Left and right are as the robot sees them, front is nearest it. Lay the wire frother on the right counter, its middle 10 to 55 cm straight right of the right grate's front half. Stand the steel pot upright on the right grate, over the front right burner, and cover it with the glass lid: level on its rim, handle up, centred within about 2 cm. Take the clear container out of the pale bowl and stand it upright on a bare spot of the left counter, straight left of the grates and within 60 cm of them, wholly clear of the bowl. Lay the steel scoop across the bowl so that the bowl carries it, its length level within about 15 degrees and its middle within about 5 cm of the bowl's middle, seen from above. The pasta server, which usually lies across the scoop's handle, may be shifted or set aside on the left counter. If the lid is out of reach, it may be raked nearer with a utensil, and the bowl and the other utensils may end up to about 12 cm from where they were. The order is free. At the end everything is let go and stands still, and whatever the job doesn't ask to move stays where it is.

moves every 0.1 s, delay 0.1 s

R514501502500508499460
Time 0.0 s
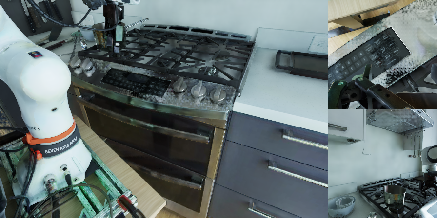C536 R451570441482598489453501588088e410467347

R528502505500516497460
R542503507500523496460
R550503507499526495464
R552503508498528495473
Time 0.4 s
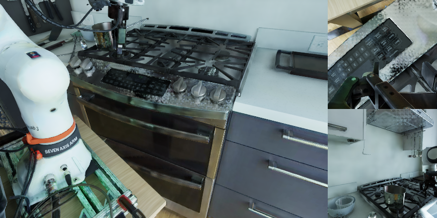C536 R458571442483598492466502594062e410467349

R552501510498528496483
R552501512499528496492
R552501512499528496500
R553501511499528495500
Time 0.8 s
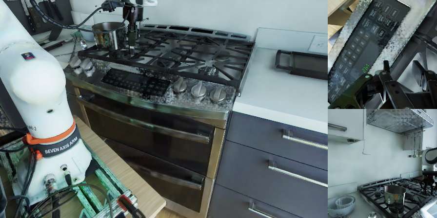C536 R470572443486599495490503599040e414466354

R553501511498528495500
R552501511498528495500
R552501512498528496500
R552502512499528496500
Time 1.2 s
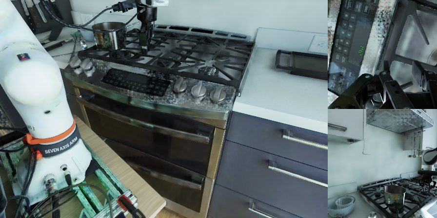C536 R485573446490600498518503598040e419466359

R553502512499528496500
R550502511499527496500
R545501510499524496500
R539501509499520497500
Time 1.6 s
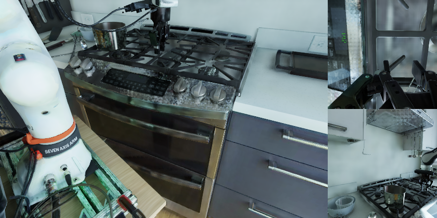C536 R500574448495600500547502588040e427466365

R527500507499514498500
R523499506499512498500
R521499505499511498500
R521498504499510498500
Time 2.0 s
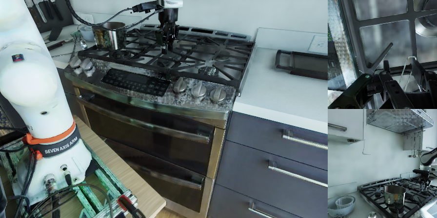C536 R507575450497600500560501580040e432467367

R520498504499509498500
R519499503499508498500
R518499503499507498500
R517499503500507499500
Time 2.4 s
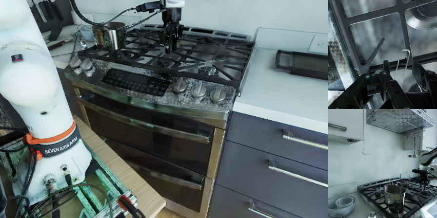C536 R511575451498600500566501575040e434468369

R517499503500507499500
R514499502500506499500
R511499501499504499500
R509498501
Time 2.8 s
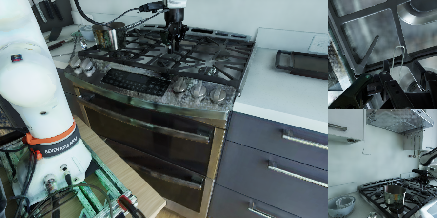C536 R514575451499600500569501572040e436468369

R508498501
R507497501
R507498500
R505498500
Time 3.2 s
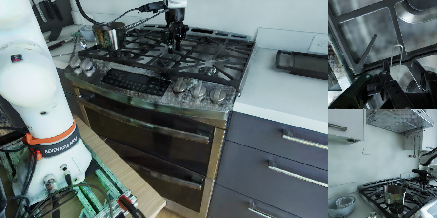C536 R514575452500600500570500571040e436468370

R504499499
hold
hold
hold
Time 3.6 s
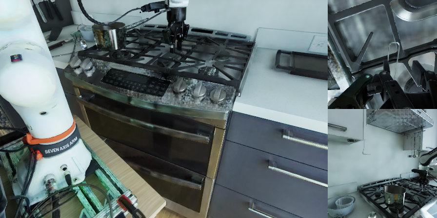C536 R516575452500600500571500571040e437468370

R498499499
R498499499
hold
hold
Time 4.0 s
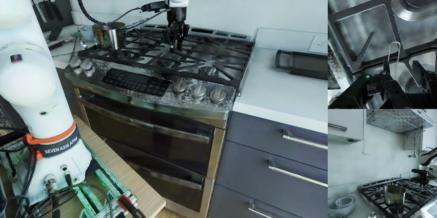C536 R516575451500600500571501571040e437468370

hold
R503513495500502500494
R507527490501504500494
R509535487501504500495
R509536489501503499500
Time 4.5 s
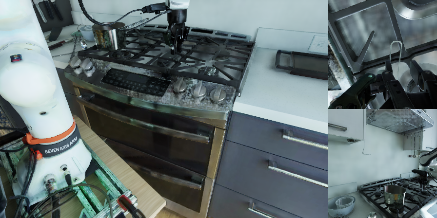C536 R516578450499600499572502569033e438469371

R506531494
R503519498
R501510500
R500500500500500500500
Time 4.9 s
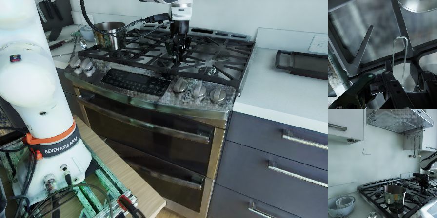C536 R518585448498600498573503568033e442469372

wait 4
R500501500
R500501500500500500467
R500501500500500500467
R500501500500500500468
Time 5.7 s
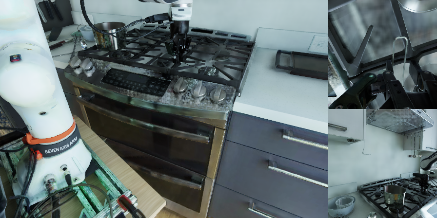C536 R518585448498600499573502568027e442469372

R499502499500500500477
R499502499500500500477
R499502499500500500477
R499502499
R499502499
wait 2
R499488499
R499474499
R500460499
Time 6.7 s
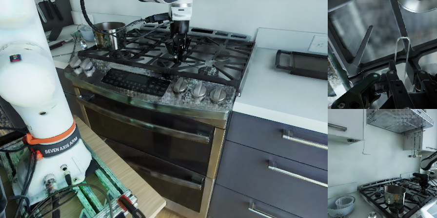C536 R518585448498600498573503568023e441469372

R500448500
R500456501
R499469501
R498483501501500500484
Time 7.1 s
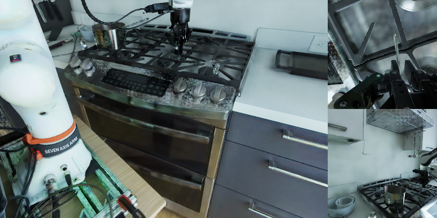C536 R519576448498600497574503568016e439469370

R498491501501500501493
R498493501
R500500500500500500500
hold
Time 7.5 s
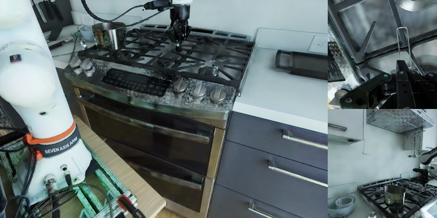C536 R518573447499600497574503568000e437468370

hold
hold
R494507509501494500533
R490513517502489500533
R486517522502486499530
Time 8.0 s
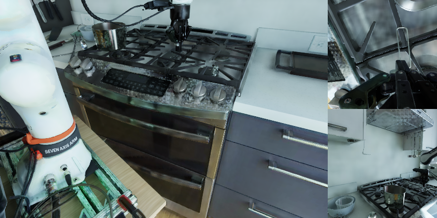C536 R518573448499600497573503569007e438468370

R488517522503487499521
R491519519502489499512
R495518514502491499500
R497517511502493499500
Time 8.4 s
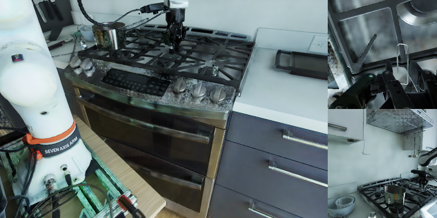C536 R514577453498600498565503576033e438469371

R499516509502494499500
R499515509502494499500
R498514509502494498500
R498513509502495498500
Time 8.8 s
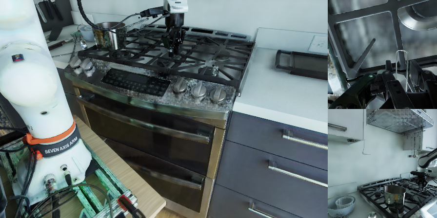C536 R514581454498600498562502578033e440469372

R497513509502495498500
R498510507501495498500
R499507506501496498500
R500505505501496498500
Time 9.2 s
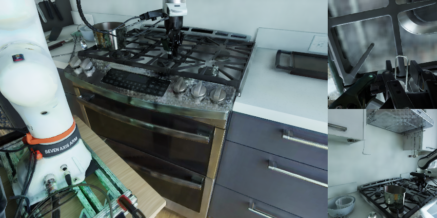C536 R513583455498600499561502579033e441470373

R501504504501497498500
R501504504501497498500
R501504504501497498500
R501504503501497499500
R501503502
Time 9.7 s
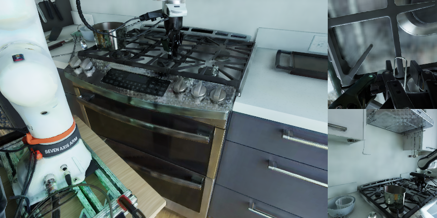C536 R513584456499600500560501580033e441470373

R501502501
hold
hold
hold
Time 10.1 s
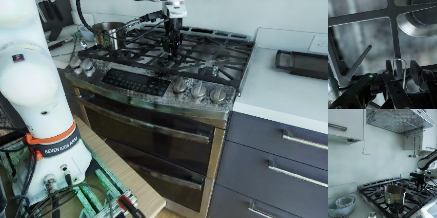C536 R513584457499600500558500581033e441470374

hold
R500502499
R500505499
R500508499
R499510500
R500508500500500500467
R500505500500500500467
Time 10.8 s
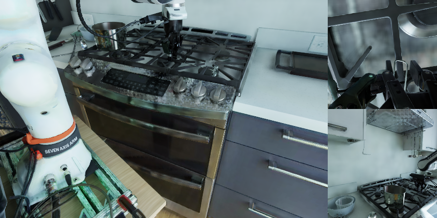C536 R513586456499600500558500581032e442470374

R500502500500501500470
R500500500500501500479
R500500499499501500482
R500500499499501500482
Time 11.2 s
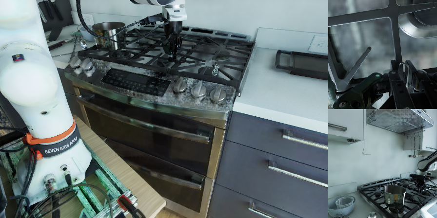C536 R513587457500600500558500581018e442470374

R500500499499501500482
hold
hold
hold
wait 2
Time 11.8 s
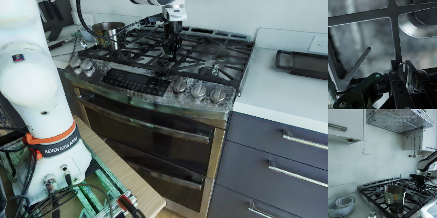C536 R513587457500600500558500581018e442470374

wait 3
R499487499
R499473499
R500460500500500500485
R501447501500501500489
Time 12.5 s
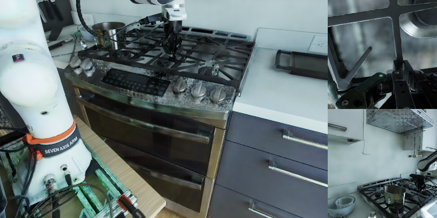C536 R512587456499600499558501581010e442470374

R502447501501501499490
R502448501501501499490
R503452500
R503454501502502498490
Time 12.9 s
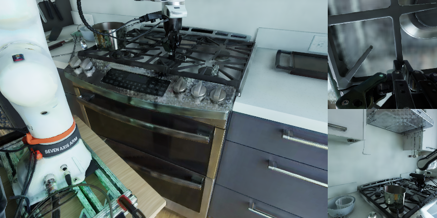C536 R512585456498600498557503582010e442470374

R503455501502502498490
R503456501503502498490
R503459501503502498490
R503467501503502498490
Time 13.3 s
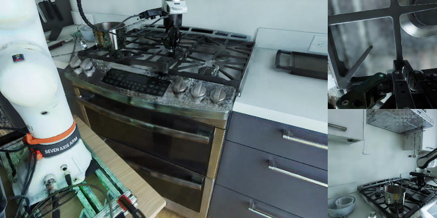C536 R512580456498600497557503582010e440469373

R503479501503502499490
R499499498501501501491
R494526496498500503491
R495540497497499504491
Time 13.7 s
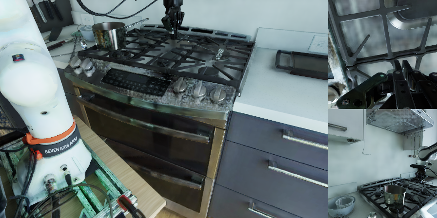C536 R514563457503600503559496580009e434468369

R497538499497499504491
R500526503
R502512505
R502501504
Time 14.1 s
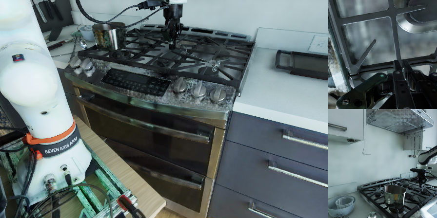C536 R512574455499600500560501580009e437468371

R501494503
R501492502
R501493500
R500495498
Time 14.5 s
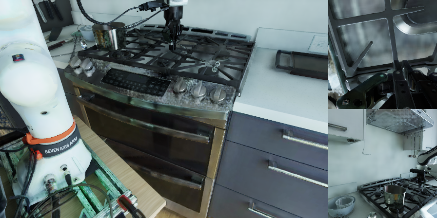C536 R513574457499600500559500581009e438469371

R500497497
R499499497
R498500497
R498501497
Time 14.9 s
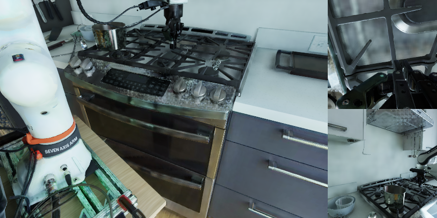C536 R513573457500600501559499581009e438469371

R498501497
R498500498
R499500498
hold
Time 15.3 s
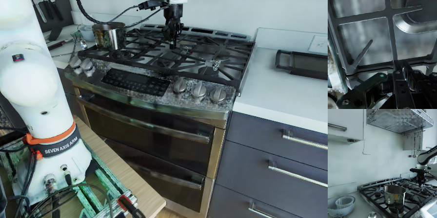C536 R513573457500600500559500581009e437469371

hold
hold
R509493495496500494491
R519486490491500487491
R530485485490501486491
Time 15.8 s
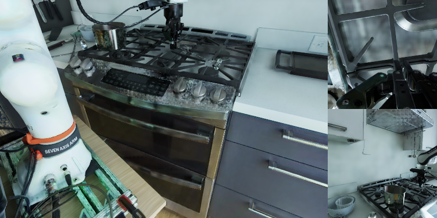C536 R514573456501600499558500581009e437468371

R536485485492502488491
R537489487495502491491
R542494485497502495491
R546499484499503498491
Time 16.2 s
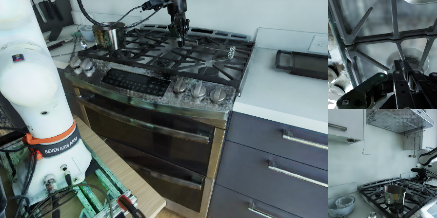C536 R523568450516598489557500582009e437468371

R550503484
R539506491
R541507493
R543507493
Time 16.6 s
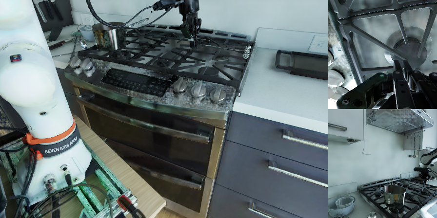C536 R534567443517598487559500580009e440469371

R549507491
R540506494
R542507494
R545507493
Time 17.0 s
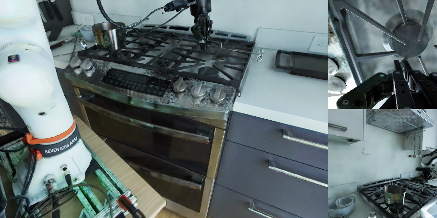C536 R544568438517598487560501580009e445470372

R550507491
R541507494
R543508493
R546508492
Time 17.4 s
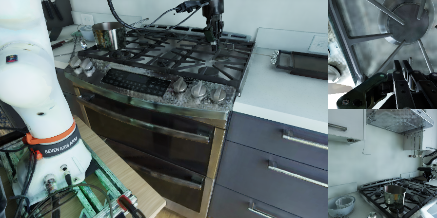C536 R554568434517598487560501580009e450472373

R551508490
R542508493
R544509492
R546509491
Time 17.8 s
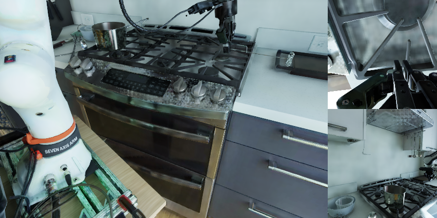C536 R565569429517598487560500580009e456475373

R551508489
R542508492
R543509491
R544510490
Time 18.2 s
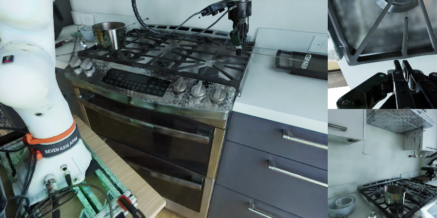C536 R575569425518598487559500580009e462478374

R549510488
R540509492
R539519492
R538527493
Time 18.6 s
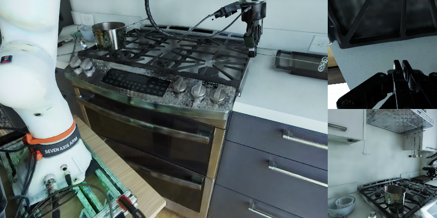C536 R585570421518598487559500581009e468481375

R540533492
R533543495
R526550500
R519555504
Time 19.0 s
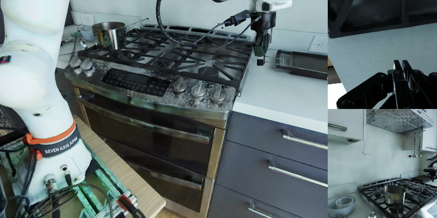C536 R592576417516598486559502580009e475486376

R515542506
R512535505
R511530503
R510522503501500498531
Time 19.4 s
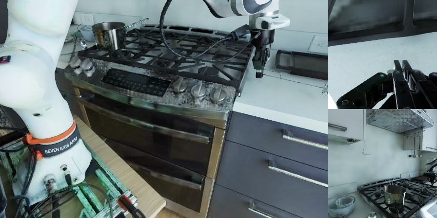C536 R595589417515598487559502581009e480491377

R509516502501500498531
R508512502501500498531
R507509502501500499522
R507509501501500499513
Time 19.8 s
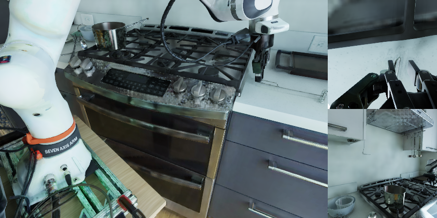C536 R595592417515598487559501581031e481493377

R506509501
R506508502
R504506502
R503503502
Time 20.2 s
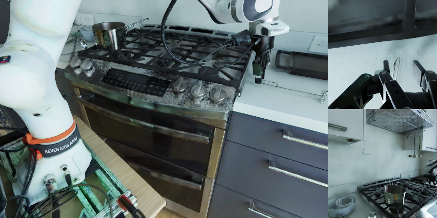C536 R596594417516598488559501581040e481493377

R502500502
R502498502
R501498502
hold
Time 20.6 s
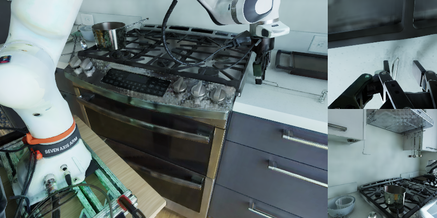C536 R597594417517598488559500581040e482494378

R498480500
R496461498500499501500
R485446492500494503515
R472438487501489505515
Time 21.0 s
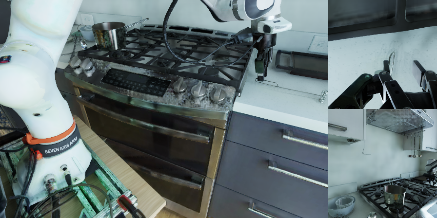C536 R598591418518598488558499581040e482494378

R459439480502484507513
R449443474503481508500
R442450470503479508500
R437453470503478509500
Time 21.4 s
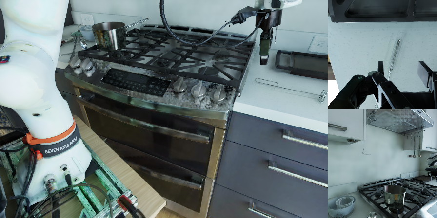C536 R593572414515599492545500589055e473485374

R435455471503478509500
R434456472502478509500
R448470480502484506500
R462484487501491504500
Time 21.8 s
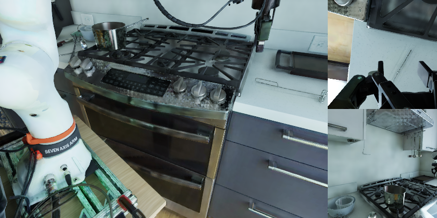C536 R580557407509600497525500597055e462476368

R474497493500495503500
R481504496500497502500
R485505497
R487503497
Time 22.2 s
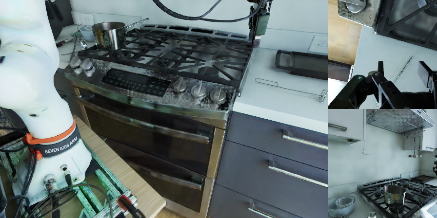C536 R575554405508600498519500598055e457473366

R489500497
R493498497
R496497498
hold
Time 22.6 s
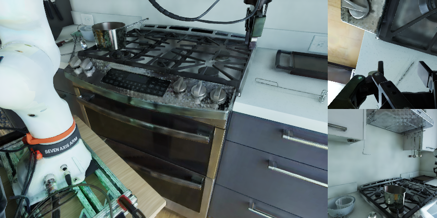C536 R572555404506600498519500598055e455472365

hold
R503501502
R503502502
R503502501
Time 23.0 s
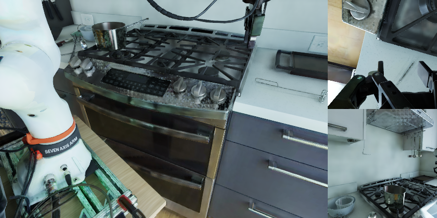C536 R571554404507600499518500598055e454472365

R503501501
R502501501
R502501501
R502501501
R502501501
R502501501
R502501501
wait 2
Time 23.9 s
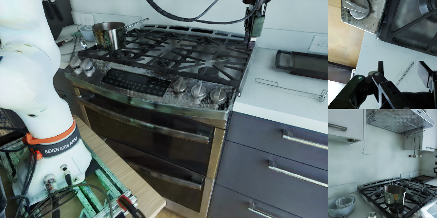C536 R572555404507600499518500598055e454472365

hold
R501498501
R501498500
hold
hold
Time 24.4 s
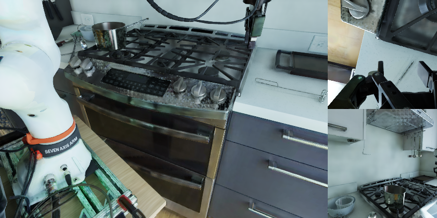C536 R572555404507600499518500598055e454472365

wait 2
R493501515499496501500e500501503
R475501554498484502500e497500510
R442501610497467502500e491500520
R447500597497471502500e491500517
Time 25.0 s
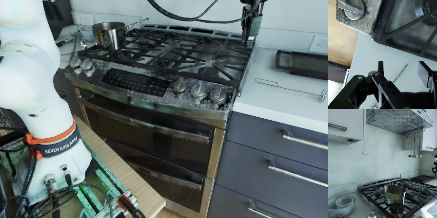C536 R569555412507600500510500599055e454472367

R412499628495458501500e484499522
R437498580495469500500e488499514
R395497609494454499500e480498520
R423497572494465499500e484498513
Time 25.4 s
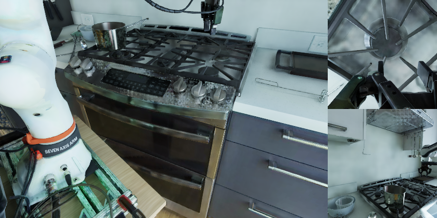C536 R545556451505600501473500596055e451472373

R370495599493450498500e474498518
R404495565494462497500e479498512
R351492580494448496500e470497514
R394493549495461496500e477497508
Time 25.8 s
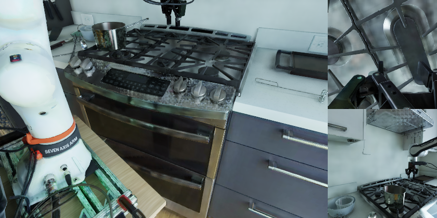C536 R510555482504600501434502575055e445472379

R348491552494449494500e468496508
R396493528495463494500e476497504
R359491525495454493500e469496503
R343490514496449493500e466496500
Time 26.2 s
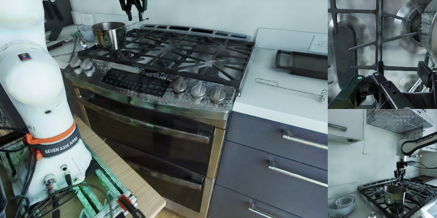C536 R466554500505600500408504538055e438472383

R383491504497461493500e473496498
R394491495498465492500e474496495
R434493489498474493500e481496494
R467497490498482494500e488497495
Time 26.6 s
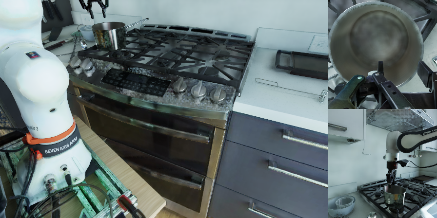C536 R423551504507600502400507498055e430472384

R491500491499490494500
R507500493499495494500
R510500493499497495500
R510500493499498495500
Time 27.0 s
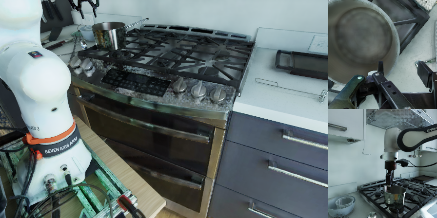C536 R415550504508600502401508488055e428471384

R510500493499498495500
R508500494500499496500
R506500495500499497500
R504500495
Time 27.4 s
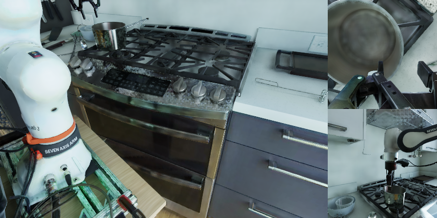C536 R417551503510599501401510486055e428471384

R502499497
R501499498
hold
hold
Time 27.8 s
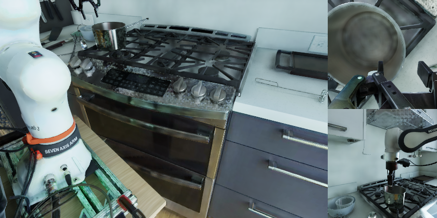C536 R417550502512599501402512486055e427471383

hold
R499501502
R499501502
R499501502
R498501502
R498501502
R498501502
R498501502
R498501502
R499501502
R499501501
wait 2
R498516499
R498530497
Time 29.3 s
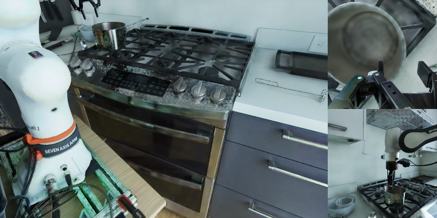C536 R418551502512599502402512486055e427471382

R498532496
R499537494
R501538494
R502532495
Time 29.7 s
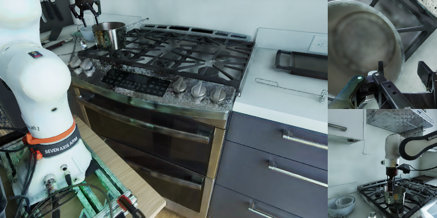C536 R416560501510599501402510484055e428471383

R503521496500503498500
R503510498501503498500
R503502500501503498460
R503499501501503497460
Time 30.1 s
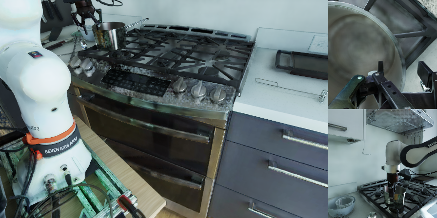C536 R416568500510600501402510484054e429471384

R503498500501503497460
R503498500501503498460
R501498500501502498466
R500498500500501499476
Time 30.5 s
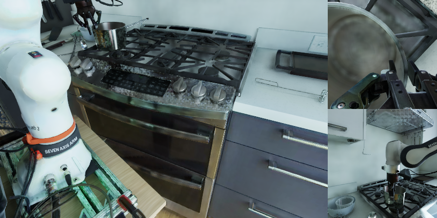C536 R417568500511599501402511485019e429471384

R500498499500500499485
R499498499500500499495
R499498499500500499495
R499498499500500499495
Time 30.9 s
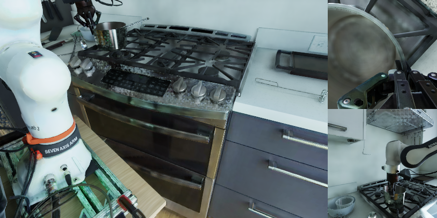C536 R417568500511599501402511486005e429471384

hold
hold
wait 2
R500476499
R501453499
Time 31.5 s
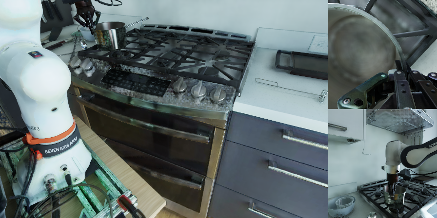C536 R417568500512599501402512486005e428471384

R501454500
R499462501
R498477500
R497488499499498503495
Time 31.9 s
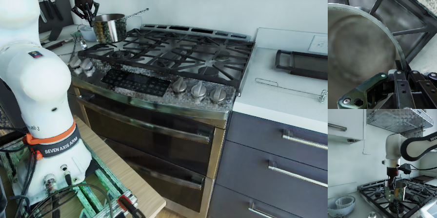C536 R417558500515599502402515488005e427470382

R498493500499498503495
R499494501499498503495
R501495502
R502496502
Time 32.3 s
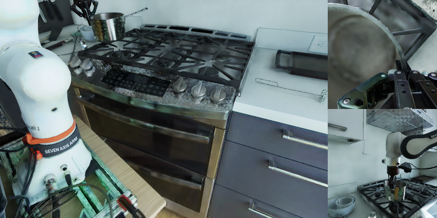C536 R416557499513599501402513486005e426470381

R502498502
hold
hold
hold
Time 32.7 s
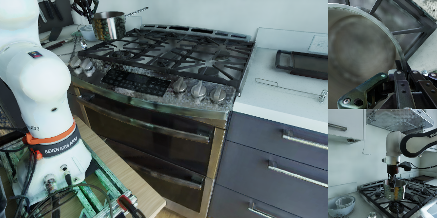C536 R417555500512599501402512486005e426470381

hold
R513502494
R526502487
R539501480
R537501480
R539499477502501497495
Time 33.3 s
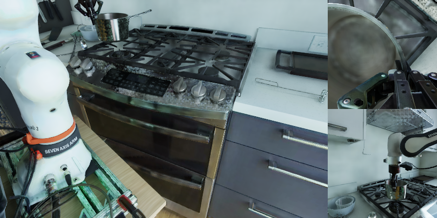C536 R423556498509600499401509485005e426470380

R539499476503500497495
R542499474503500496495
R536499478503500496495
R538500477503501496495
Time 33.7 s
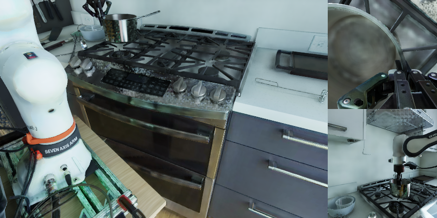C536 R432556493509600499401508485005e424468375

R540500477504501497495
R544500475504501497495
R537500479504501497495
R538500478503500497495
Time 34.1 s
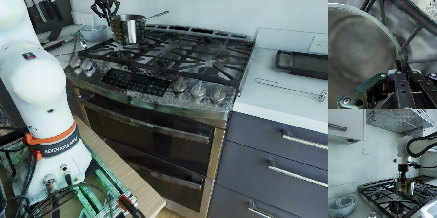C536 R443556487509600499402509485005e421467371

R539500478503500497495
R543500476503500497495
R536500480504501497495
R538500479504501498495
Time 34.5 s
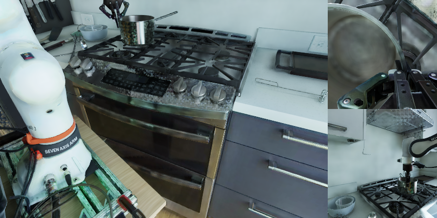C536 R453556481510599498402510485005e419467367

R539500478504501498495
R543500476503500497495
R536500480503500497495
R536500480503501497495
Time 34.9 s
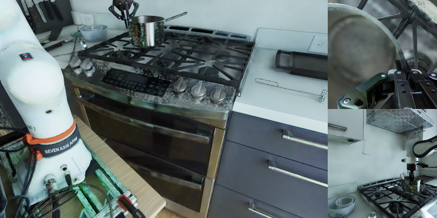C536 R466556475510600499402509485005e418467365

R538500480503501497495
R542500478503500498495
R536500481503500498495
R537500481503500497495
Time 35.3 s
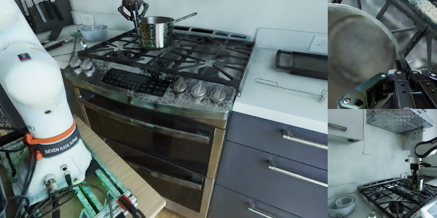C536 R477556469510600499402509485005e419466364

R538500480503501497495
R541500478503501497495
R535500481503500497495
R537500481503500497495
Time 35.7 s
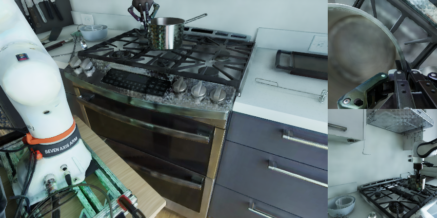C536 R487556463509600499401509486005e420466363

R539500480503500497495
R543501478503500497495
R536501482502500497495
R538502482502500497495
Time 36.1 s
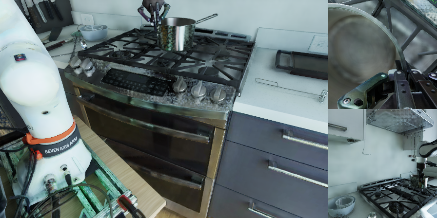C536 R498555457509600500401509486005e421466363

R540503483502500497495
R545503482502500497495
R539504486501500497495
R542503486501500497495
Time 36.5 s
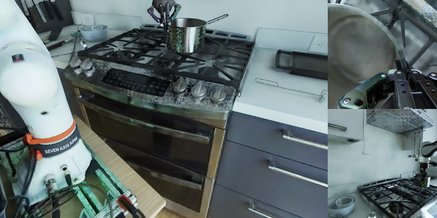C536 R507555451509600501401509486005e423466363

R545502486501500496495
R550501484501500496495
R544501488501500496495
R542511488500500497495
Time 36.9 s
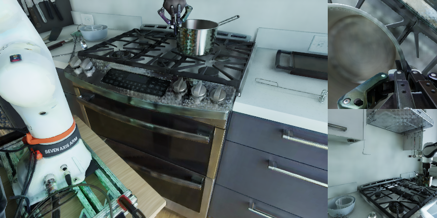C536 R517555445509600501401509486005e426466363

R541520489500499497495
R541525490500499497495
R532530493500499496495
R523533497500500496495
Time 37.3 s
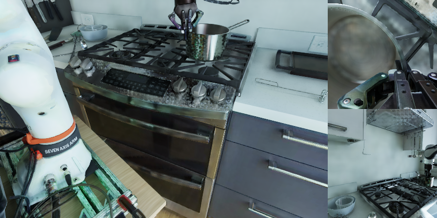C536 R526560441509600501401509486005e431467365

R514524501500500496535
R509516501500499496535
R506508500500500496533
R504507499500500497524
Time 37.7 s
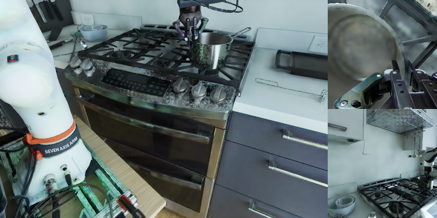C536 R530565441509600502401510486015e435467367

R502508498499500498515
R501509497499500498507
R501510497
R499510498
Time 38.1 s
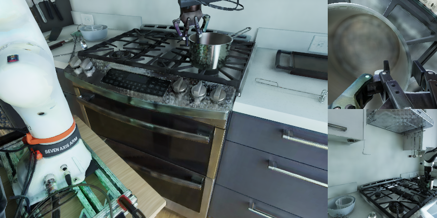C536 R531565441512599502402512485040e435467366

R499508498
R499504499
hold
hold
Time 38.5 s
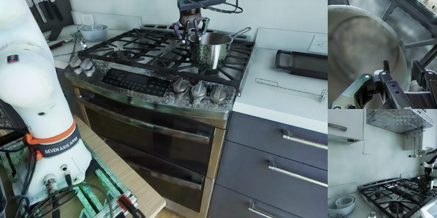C536 R531567440512599501402512485040e435467366

hold
R501481498
R501462495
R501444492
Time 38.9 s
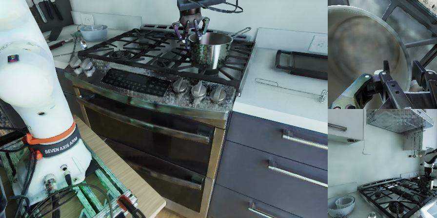C536 R532566440513599502402513486040e434467366

R499433489
R497448492
R495468495500498502500
R495488497500497503500
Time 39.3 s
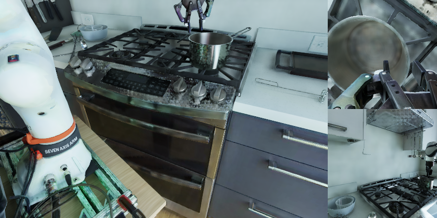C536 R533550438515599502402515489040e430466364

R495498499499497504500
R495500499500497504500
R496499500500497504500
R497499501500498503500
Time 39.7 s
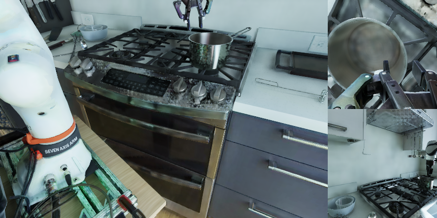C536 R532549437514599501402514488040e429466363

R499498502
R500498502
R501499502
hold
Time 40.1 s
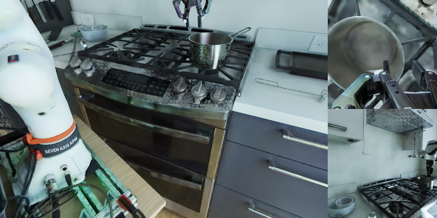C536 R531548438512599501402512486040e430466363

hold
hold
hold
hold
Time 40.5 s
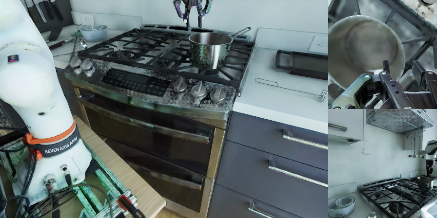C536 R532548438512599501402512486040e430466364

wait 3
R497500506e500500501
R491502522501499500500e504501504
R481506546e509502510
R467510575502498499500e516504517
R450515602503499499500e521506526
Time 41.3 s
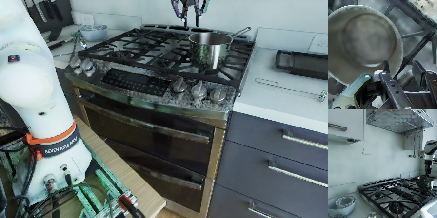C536 R528549444511599502402512484040e431467365

R431520623505499499500e523509535
R450516592503500498500e518508528
R437519597504500498500e517511535
R417521605505500499500e513514542
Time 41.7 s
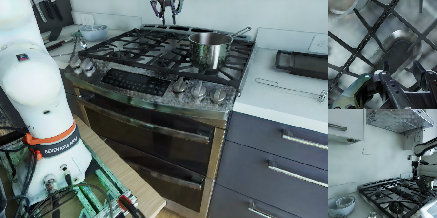C536 R507553475509599507402510481040e435469373

R434517582504500498500e509512535
R405522592504500499500e503516543
R381526595505500500500e496520550
R409520572504501499500e496517540
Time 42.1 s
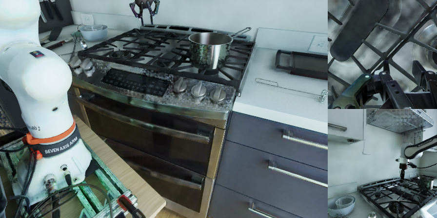C536 R480559502507599511403509479040e437472383

R385525572504500500500e488520545
R366527567505500501500e481523547
R398520551505501501500e484519537
R378524546505500502500e477522538
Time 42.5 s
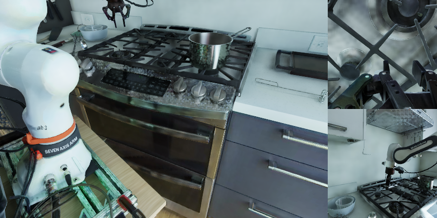C536 R441565522502599515403506477040e433477394

R370524537505501502500e471524537
R404518528504501501500e477519528
R396520521503501501500e473520527
R402519515503501502500e472520524
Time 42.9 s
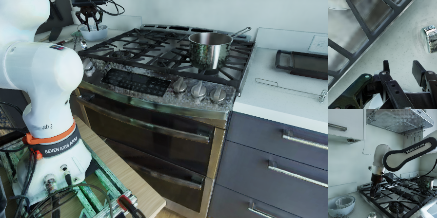C536 R404572530497599517403501475040e426482403

R408518512504501502500e473519521
R428514509503501501500e477515516
R459509507503502499500e485510510
R484505508503502498500
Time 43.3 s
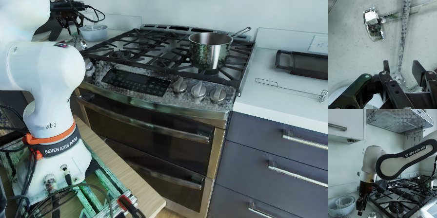C536 R378576531493598517403497474040e420486408

R497502508503502497500
R500501507503502497500
R499502506503502497500
R499503505503502497500
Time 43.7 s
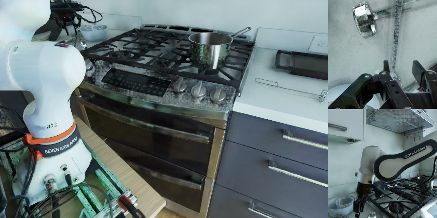C536 R376576532493598518403497475040e419488410

R498503504502501498500
R497502502
R497501501
hold
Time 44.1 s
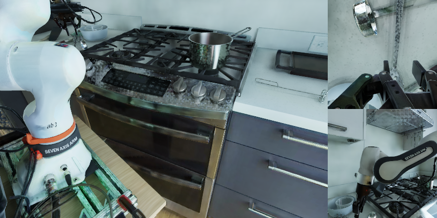C536 R375577533495598519403499476040e418488410

hold
hold
hold
hold
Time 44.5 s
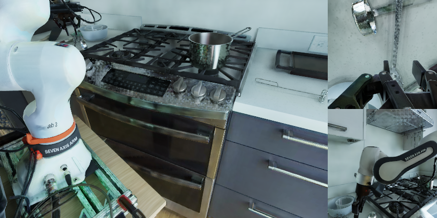C536 R375577534495598520403500476040e418488410

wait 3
R499515502500500500490
R497530505500499500490
R497532506500499500491
R497538506
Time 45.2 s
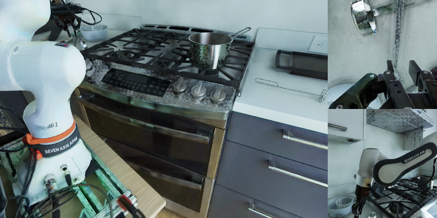C536 R375580534495598520403500476030e418489411

R497539507
R498532505
R499525504
R499514502
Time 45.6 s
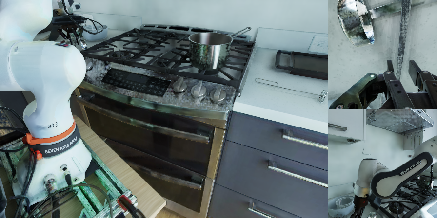C536 R374591536495598519403500475029e417493415

R500505501
R500500501501500500470
R501498501501500500470
R501498500501500500473
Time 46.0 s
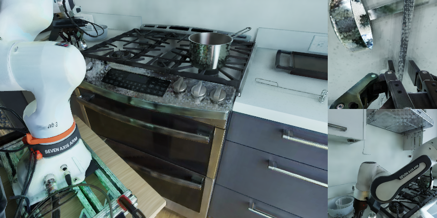C536 R374595536494598519403500475022e417495416

R501498500500500500482
R501499499500500500489
R501499499500500500489
R501499499500500500489
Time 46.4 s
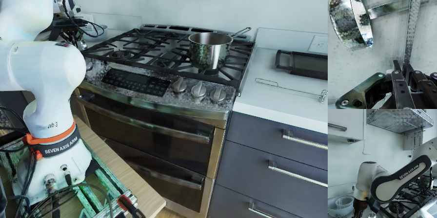C536 R374595536494598520403500475011e417495416

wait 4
R501478499
R501456499
R501437499
R500426496
R498445493
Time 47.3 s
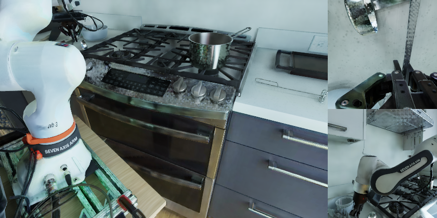C536 R375584538496597522403501475011e417492414

R495469492497499501490
R494491492497499502490
R494503494496499502490
R494505494496499502490
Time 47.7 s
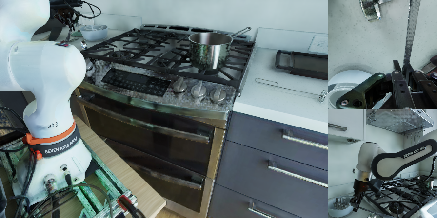C536 R376572538497597523403503476011e417489411

R494505495496499503490
R494503497497499503490
R496501499
R498499501
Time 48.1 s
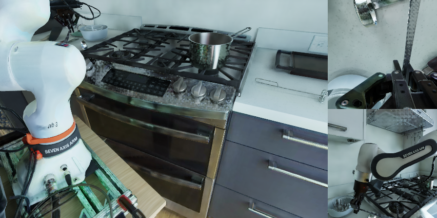C536 R374573536496598520403501476011e417489411

R500498502
R501499502
hold
hold
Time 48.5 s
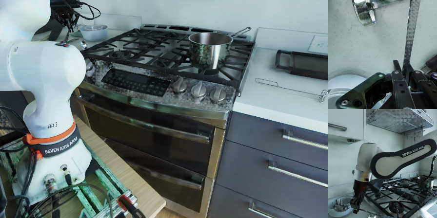C536 R374573536495598519403500475011e417489411

hold
hold
R513499507500505499490
R527499514500510499490
R538499520501515499490
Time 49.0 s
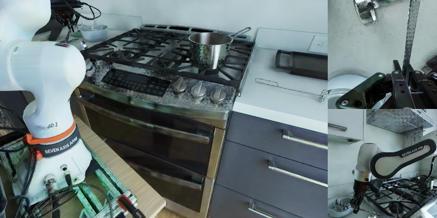C536 R375573537495598519403499476011e418490412

R545500524501518499490
R546501525501520499490
R544501525500520499490
R542500525500520499490
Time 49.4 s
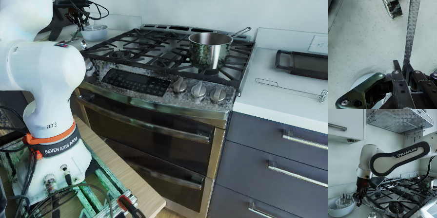C536 R388573543498598520400499491011e420492414

R541500526500520499490
R541500526501520499490
R542500527501520499490
R543500527501521499490
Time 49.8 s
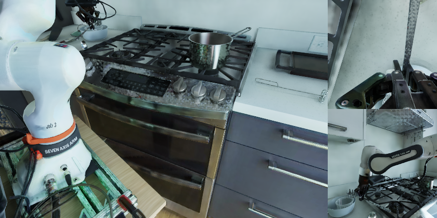C536 R402573549501598519400500508011e422497418

R543500527501521499490
R540507527501520499490
R537515527501519500490
R532520524501517500490
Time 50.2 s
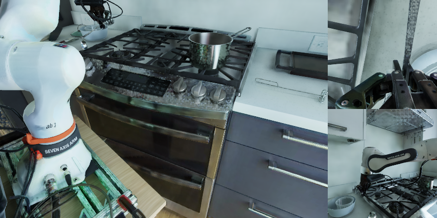C536 R415574555505598519403500526011e424504423

R520528519501512499490
R510531513502508499490
R503529508502505499490
R500524507502504498490
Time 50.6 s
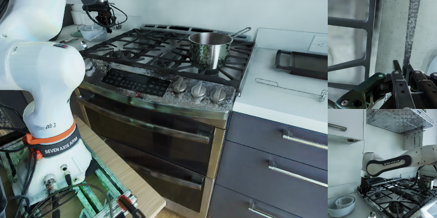C536 R421582559506598517406499535011e425511427

R501519506503504498490
R502514505503504498490
R502511504503503498490
R503510503503503498490
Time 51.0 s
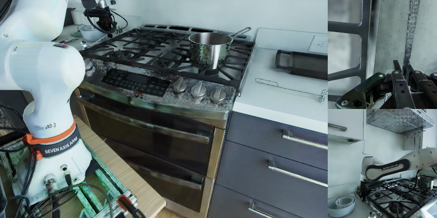C536 R421589560505598517406499535011e425514429

R503510502502503497490
R503510502502503497490
R504510502502503497490
R504509502503503497490
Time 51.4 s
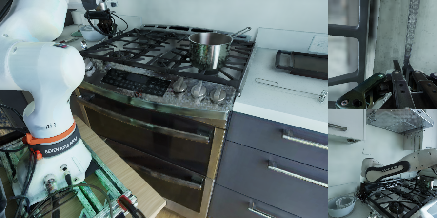C536 R421592560505598517406499535011e425515429

R504506502503503497514
R504503502503503497513
R504501501502503497513
R504501501502504497505
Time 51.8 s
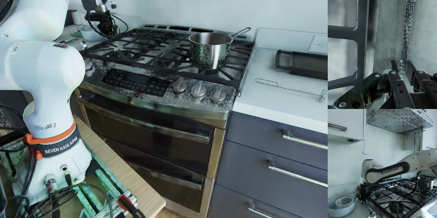C536 R421593560505598517406499535019e425516429

R504501501502504497500
R504501501502503497500
R503501500502502497500
R501501499501501498500
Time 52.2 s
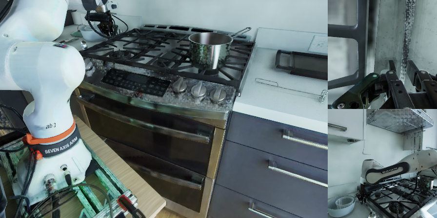C536 R421594561506598518407499537024e425516429

R500499497
R501497497
R501496497
R501497498
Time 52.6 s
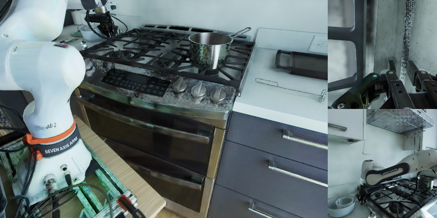C536 R421594561507598519407499538024e425515429

R501498498
hold
hold
hold
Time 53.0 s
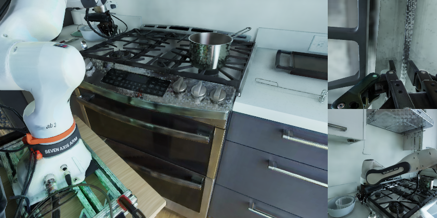C536 R421593560508598519407500538024e425514429

hold
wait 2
R500478498
R500455495
R493436496503499498512
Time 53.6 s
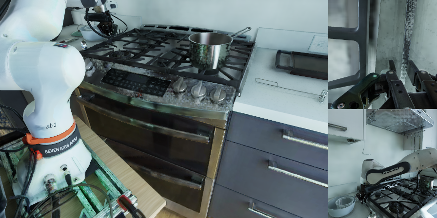C536 R421591561508598519407500538024e424513428

R485427496504498497512
R471445502507496495510
R460468507509495493500
R457489511510495493500
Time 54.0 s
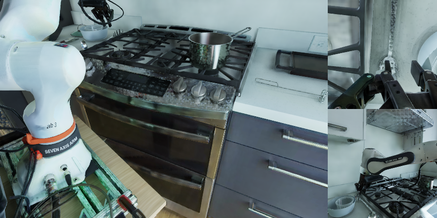C536 R417571562510596527406500535036e422506424

R456501516512495492500
R459503519513495492500
R462502520513495492500
R462499521513494492500
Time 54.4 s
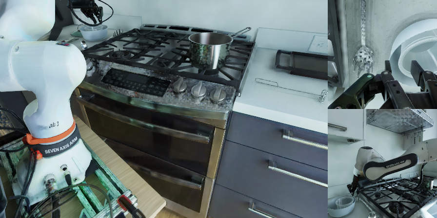C536 R403569567516590540405503530036e416504423

R462499522514494492500
R463500523513495492500
R473503518510497494500
R476503518508497495500
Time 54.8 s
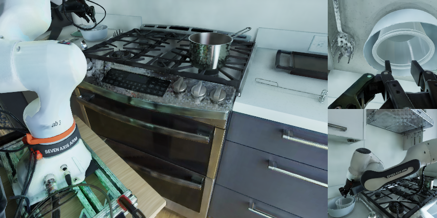C536 R392568572520582553403507525036e411505423

R480502518508497496500
R481500519508497496500
R482500518507498496500
R483501517506498497500
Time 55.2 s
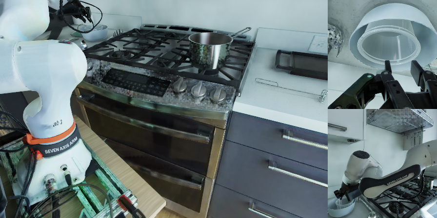C536 R386568574521578559403510522036e408507423

R485501516505499497500
R487501515505499498500
R487500515505499498500
R487501515505499498500
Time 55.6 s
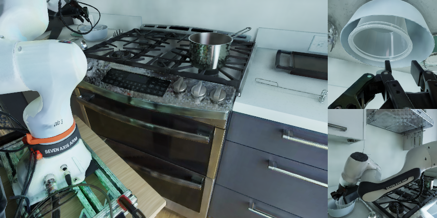C536 R383568576522575562403511521036e406508424

R488501514505499498500
R490501513504499498500
R493502511503500499500
R495501510
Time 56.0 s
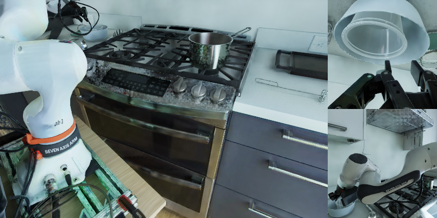C536 R381567577522573565403512520036e405510424

R496501510
R495501509
R495501508
R496499507
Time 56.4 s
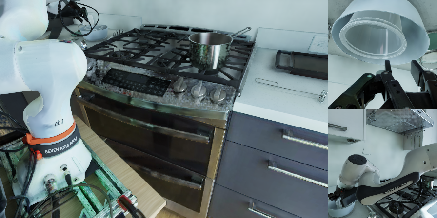C536 R380568578522573565403512520036e404511425

R498496505
R500495503
R502496500
R502498499
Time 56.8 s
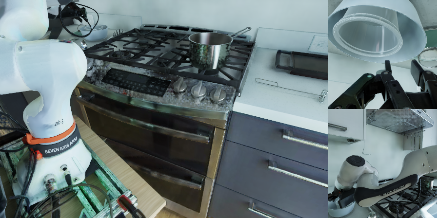C536 R379568580522571567403512520036e404514426

R502500497
R502501497
R501502497
R501501497
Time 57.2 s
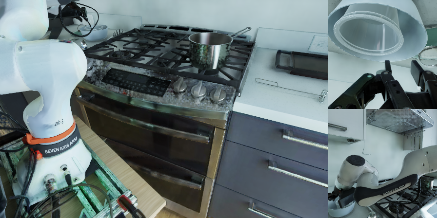C536 R379568581523571567403512521036e404514426

R500501498
R500501498
R500500498
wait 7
R501514502
R502528507
R503541512
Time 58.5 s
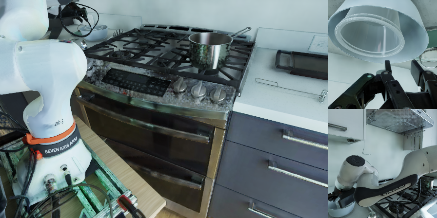C536 R380569580523572566403512521036e404515426

R503548517
R502536518
R501520518504499501500
R499506517504499501464
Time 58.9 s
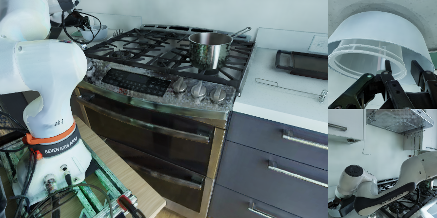C536 R381582580524574563403514521036e403519428

R499497515505499501464
R499496514504499501467
R499498512504499501476
R500499511503499501486
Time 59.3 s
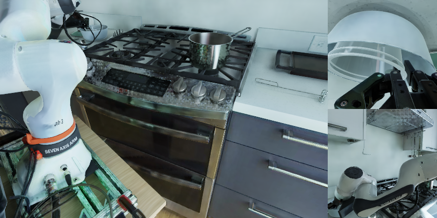C536 R381582582524573564403513521010e403522429

R500499509503499501495
R499500506502499500495
R499501503501500500495
hold
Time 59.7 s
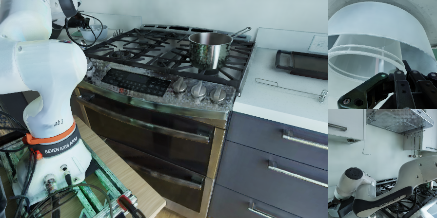C536 R381582584523572566403512520005e404524430

R499502499
R499502498
R500502497
R499479496
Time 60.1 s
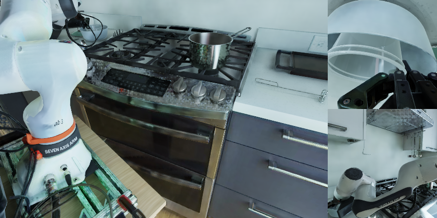C536 R381582585523571567403512520005e404525430

R499456495
R498436489
R497422480
R497439479496500500495
R497463479495499500495
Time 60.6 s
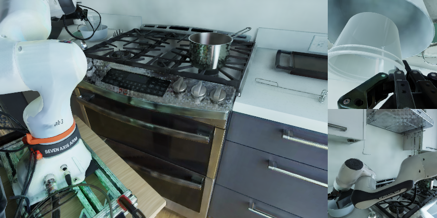C536 R381566585523569569403511522005e404521429

R499486482494499500495
R500500484495499499495
R500502486495499499495
R500499487496499499495
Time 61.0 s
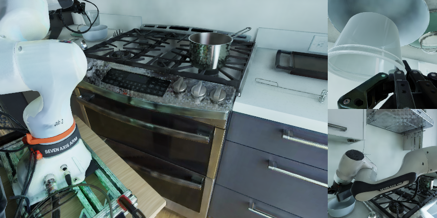C536 R380561584523569568403511522005e404516427

R500495489496499500495
R500496490497499500495
R501499493
R501502496
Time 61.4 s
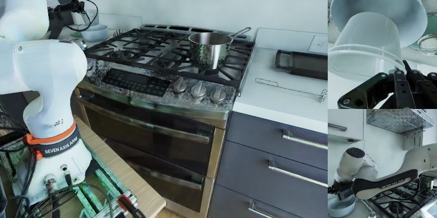C536 R380559581523571567403512520005e404513425

R501504499
R501504501
R500502502
R500500503
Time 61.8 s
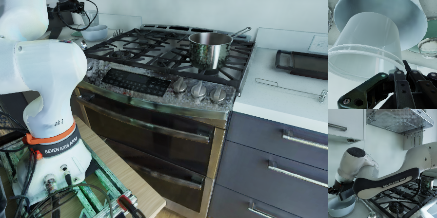C536 R380560580523572566403513520005e404511425

R500498504
R500498504
R500498504
R500498504
R500498503
R499499503
R499500503
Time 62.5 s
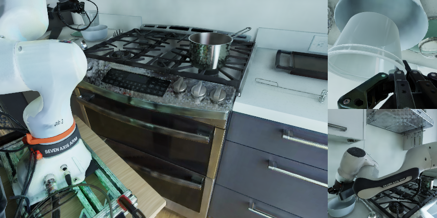C536 R380560580523572566403512520005e404512425

R499501502
R499502502
R499502502
R499502502
R499501502
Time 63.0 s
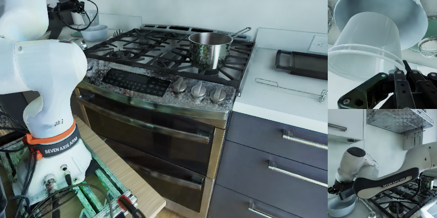C536 R380560580523572566403512520005e404512425

hold
hold
hold
hold
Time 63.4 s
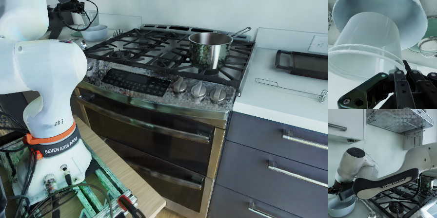C536 R380560580523572566403512520005e404512425

hold
R492502487
R484504475
R478506462
R483503461
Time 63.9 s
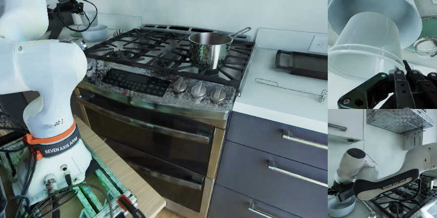C536 R377561580521571567402511518005e403511424

R486500454499503498495
R490499450499503498495
R489500446500504498495
R495501453500504499495
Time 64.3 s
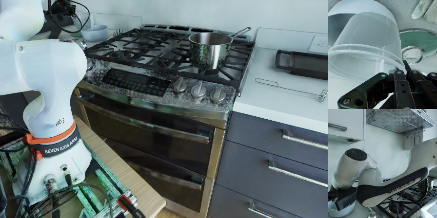C536 R368563571520572567402511517005e401504419

R495501451500503499495
R494502449500503499495
R492502445500503499495
R496501453500503499495
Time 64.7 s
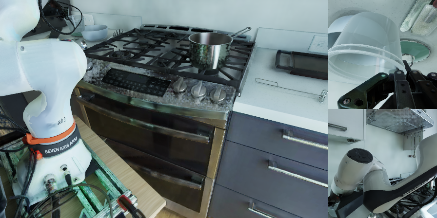C536 R361564561520572567402511518005e399497413

R495501451500503499495
R495501450500503499495
R492502447500503499495
R497501454500503499495
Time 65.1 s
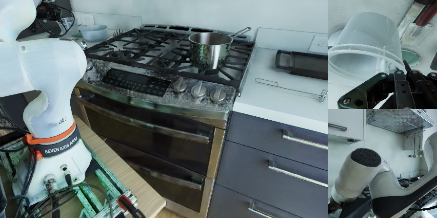C536 R355565551520572566402511518005e398492408

R497502453500503498495
R497503451501504498495
R495505447501504498495
R500503455500504498495
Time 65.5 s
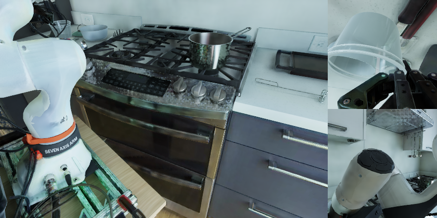C536 R348567541519572567402511517005e397488403

R505512462500504498495
R511518471501504498495
R513523476501504498495
R512523479501504498495
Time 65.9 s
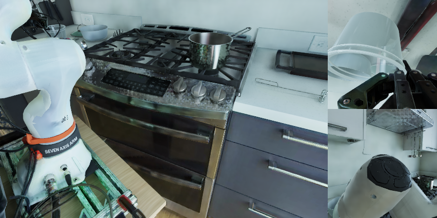C536 R344571533520572566402511517005e396486399

R509519483501503499495
R508512487
R508511490
R509510493
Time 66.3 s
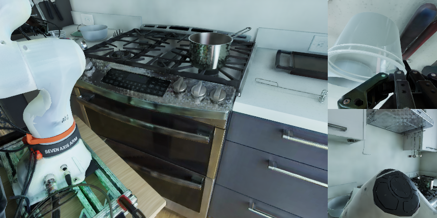C536 R344577529522573565403512519005e395486399

R509510494
R509511494
R508511494
R508511494
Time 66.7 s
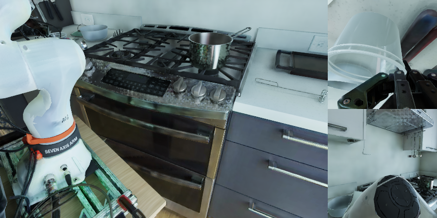C536 R345580529522573565403512519005e395487400

R507508494
R507504494502502500529
R507502494502502500529
R508500494502501500527
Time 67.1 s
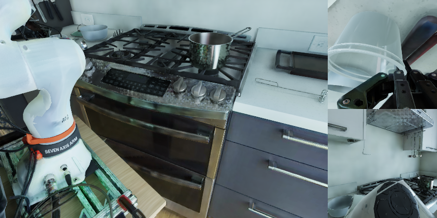C536 R344582529522573565403512519011e394487401

R508500494502501500518
R508500494502501499509
R507500494
R505499494
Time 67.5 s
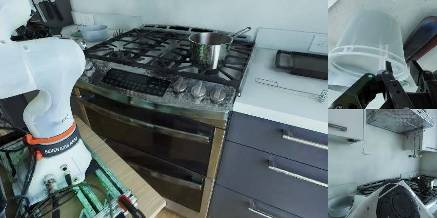C536 R345583529522572566403512519034e394487400

R504497495
R503496496
R502496497
R501498499
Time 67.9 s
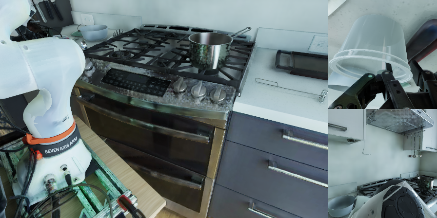C536 R346583528523572566403513520034e394486399

hold
hold
R499502501
hold
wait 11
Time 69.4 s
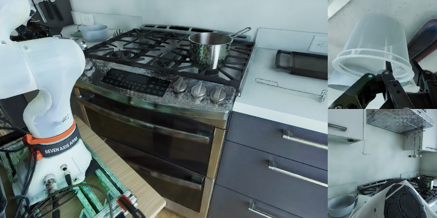C536 R347582527523572566403513520034e395486399

R499499502
R499499502
R499499502
hold
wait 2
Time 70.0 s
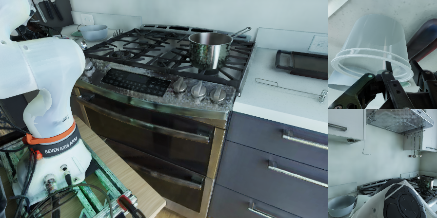C536 R346582527523572566403512520034e394486399

hold
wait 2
R498480490501502500500
R496460481501503501500
R494463466502508501508
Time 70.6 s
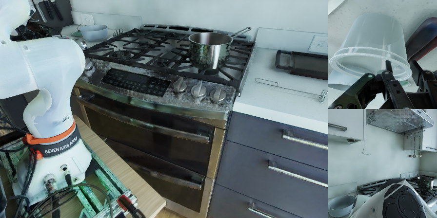C536 R346581528522571566403512520034e394486398

R494473452503514501508
R495490446502516502507
R496506443503518502500
R499515445504520502500
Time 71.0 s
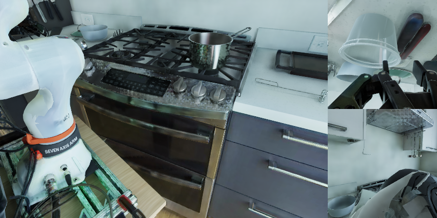C536 R341573518529569566405510530042e394482393

R502515452504519502500
R502517456505519502500
R502517461505518502500
R502518465505517502500
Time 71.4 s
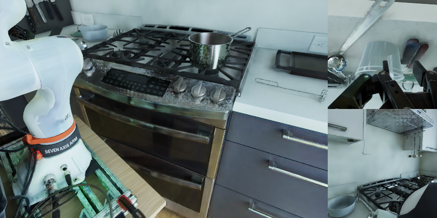C536 R338578505538567563412507547042e391482389

R503515474503513501500
R504514477502512501500
R504513480502512501500
R504512481502511502500
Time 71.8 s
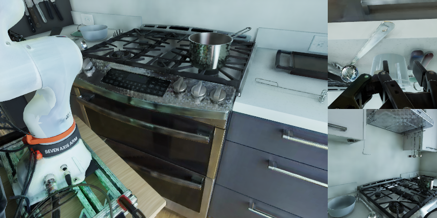C536 R337583499545565561417503556042e387483389

R502510482501510501500
R501509483501509501500
R501508484500509501500
R501507485500509501500
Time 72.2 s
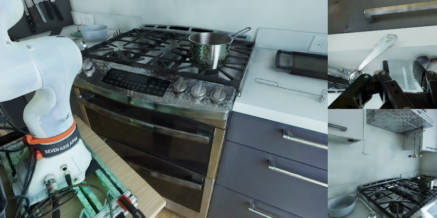C536 R337586495548564560421501562042e385484389

R501507486500509501500
R501506487500508501500
R501504489500507501500
R502503491500505500500
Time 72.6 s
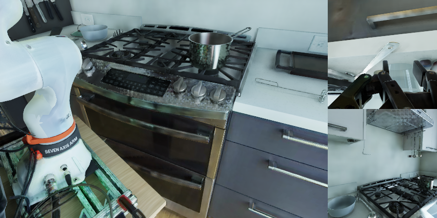C536 R337588493550564558424500565042e384485389

R502501492500505500500
R503501492499504500500
R503500493499504500500
R503500493499504500500
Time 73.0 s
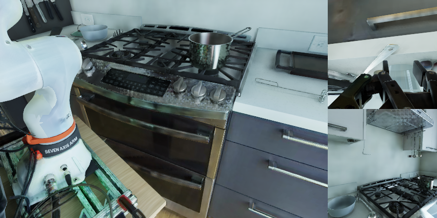C536 R336588493551564558425500566042e383486389

R502500494500503500500
R501500495
R501500497
R501501499
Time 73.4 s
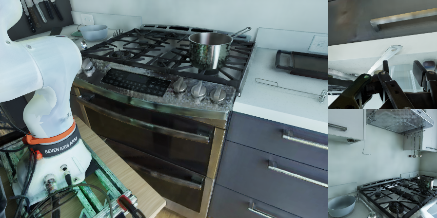C536 R337588491552564556427500568042e383486388

hold
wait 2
R505501502504503495500
R508502504509507490500
R509504506513510486500
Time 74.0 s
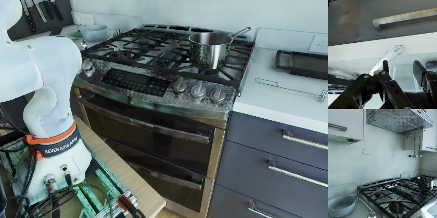C536 R338588491555562555429501570042e382487389

R506505509516511484500
R502508511512514489500
R500510513507517494500
R498514513504514498500
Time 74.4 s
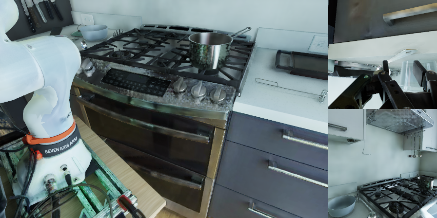C536 R342591489570549552440501580042e375494390

R497517512502509500500
R496513510501505500500
R498508507
R499503506500502501460
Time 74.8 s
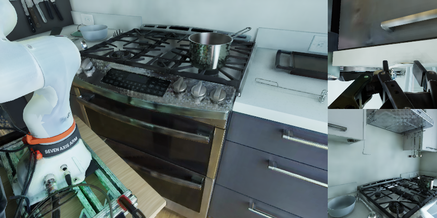C536 R342595491575547546447501585042e369502393

R499499506500501501460
R500498506500501501460
R501498505500500501470
R501500505500500500478
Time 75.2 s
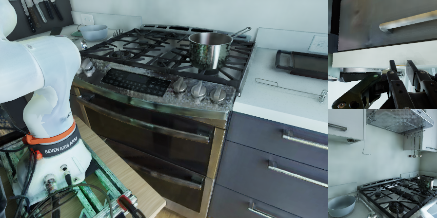C536 R341596491576547546448500585022e369503394

R501500504500500500478
R500500503500499500478
hold
hold
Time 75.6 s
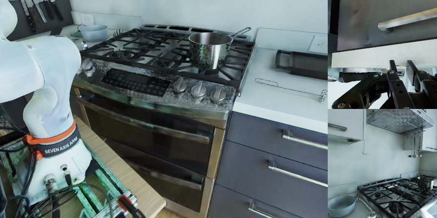C536 R341596492576547545449500586022e369503394

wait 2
R507499495500493500490
R516497489500487500490
R525497482500482500490
R530497475499481500490
R532497471499482501490
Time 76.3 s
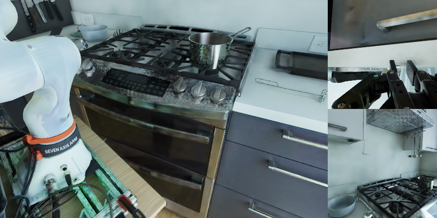C536 R343596493571546553440501580022e372498392

R527497474500487501490
R524497475500489502490
R520497478501490502490
R518497481501491502490
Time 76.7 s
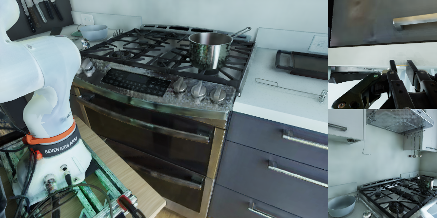C536 R349596489564547561430502571022e379489388

R516497482501492502490
R515497483501492502490
R514497484501492502490
R513497484501492502490
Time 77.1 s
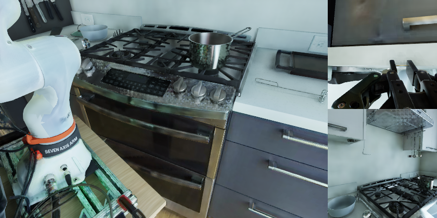C536 R352596486559547566425502566022e383485386

R512497485501493502490
R510497487501495502490
R507497489501497502490
R505497491501498502490
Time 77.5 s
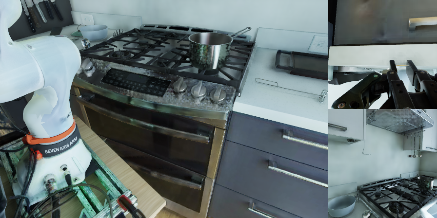C536 R355596484556547568422502563022e386482385

R504497492501498502490
R503497493
R502497495
R501497497
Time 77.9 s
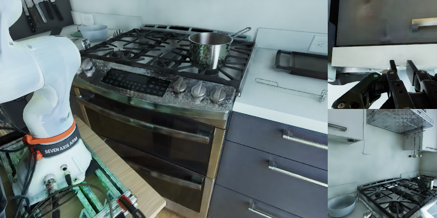C536 R356596483555547569421501562022e387481384

R500498500
R500498502
R499499502
R499500502
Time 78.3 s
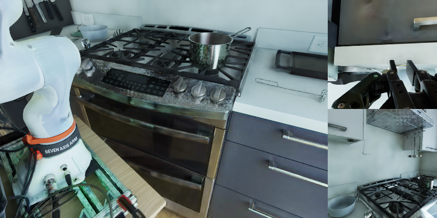C536 R356595482554547570421500561022e388480383

R499500502
R499500502
R499500502
R499500501
R499500501
R499500501
R499500501
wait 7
R500501501500500499518
R500501501500500499518
R500501501500500499518
R500501500500500499511
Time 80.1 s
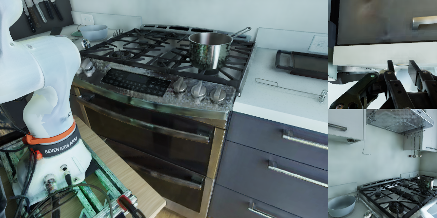C536 R356595482554547570421500561033e388480383

hold
hold
hold
hold
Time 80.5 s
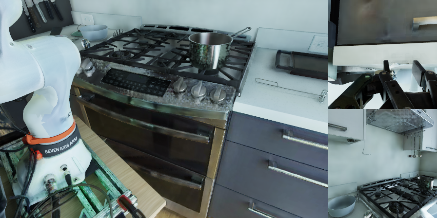C536 R356595482554547570421500561040e388480383

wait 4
R501502501495500504500
R503505503490499508500
R504508505486499511500
R508508505483500514500
R508504503486501511500
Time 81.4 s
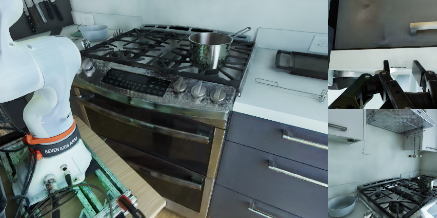C536 R355597484551554567420501560040e389480384

R506500500491501508500
R503500496495501506460
R501501493496501505460
R502502493496501504463
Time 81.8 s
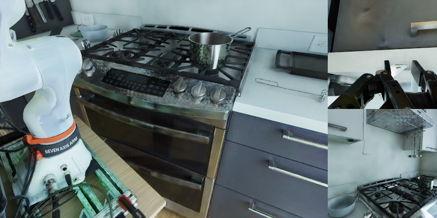C536 R357597486548561563420501560033e392479385

R502502493496501504472
R503501494497500503478
R503501495498500503478
R504501496499500502478
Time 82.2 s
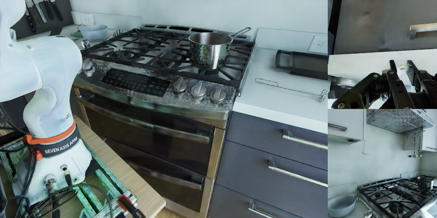C536 R356597485547563562420500561022e393478384

R503501497
R502501498
hold
hold
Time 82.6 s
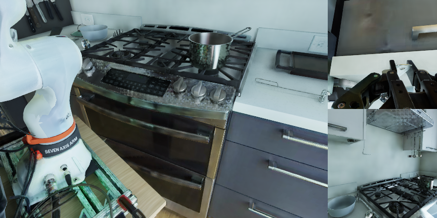C536 R357598484546565561420500560022e395477384

R500483501
R500466501
R500449502
R501437502
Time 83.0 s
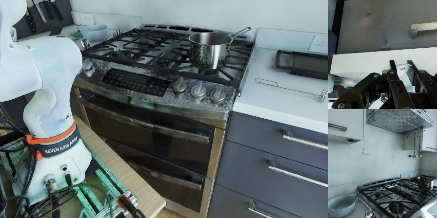C536 R357595484545566560420499561022e396476382

R502432501
R502432499
R501451498501500497490
R501470498501500497490
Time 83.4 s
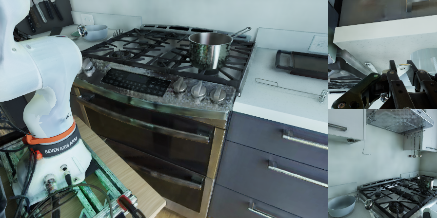C536 R357577484544566561420498560022e404472377

R500486499501501497490
R501495500501501496490
R501497500501501496490
R500496501501501497490
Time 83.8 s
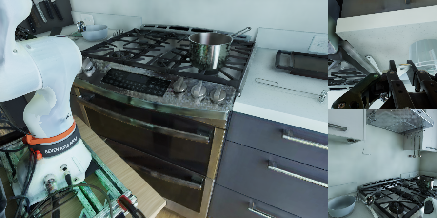C536 R357572484544566561420498560022e407470375

R499496502
R498497503
R498497504
R498498505
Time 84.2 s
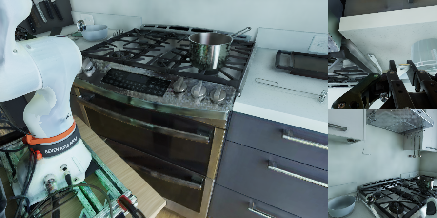C536 R358572483546565561420500561022e406470374

R498499505
R499500504
R499501502
hold
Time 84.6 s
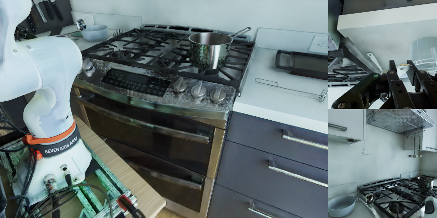C536 R357571484546565561421500561022e406471375

hold
hold
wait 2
R501493514500498505490
R500488528501496511490
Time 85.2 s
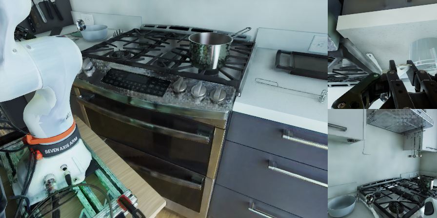C536 R357572484546565561421500561022e406471375

R500484537501494515490
R502481543501493517490
R503479543501493518490
R501480539501493518490
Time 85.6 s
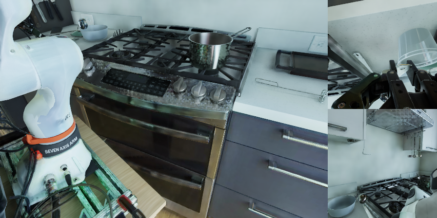C536 R357568495535569563419489557022e408471377

R499481538500493519490
R498482538500493520490
R497483534500494519490
R497484536500494520490
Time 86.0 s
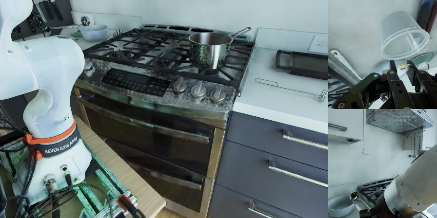C536 R358562508518573566419474552022e411471379

R496486539500493521490
R495489535500494518490
R496489539501493519490
R495488542502493521490
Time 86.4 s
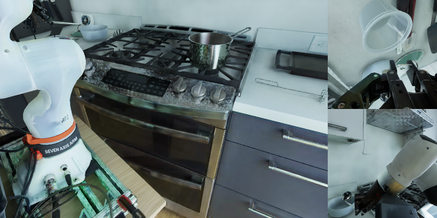C536 R358557518500575566422459547022e413471382

R495490534502494518490
R496490535502495517490
R495491526502496514490
R494489530502495516490
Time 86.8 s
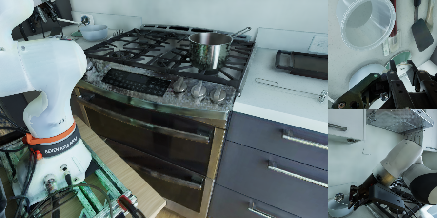C536 R358555527484574565427447543022e412473387

R496490525503496513490
R499491520503498509490
R500490525503498512490
R499491521503498511490
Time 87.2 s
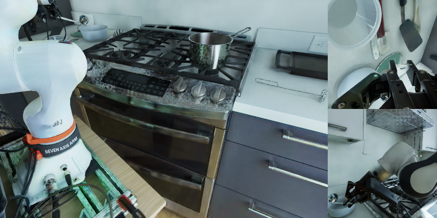C536 R357553534471571564432437539022e414476392

R500488532503497516490
R502486541503496520490
R503485550503494525490
R503488556503495524490
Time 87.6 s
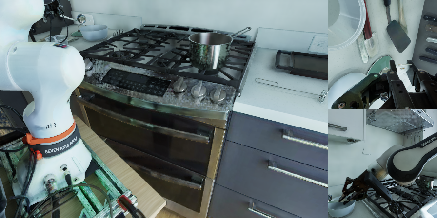C536 R356550540457565563441427535022e420479398

R503492560502495522490
R500496558501496520490
R495499542501497515490
R493503536501499511490
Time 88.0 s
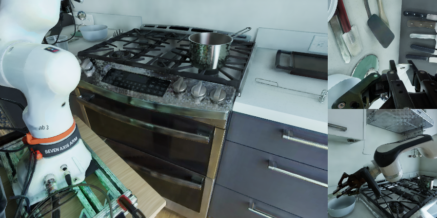C536 R359547555442555561454417531022e429488410

R491505530500500507490
R491506526500500505490
R491506524
R493508521
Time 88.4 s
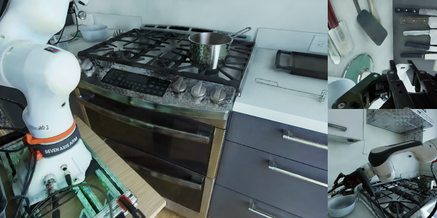C536 R358548563437549560460413530022e431496417

R494509519
R495509516
R495508515
R495508514
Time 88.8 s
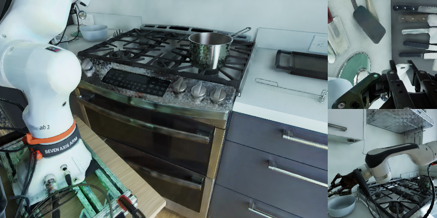C536 R358549567436548560461413529022e430500420

R495508513
R495507511
R496507508
R496506505
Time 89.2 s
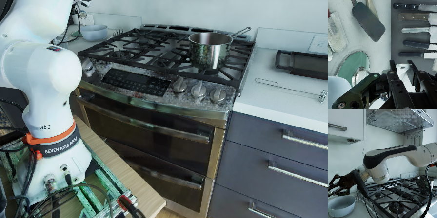C536 R357550570436548560460412528022e429502422

R496505503
R496505502
R496505502
R496505502
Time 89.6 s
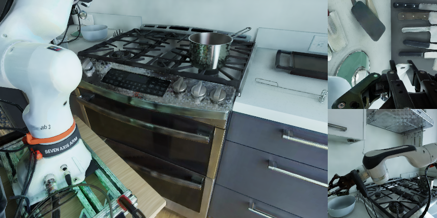C536 R357550571436548560460413528022e428503423

R497503501
hold
hold
R503500501
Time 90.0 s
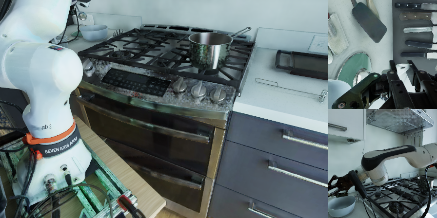C536 R356551571437549560460413530022e427504423

R502500500
hold
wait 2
R497515499
R493530499
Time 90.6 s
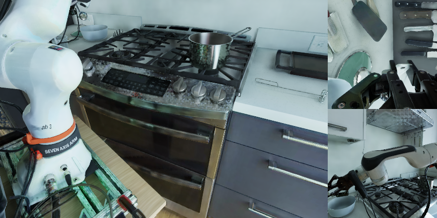C536 R356551571438549560461413530022e427504423

R493530499
R494530499
R496525498
R498515493503500500490
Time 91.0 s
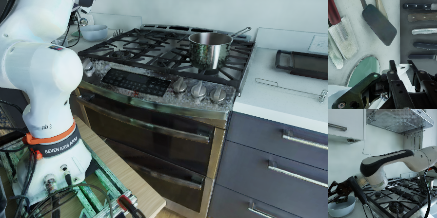C536 R355561571437551559461414533022e427507425

R499507486503500500490
R502500474503500500490
R504498462
R507498453
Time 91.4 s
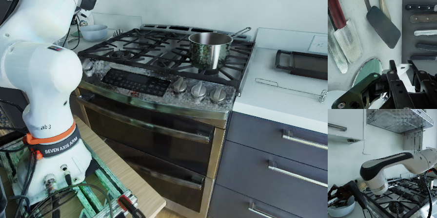C536 R354564569437549560462413531022e429508425

R508499446
R509499442501499497490
R509501440500499496490
R510502439500499496490
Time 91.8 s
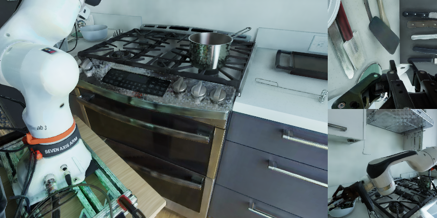C536 R355563559435547560465412530022e437503422

R510502439500500495490
R509502442501500495490
R508503446501500495490
R507503452501499495490
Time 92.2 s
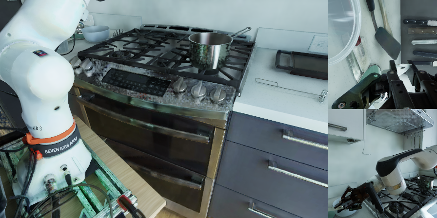C536 R356562547435546560465411531022e445499416

R506503463501499495490
R506503469501499495490
R506502472501500495490
R505501474501500496490
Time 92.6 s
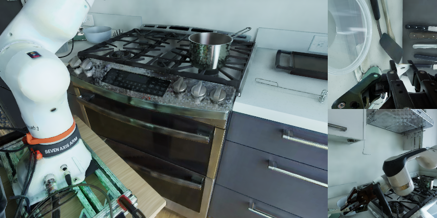C536 R357563539435547560464412530022e451497413

R505501475501500496490
R505501476501500496490
R505501477501500496490
R505501477501500496490
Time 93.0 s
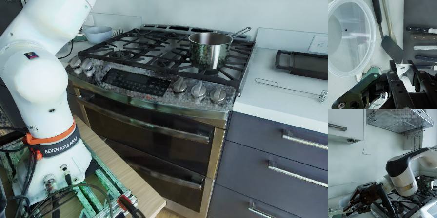C536 R358563536435547560464412531022e453496411

R504500479501500496490
R504500483501500496490
R504500485502500496490
R504501487502501496490
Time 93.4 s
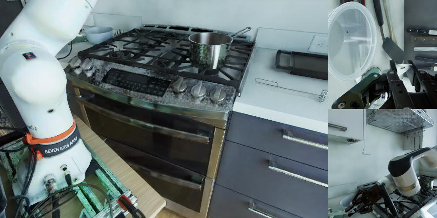C536 R358563533435547559464412531022e454496410

R504500488502501496490
R504500489502500496490
R503500491501500497490
R503499494
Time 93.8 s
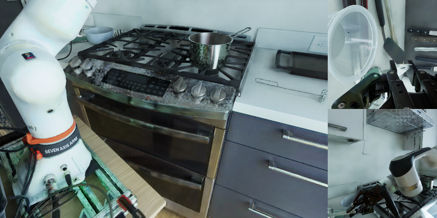C536 R358563531436548560463412530022e455496410

R503499497
R502499498
hold
hold
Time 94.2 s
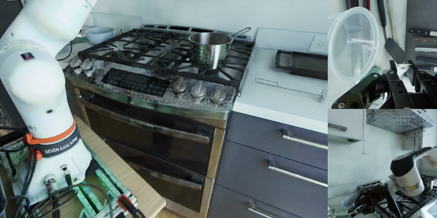C536 R359563530436548560461413530022e455495409

hold
hold
hold
hold
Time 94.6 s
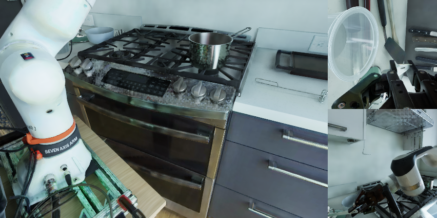C536 R359563530437549560461413529022e454494408

hold
R500499507
R499498514
R499492519
R496487524
R495463520500499500490
R495441515
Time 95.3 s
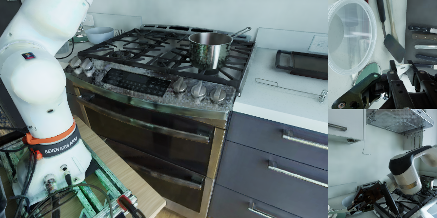C536 R360561533437549560461413530022e452492408

R509448510504496492490
R522463507507494484490
R534489504509492479490
R541508503509490477490
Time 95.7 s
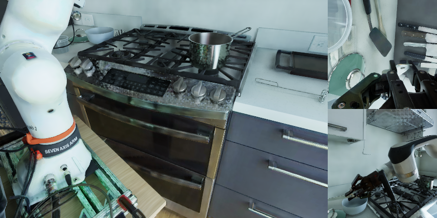C536 R362547537439550561454414523022e445484401

R543519502510488476490
R543525500510487475490
R541526500511486475490
R539525499511486475490
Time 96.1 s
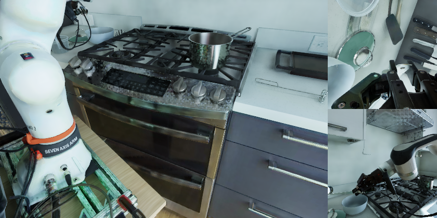C536 R375549538446556562434426510022e443480397

R538523499511486475490
R538522499511486475490
R538522500511486475490
R538522500512486475490
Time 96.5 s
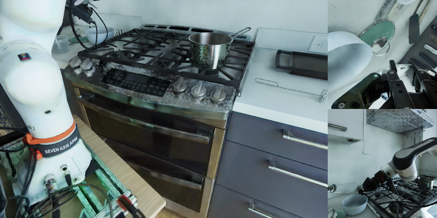C536 R388555539453561563418443494022e445480396

R538522501512486475490
R538521501513487475490
R535520502512487476490
R530519502511488479490
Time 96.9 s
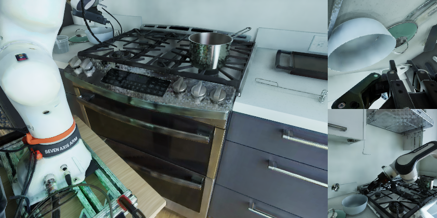C536 R400560539461564566408466479022e448480395

R524517502509490482490
R514513502507492488490
R509511502506493490490
R507510502505493491490
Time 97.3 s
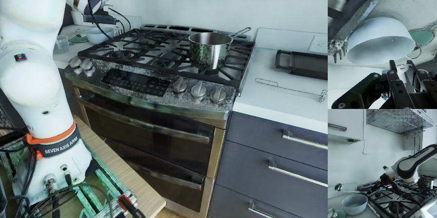C536 R409563540467565568406483470022e449481395

R507511503505493491490
R508511503505494492490
R507511503504494493490
R506511503504494494490
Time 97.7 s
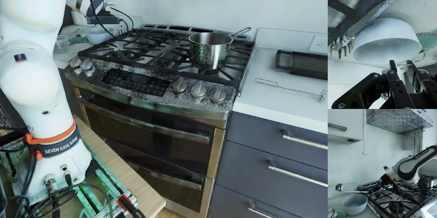C536 R412564540469565569406492466022e449481395

R505510503504494494490
R504510503504495495490
R500510503503495496490
R497509503502496498490
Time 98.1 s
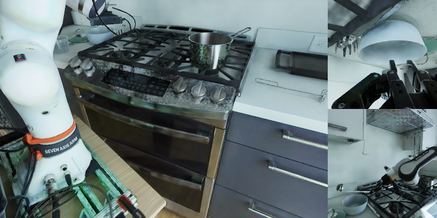C536 R415565540471565570407497464022e450481394

R496508503502496499490
R495507504502496499490
R495507504502496499490
R496507503502497500490
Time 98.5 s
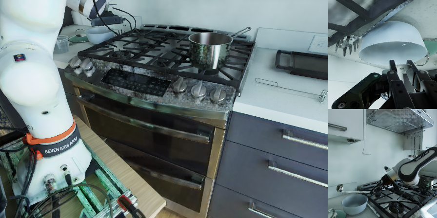C536 R415565540471565570407499463022e450481395

R497505503
R497503502
R497500502
R498497501
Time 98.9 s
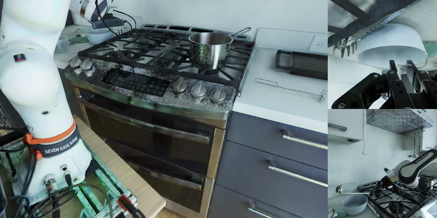C536 R415568540470564570408500461022e453483396

R498496501
R498495501
R499496501
R500497501
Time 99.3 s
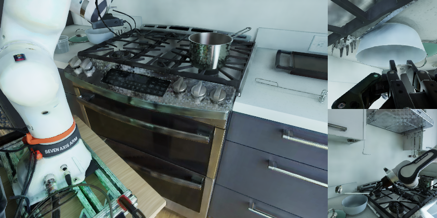C536 R414567540470564571408500461022e453483396

hold
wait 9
R500511500
R500518501
R500524502501500500490
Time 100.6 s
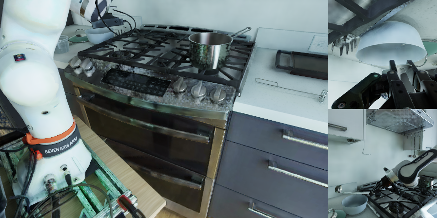C536 R414567541470564571408500460022e453484397

R499526503
R499524504
R499522504503500500490
R499518504503500500490
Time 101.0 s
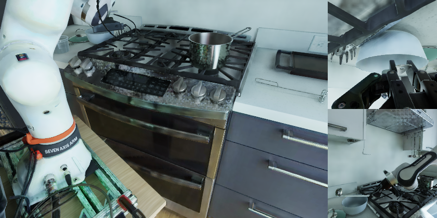C536 R414573541469565570408498461022e454486399

R499514504503499500490
R499513504503499499490
R499513504504499499490
R499513504504499499490
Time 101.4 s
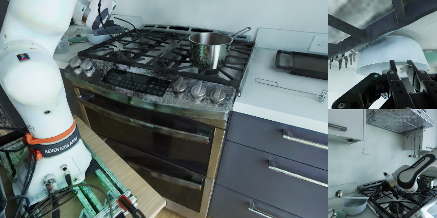C536 R414576541469564570408497461022e455488401

R499513503503499499490
R499511503503499499523
R499508503503499498523
R499506503503499498523
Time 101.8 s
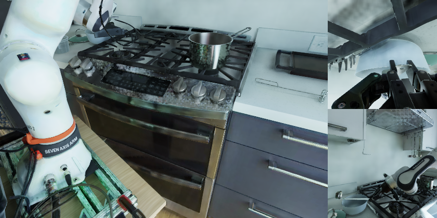C536 R414578541469564570408497461025e456489402

R499506502503499498516
R500506502502499498507
R500506501
R499505501
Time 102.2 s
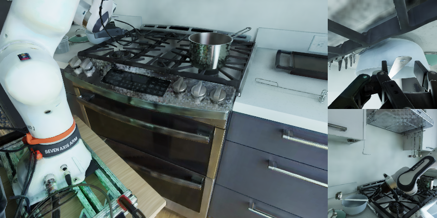C536 R414578541469563571408499461045e456489402

R499503501
hold
hold
hold
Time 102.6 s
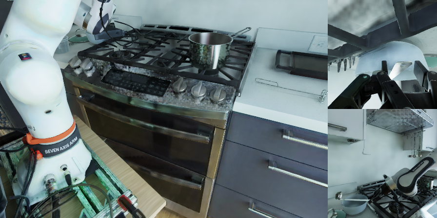C536 R414580542469563571408500460045e456490403

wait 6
R500479494499501500535
R499459489499501500535
R487461497497501499533
R476473504493502499524
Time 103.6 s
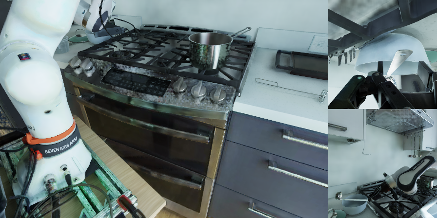C536 R413574543469561573408501460060e455489402

R468488511491503498515
R462495518491504499506
R461498522491505499500
R464499524492505499500
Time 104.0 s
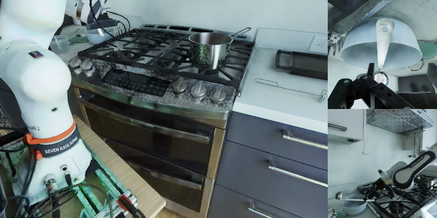C536 R403570547471567569408502460080e443485404

R466501526492505499500
R467503527491505499500
R468506527491505499500
R467510530491504499500
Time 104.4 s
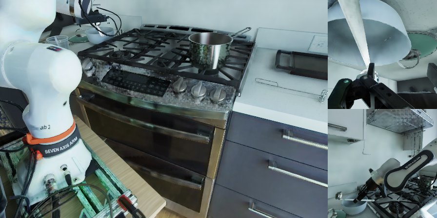C536 R391569554475571566407502463080e429487408

R466514532491504499500
R468517532492504500500
R477517527493504500500
R481517524494504500500
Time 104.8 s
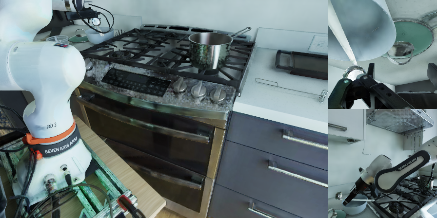C536 R380569561478576561406501465080e420491414

R486516521494504500500
R487515519494504500500
R489514517495503500500
R491514515495503500500
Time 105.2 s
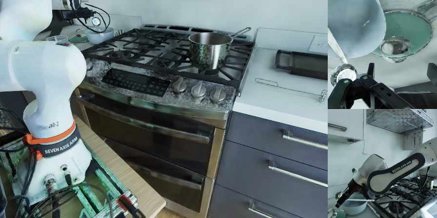C536 R374570566479578559406501466080e416497418

R493514513495503500500
R495514511496503500500
R495514510496503500500
R496514509496503500500
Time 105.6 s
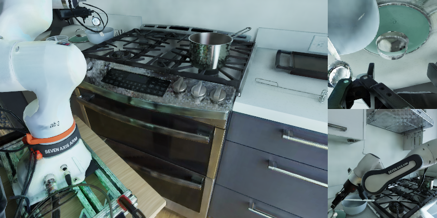C536 R371570569480579558406502466080e414501421

R496514508495504501500
R499514506496503501500
R501514504496503501500
R504514503496503500500
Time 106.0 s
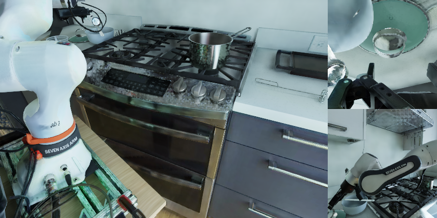C536 R368570571480579557406501466080e412504422

R504514502496503500500
R504513501497503501500
R504513500497503501500
R504512500497502501500
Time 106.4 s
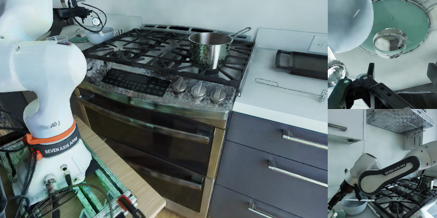C536 R369571571481580557406501467080e412505423

R503508501
R502503501
hold
R501498500
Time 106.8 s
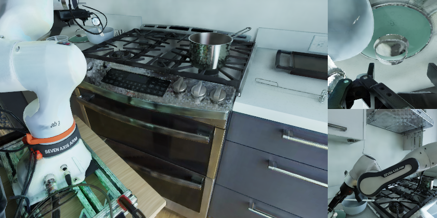C536 R369574571482581555405500469080e412506424

hold
hold
hold
R499500498
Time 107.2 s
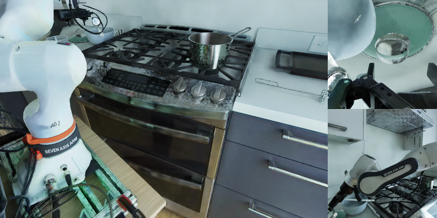C536 R370573572482581555405500469080e412506424

R499500498
R499500498
hold
hold
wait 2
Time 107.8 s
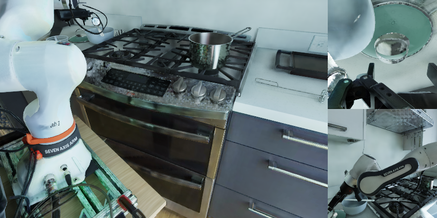C536 R369573572481581555405499469080e412506424

hold
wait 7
R497509510
R494520520
R494522524
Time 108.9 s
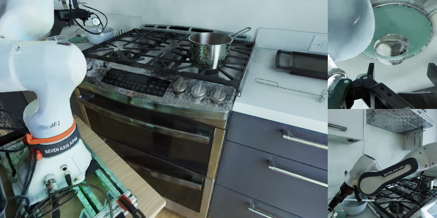C536 R370574572481582555405499469080e412507424

R492527529
R490530531
R489530529
R488529527
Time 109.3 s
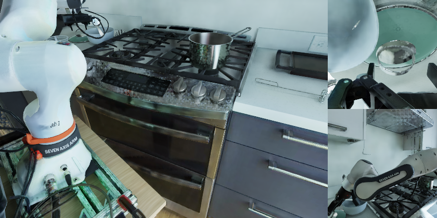C536 R369582576482582554405499469080e412515428

R489520522
R490511517
R492503513503500499460
R493499509502500499460
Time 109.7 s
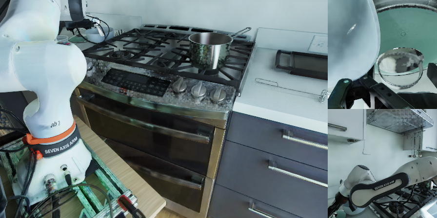C536 R368588580481582554405499469079e410525431

R493499507502500499460
R494499507502500499460
R497499506502500499460
R499499505502501500460
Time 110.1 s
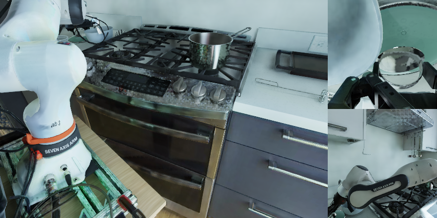C536 R366588581481582554405499468068e409528432

R501499503
R503499502
R503499501
R503499501
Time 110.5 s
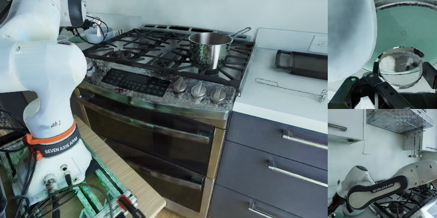C536 R366588582481581555405500468067e408529432

R496491499
R489483497
R479468494
R470452491
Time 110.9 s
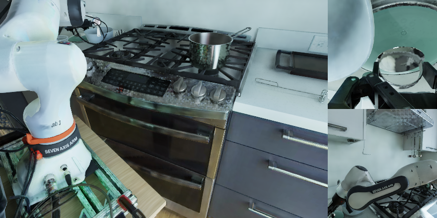C536 R365588582482581556405500469067e407529432

R473436482
R481425474
R497423463
R510426453
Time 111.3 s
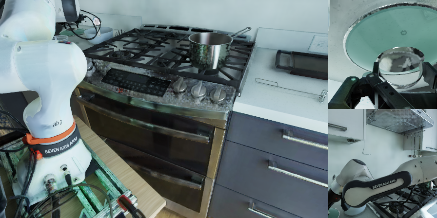C536 R356576579480580557405499468067e405523429

R517431444497501498490
R516450452497501499490
R515452448
R514452445
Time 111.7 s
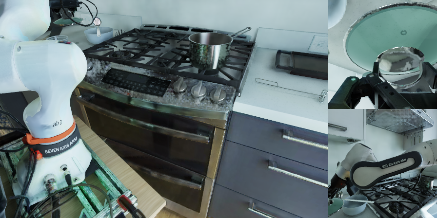C536 R358559571482580557405500469067e407505422

R513446440
R509455450
R504467459
R500481469
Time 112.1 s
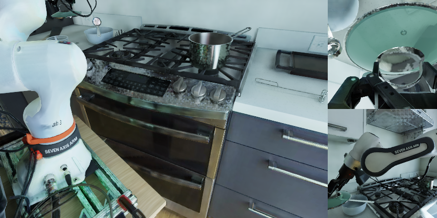C536 R362548562483581556405501470067e410493414

R498489477
R497491482
R496488485
R496486487
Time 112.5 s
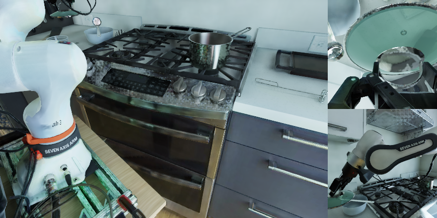C536 R363547558483582555405501470067e411489410

R497489489
R498494493
R499500497
R500503501
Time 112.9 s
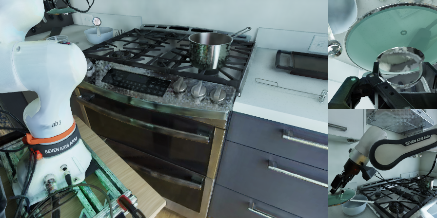C536 R362543555482581555405500469067e412486407

R500504503
R500502504
R499500504
R499499504
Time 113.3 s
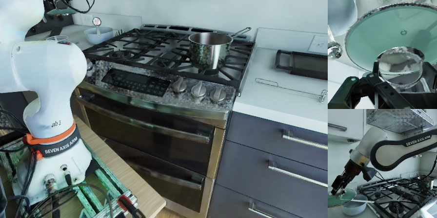C536 R362544554482581555405499469067e413486407

R499500504
R499500504
R499500504
R499500504
R499500504
R499500504
R499500503
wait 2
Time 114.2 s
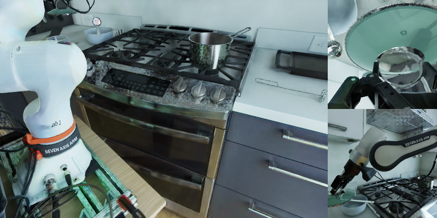C536 R362544555482581556405499470067e412487407

hold
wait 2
R517499500500502498490e504497497
R564497503500510496490e513490491
R636494502500523494490e527480480
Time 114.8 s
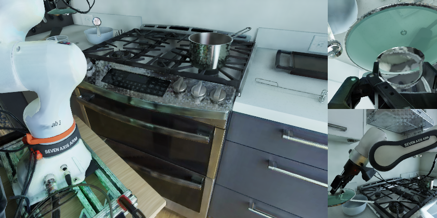C536 R362544556482581556405499470067e412487408

R625494499500521494490e525480479
R680490480500530493490e535470464
R627492473499522496490e524473466
R681489445499533495490e531465449
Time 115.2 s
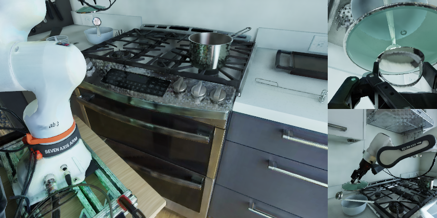C536 R406542560501581559400506494067e421484405

R629492449500525497490e521471456
R687491412500537497490e527466439
R632495425500527499490e518473449
R583498440500518500490e510479459
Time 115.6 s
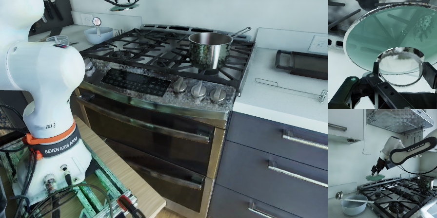C536 R457539548523581554404510525067e429478396

R621498404501528500490e511476444
R587500421502523501490e507481454
R646501365502536501490e509477432
R606501390502527501490e504482443
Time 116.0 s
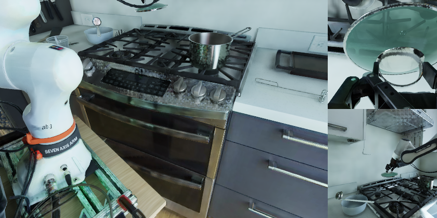C536 R493538528538580547414511550067e434473385

R563501419502517501490e499486456
R574505385504525503490e495486443
R587512345506535505490e492486429
R573512363505529504490e492489437
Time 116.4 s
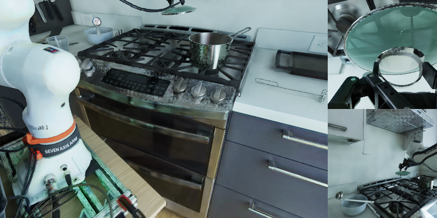C536 R525538498549580536432510572067e436469374

R539509404504517503490e492492451
R523513404506518505490e487494450
R518517402507521506490e485496451
R518517406506519505490e486497455
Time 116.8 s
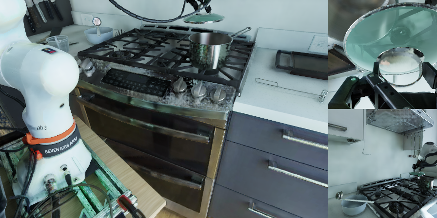C536 R546540464555580524453506588067e435467361

R508512432504512503490e487498464
R494507465504505502490
R486505488503501502490
R487504496
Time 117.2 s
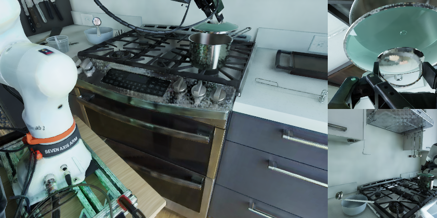C536 R553543444556581519465502594067e433466354

R488504497
R489504497
R490503496
R493501496
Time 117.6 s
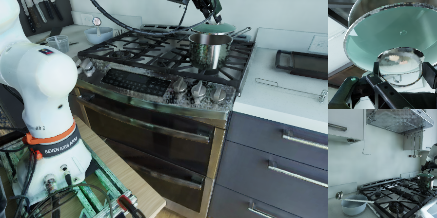C536 R551544444555581520465501594067e433466352

R496499497
R499499498
hold
R502501500
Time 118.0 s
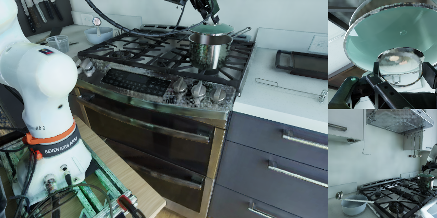C536 R549544443554581521465500593067e432466350

R503501500
R503501501
R503500501
R502500501
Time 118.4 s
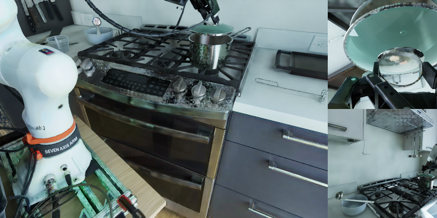C536 R549544443554581521465500594067e432466350

R502500501
R502500501
R502500501
R502500501
R502500501
R502500501
R502500501
R502500501
R502499501
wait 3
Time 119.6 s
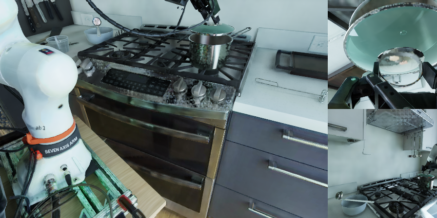C536 R549544444555581521465500593067e432466351

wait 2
R500508500
R500514500
R500518501
R499519501
R498517500
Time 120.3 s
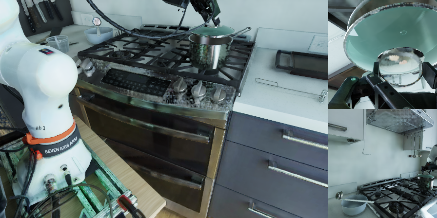C536 R550546444555581520465501594067e433466352

R498515498
R497513497
R497510497
R497510496
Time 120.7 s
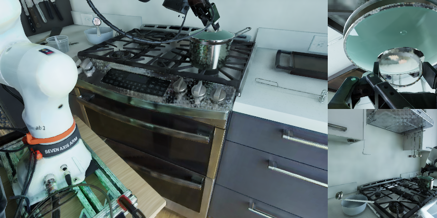C536 R550550445555581520465501594067e434466354

R497510496
R497508496
R497508495
R497508495500500500521
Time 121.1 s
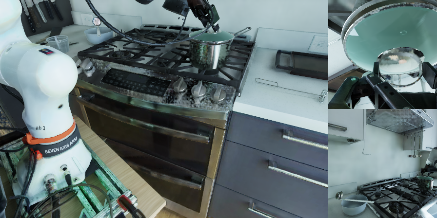C536 R550551445555581521465500593067e435466355

R497508495500500500521
R496508495500500500521
R496507496500501501515
R497504497500501501506
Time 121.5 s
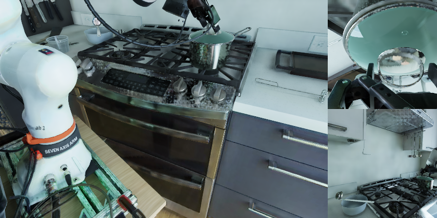C536 R550552444555581521464500593085e435466355

R498501499
R498499500
R498498501
R498499500
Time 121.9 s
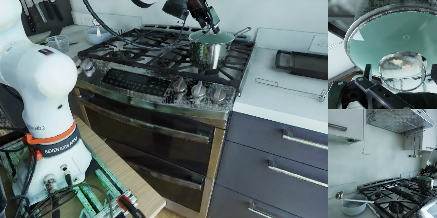C536 R550553444555581520465500594088e434466355

hold
hold
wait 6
R489484496
R479467492
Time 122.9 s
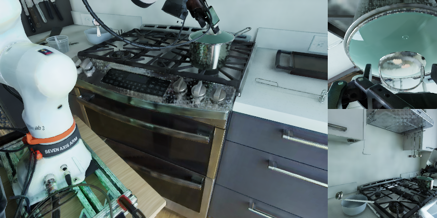C536 R550553444555581521465500594088e434466355

R469453488
R464445485
R472460487
R481478491
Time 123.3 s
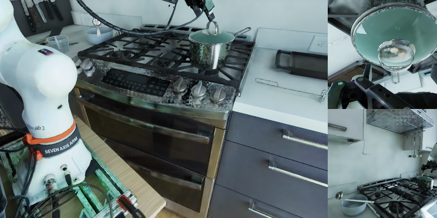C536 R543540442555581520466500594088e428466346

R491496495
R497505499
R500506501
R501504502
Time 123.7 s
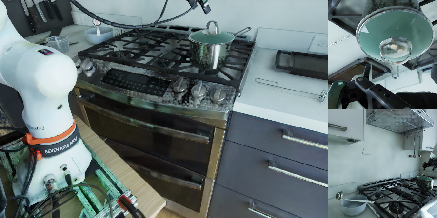C536 R539536439555581521466499594088e424467340

R502502502
R502501503
R502501503
R502500503
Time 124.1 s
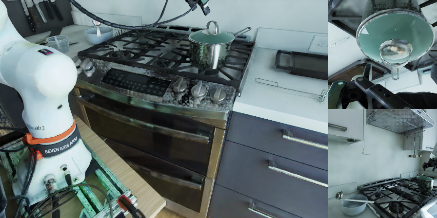C536 R539537439555581520466500594088e425467340

R502499502
R503498501
R503498501
R502498500
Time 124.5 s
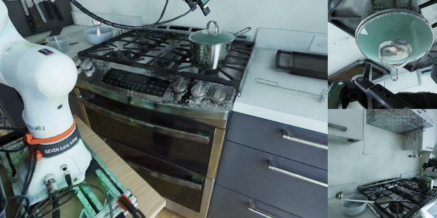C536 R539537440555581520465500594088e425467340

hold
hold
hold
hold
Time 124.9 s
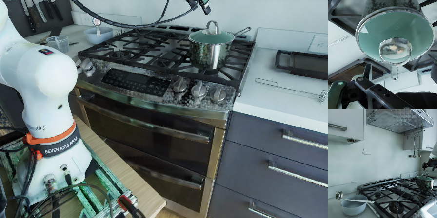C536 R539537440555581520465500594088e425467340

hold
hold
hold
hold
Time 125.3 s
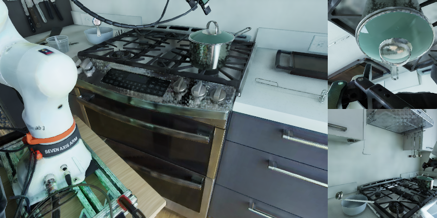C536 R539537440555581520465500594088e425467340

hold
hold
hold
hold
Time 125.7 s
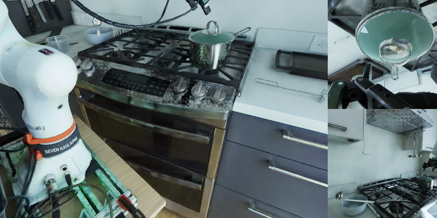C536 R539537440555581520465500594088e425467340

hold
hold
hold
hold
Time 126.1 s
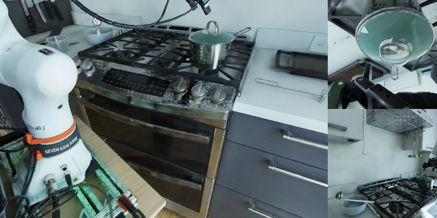C536 R539537440555581520465500594088e425467340

done
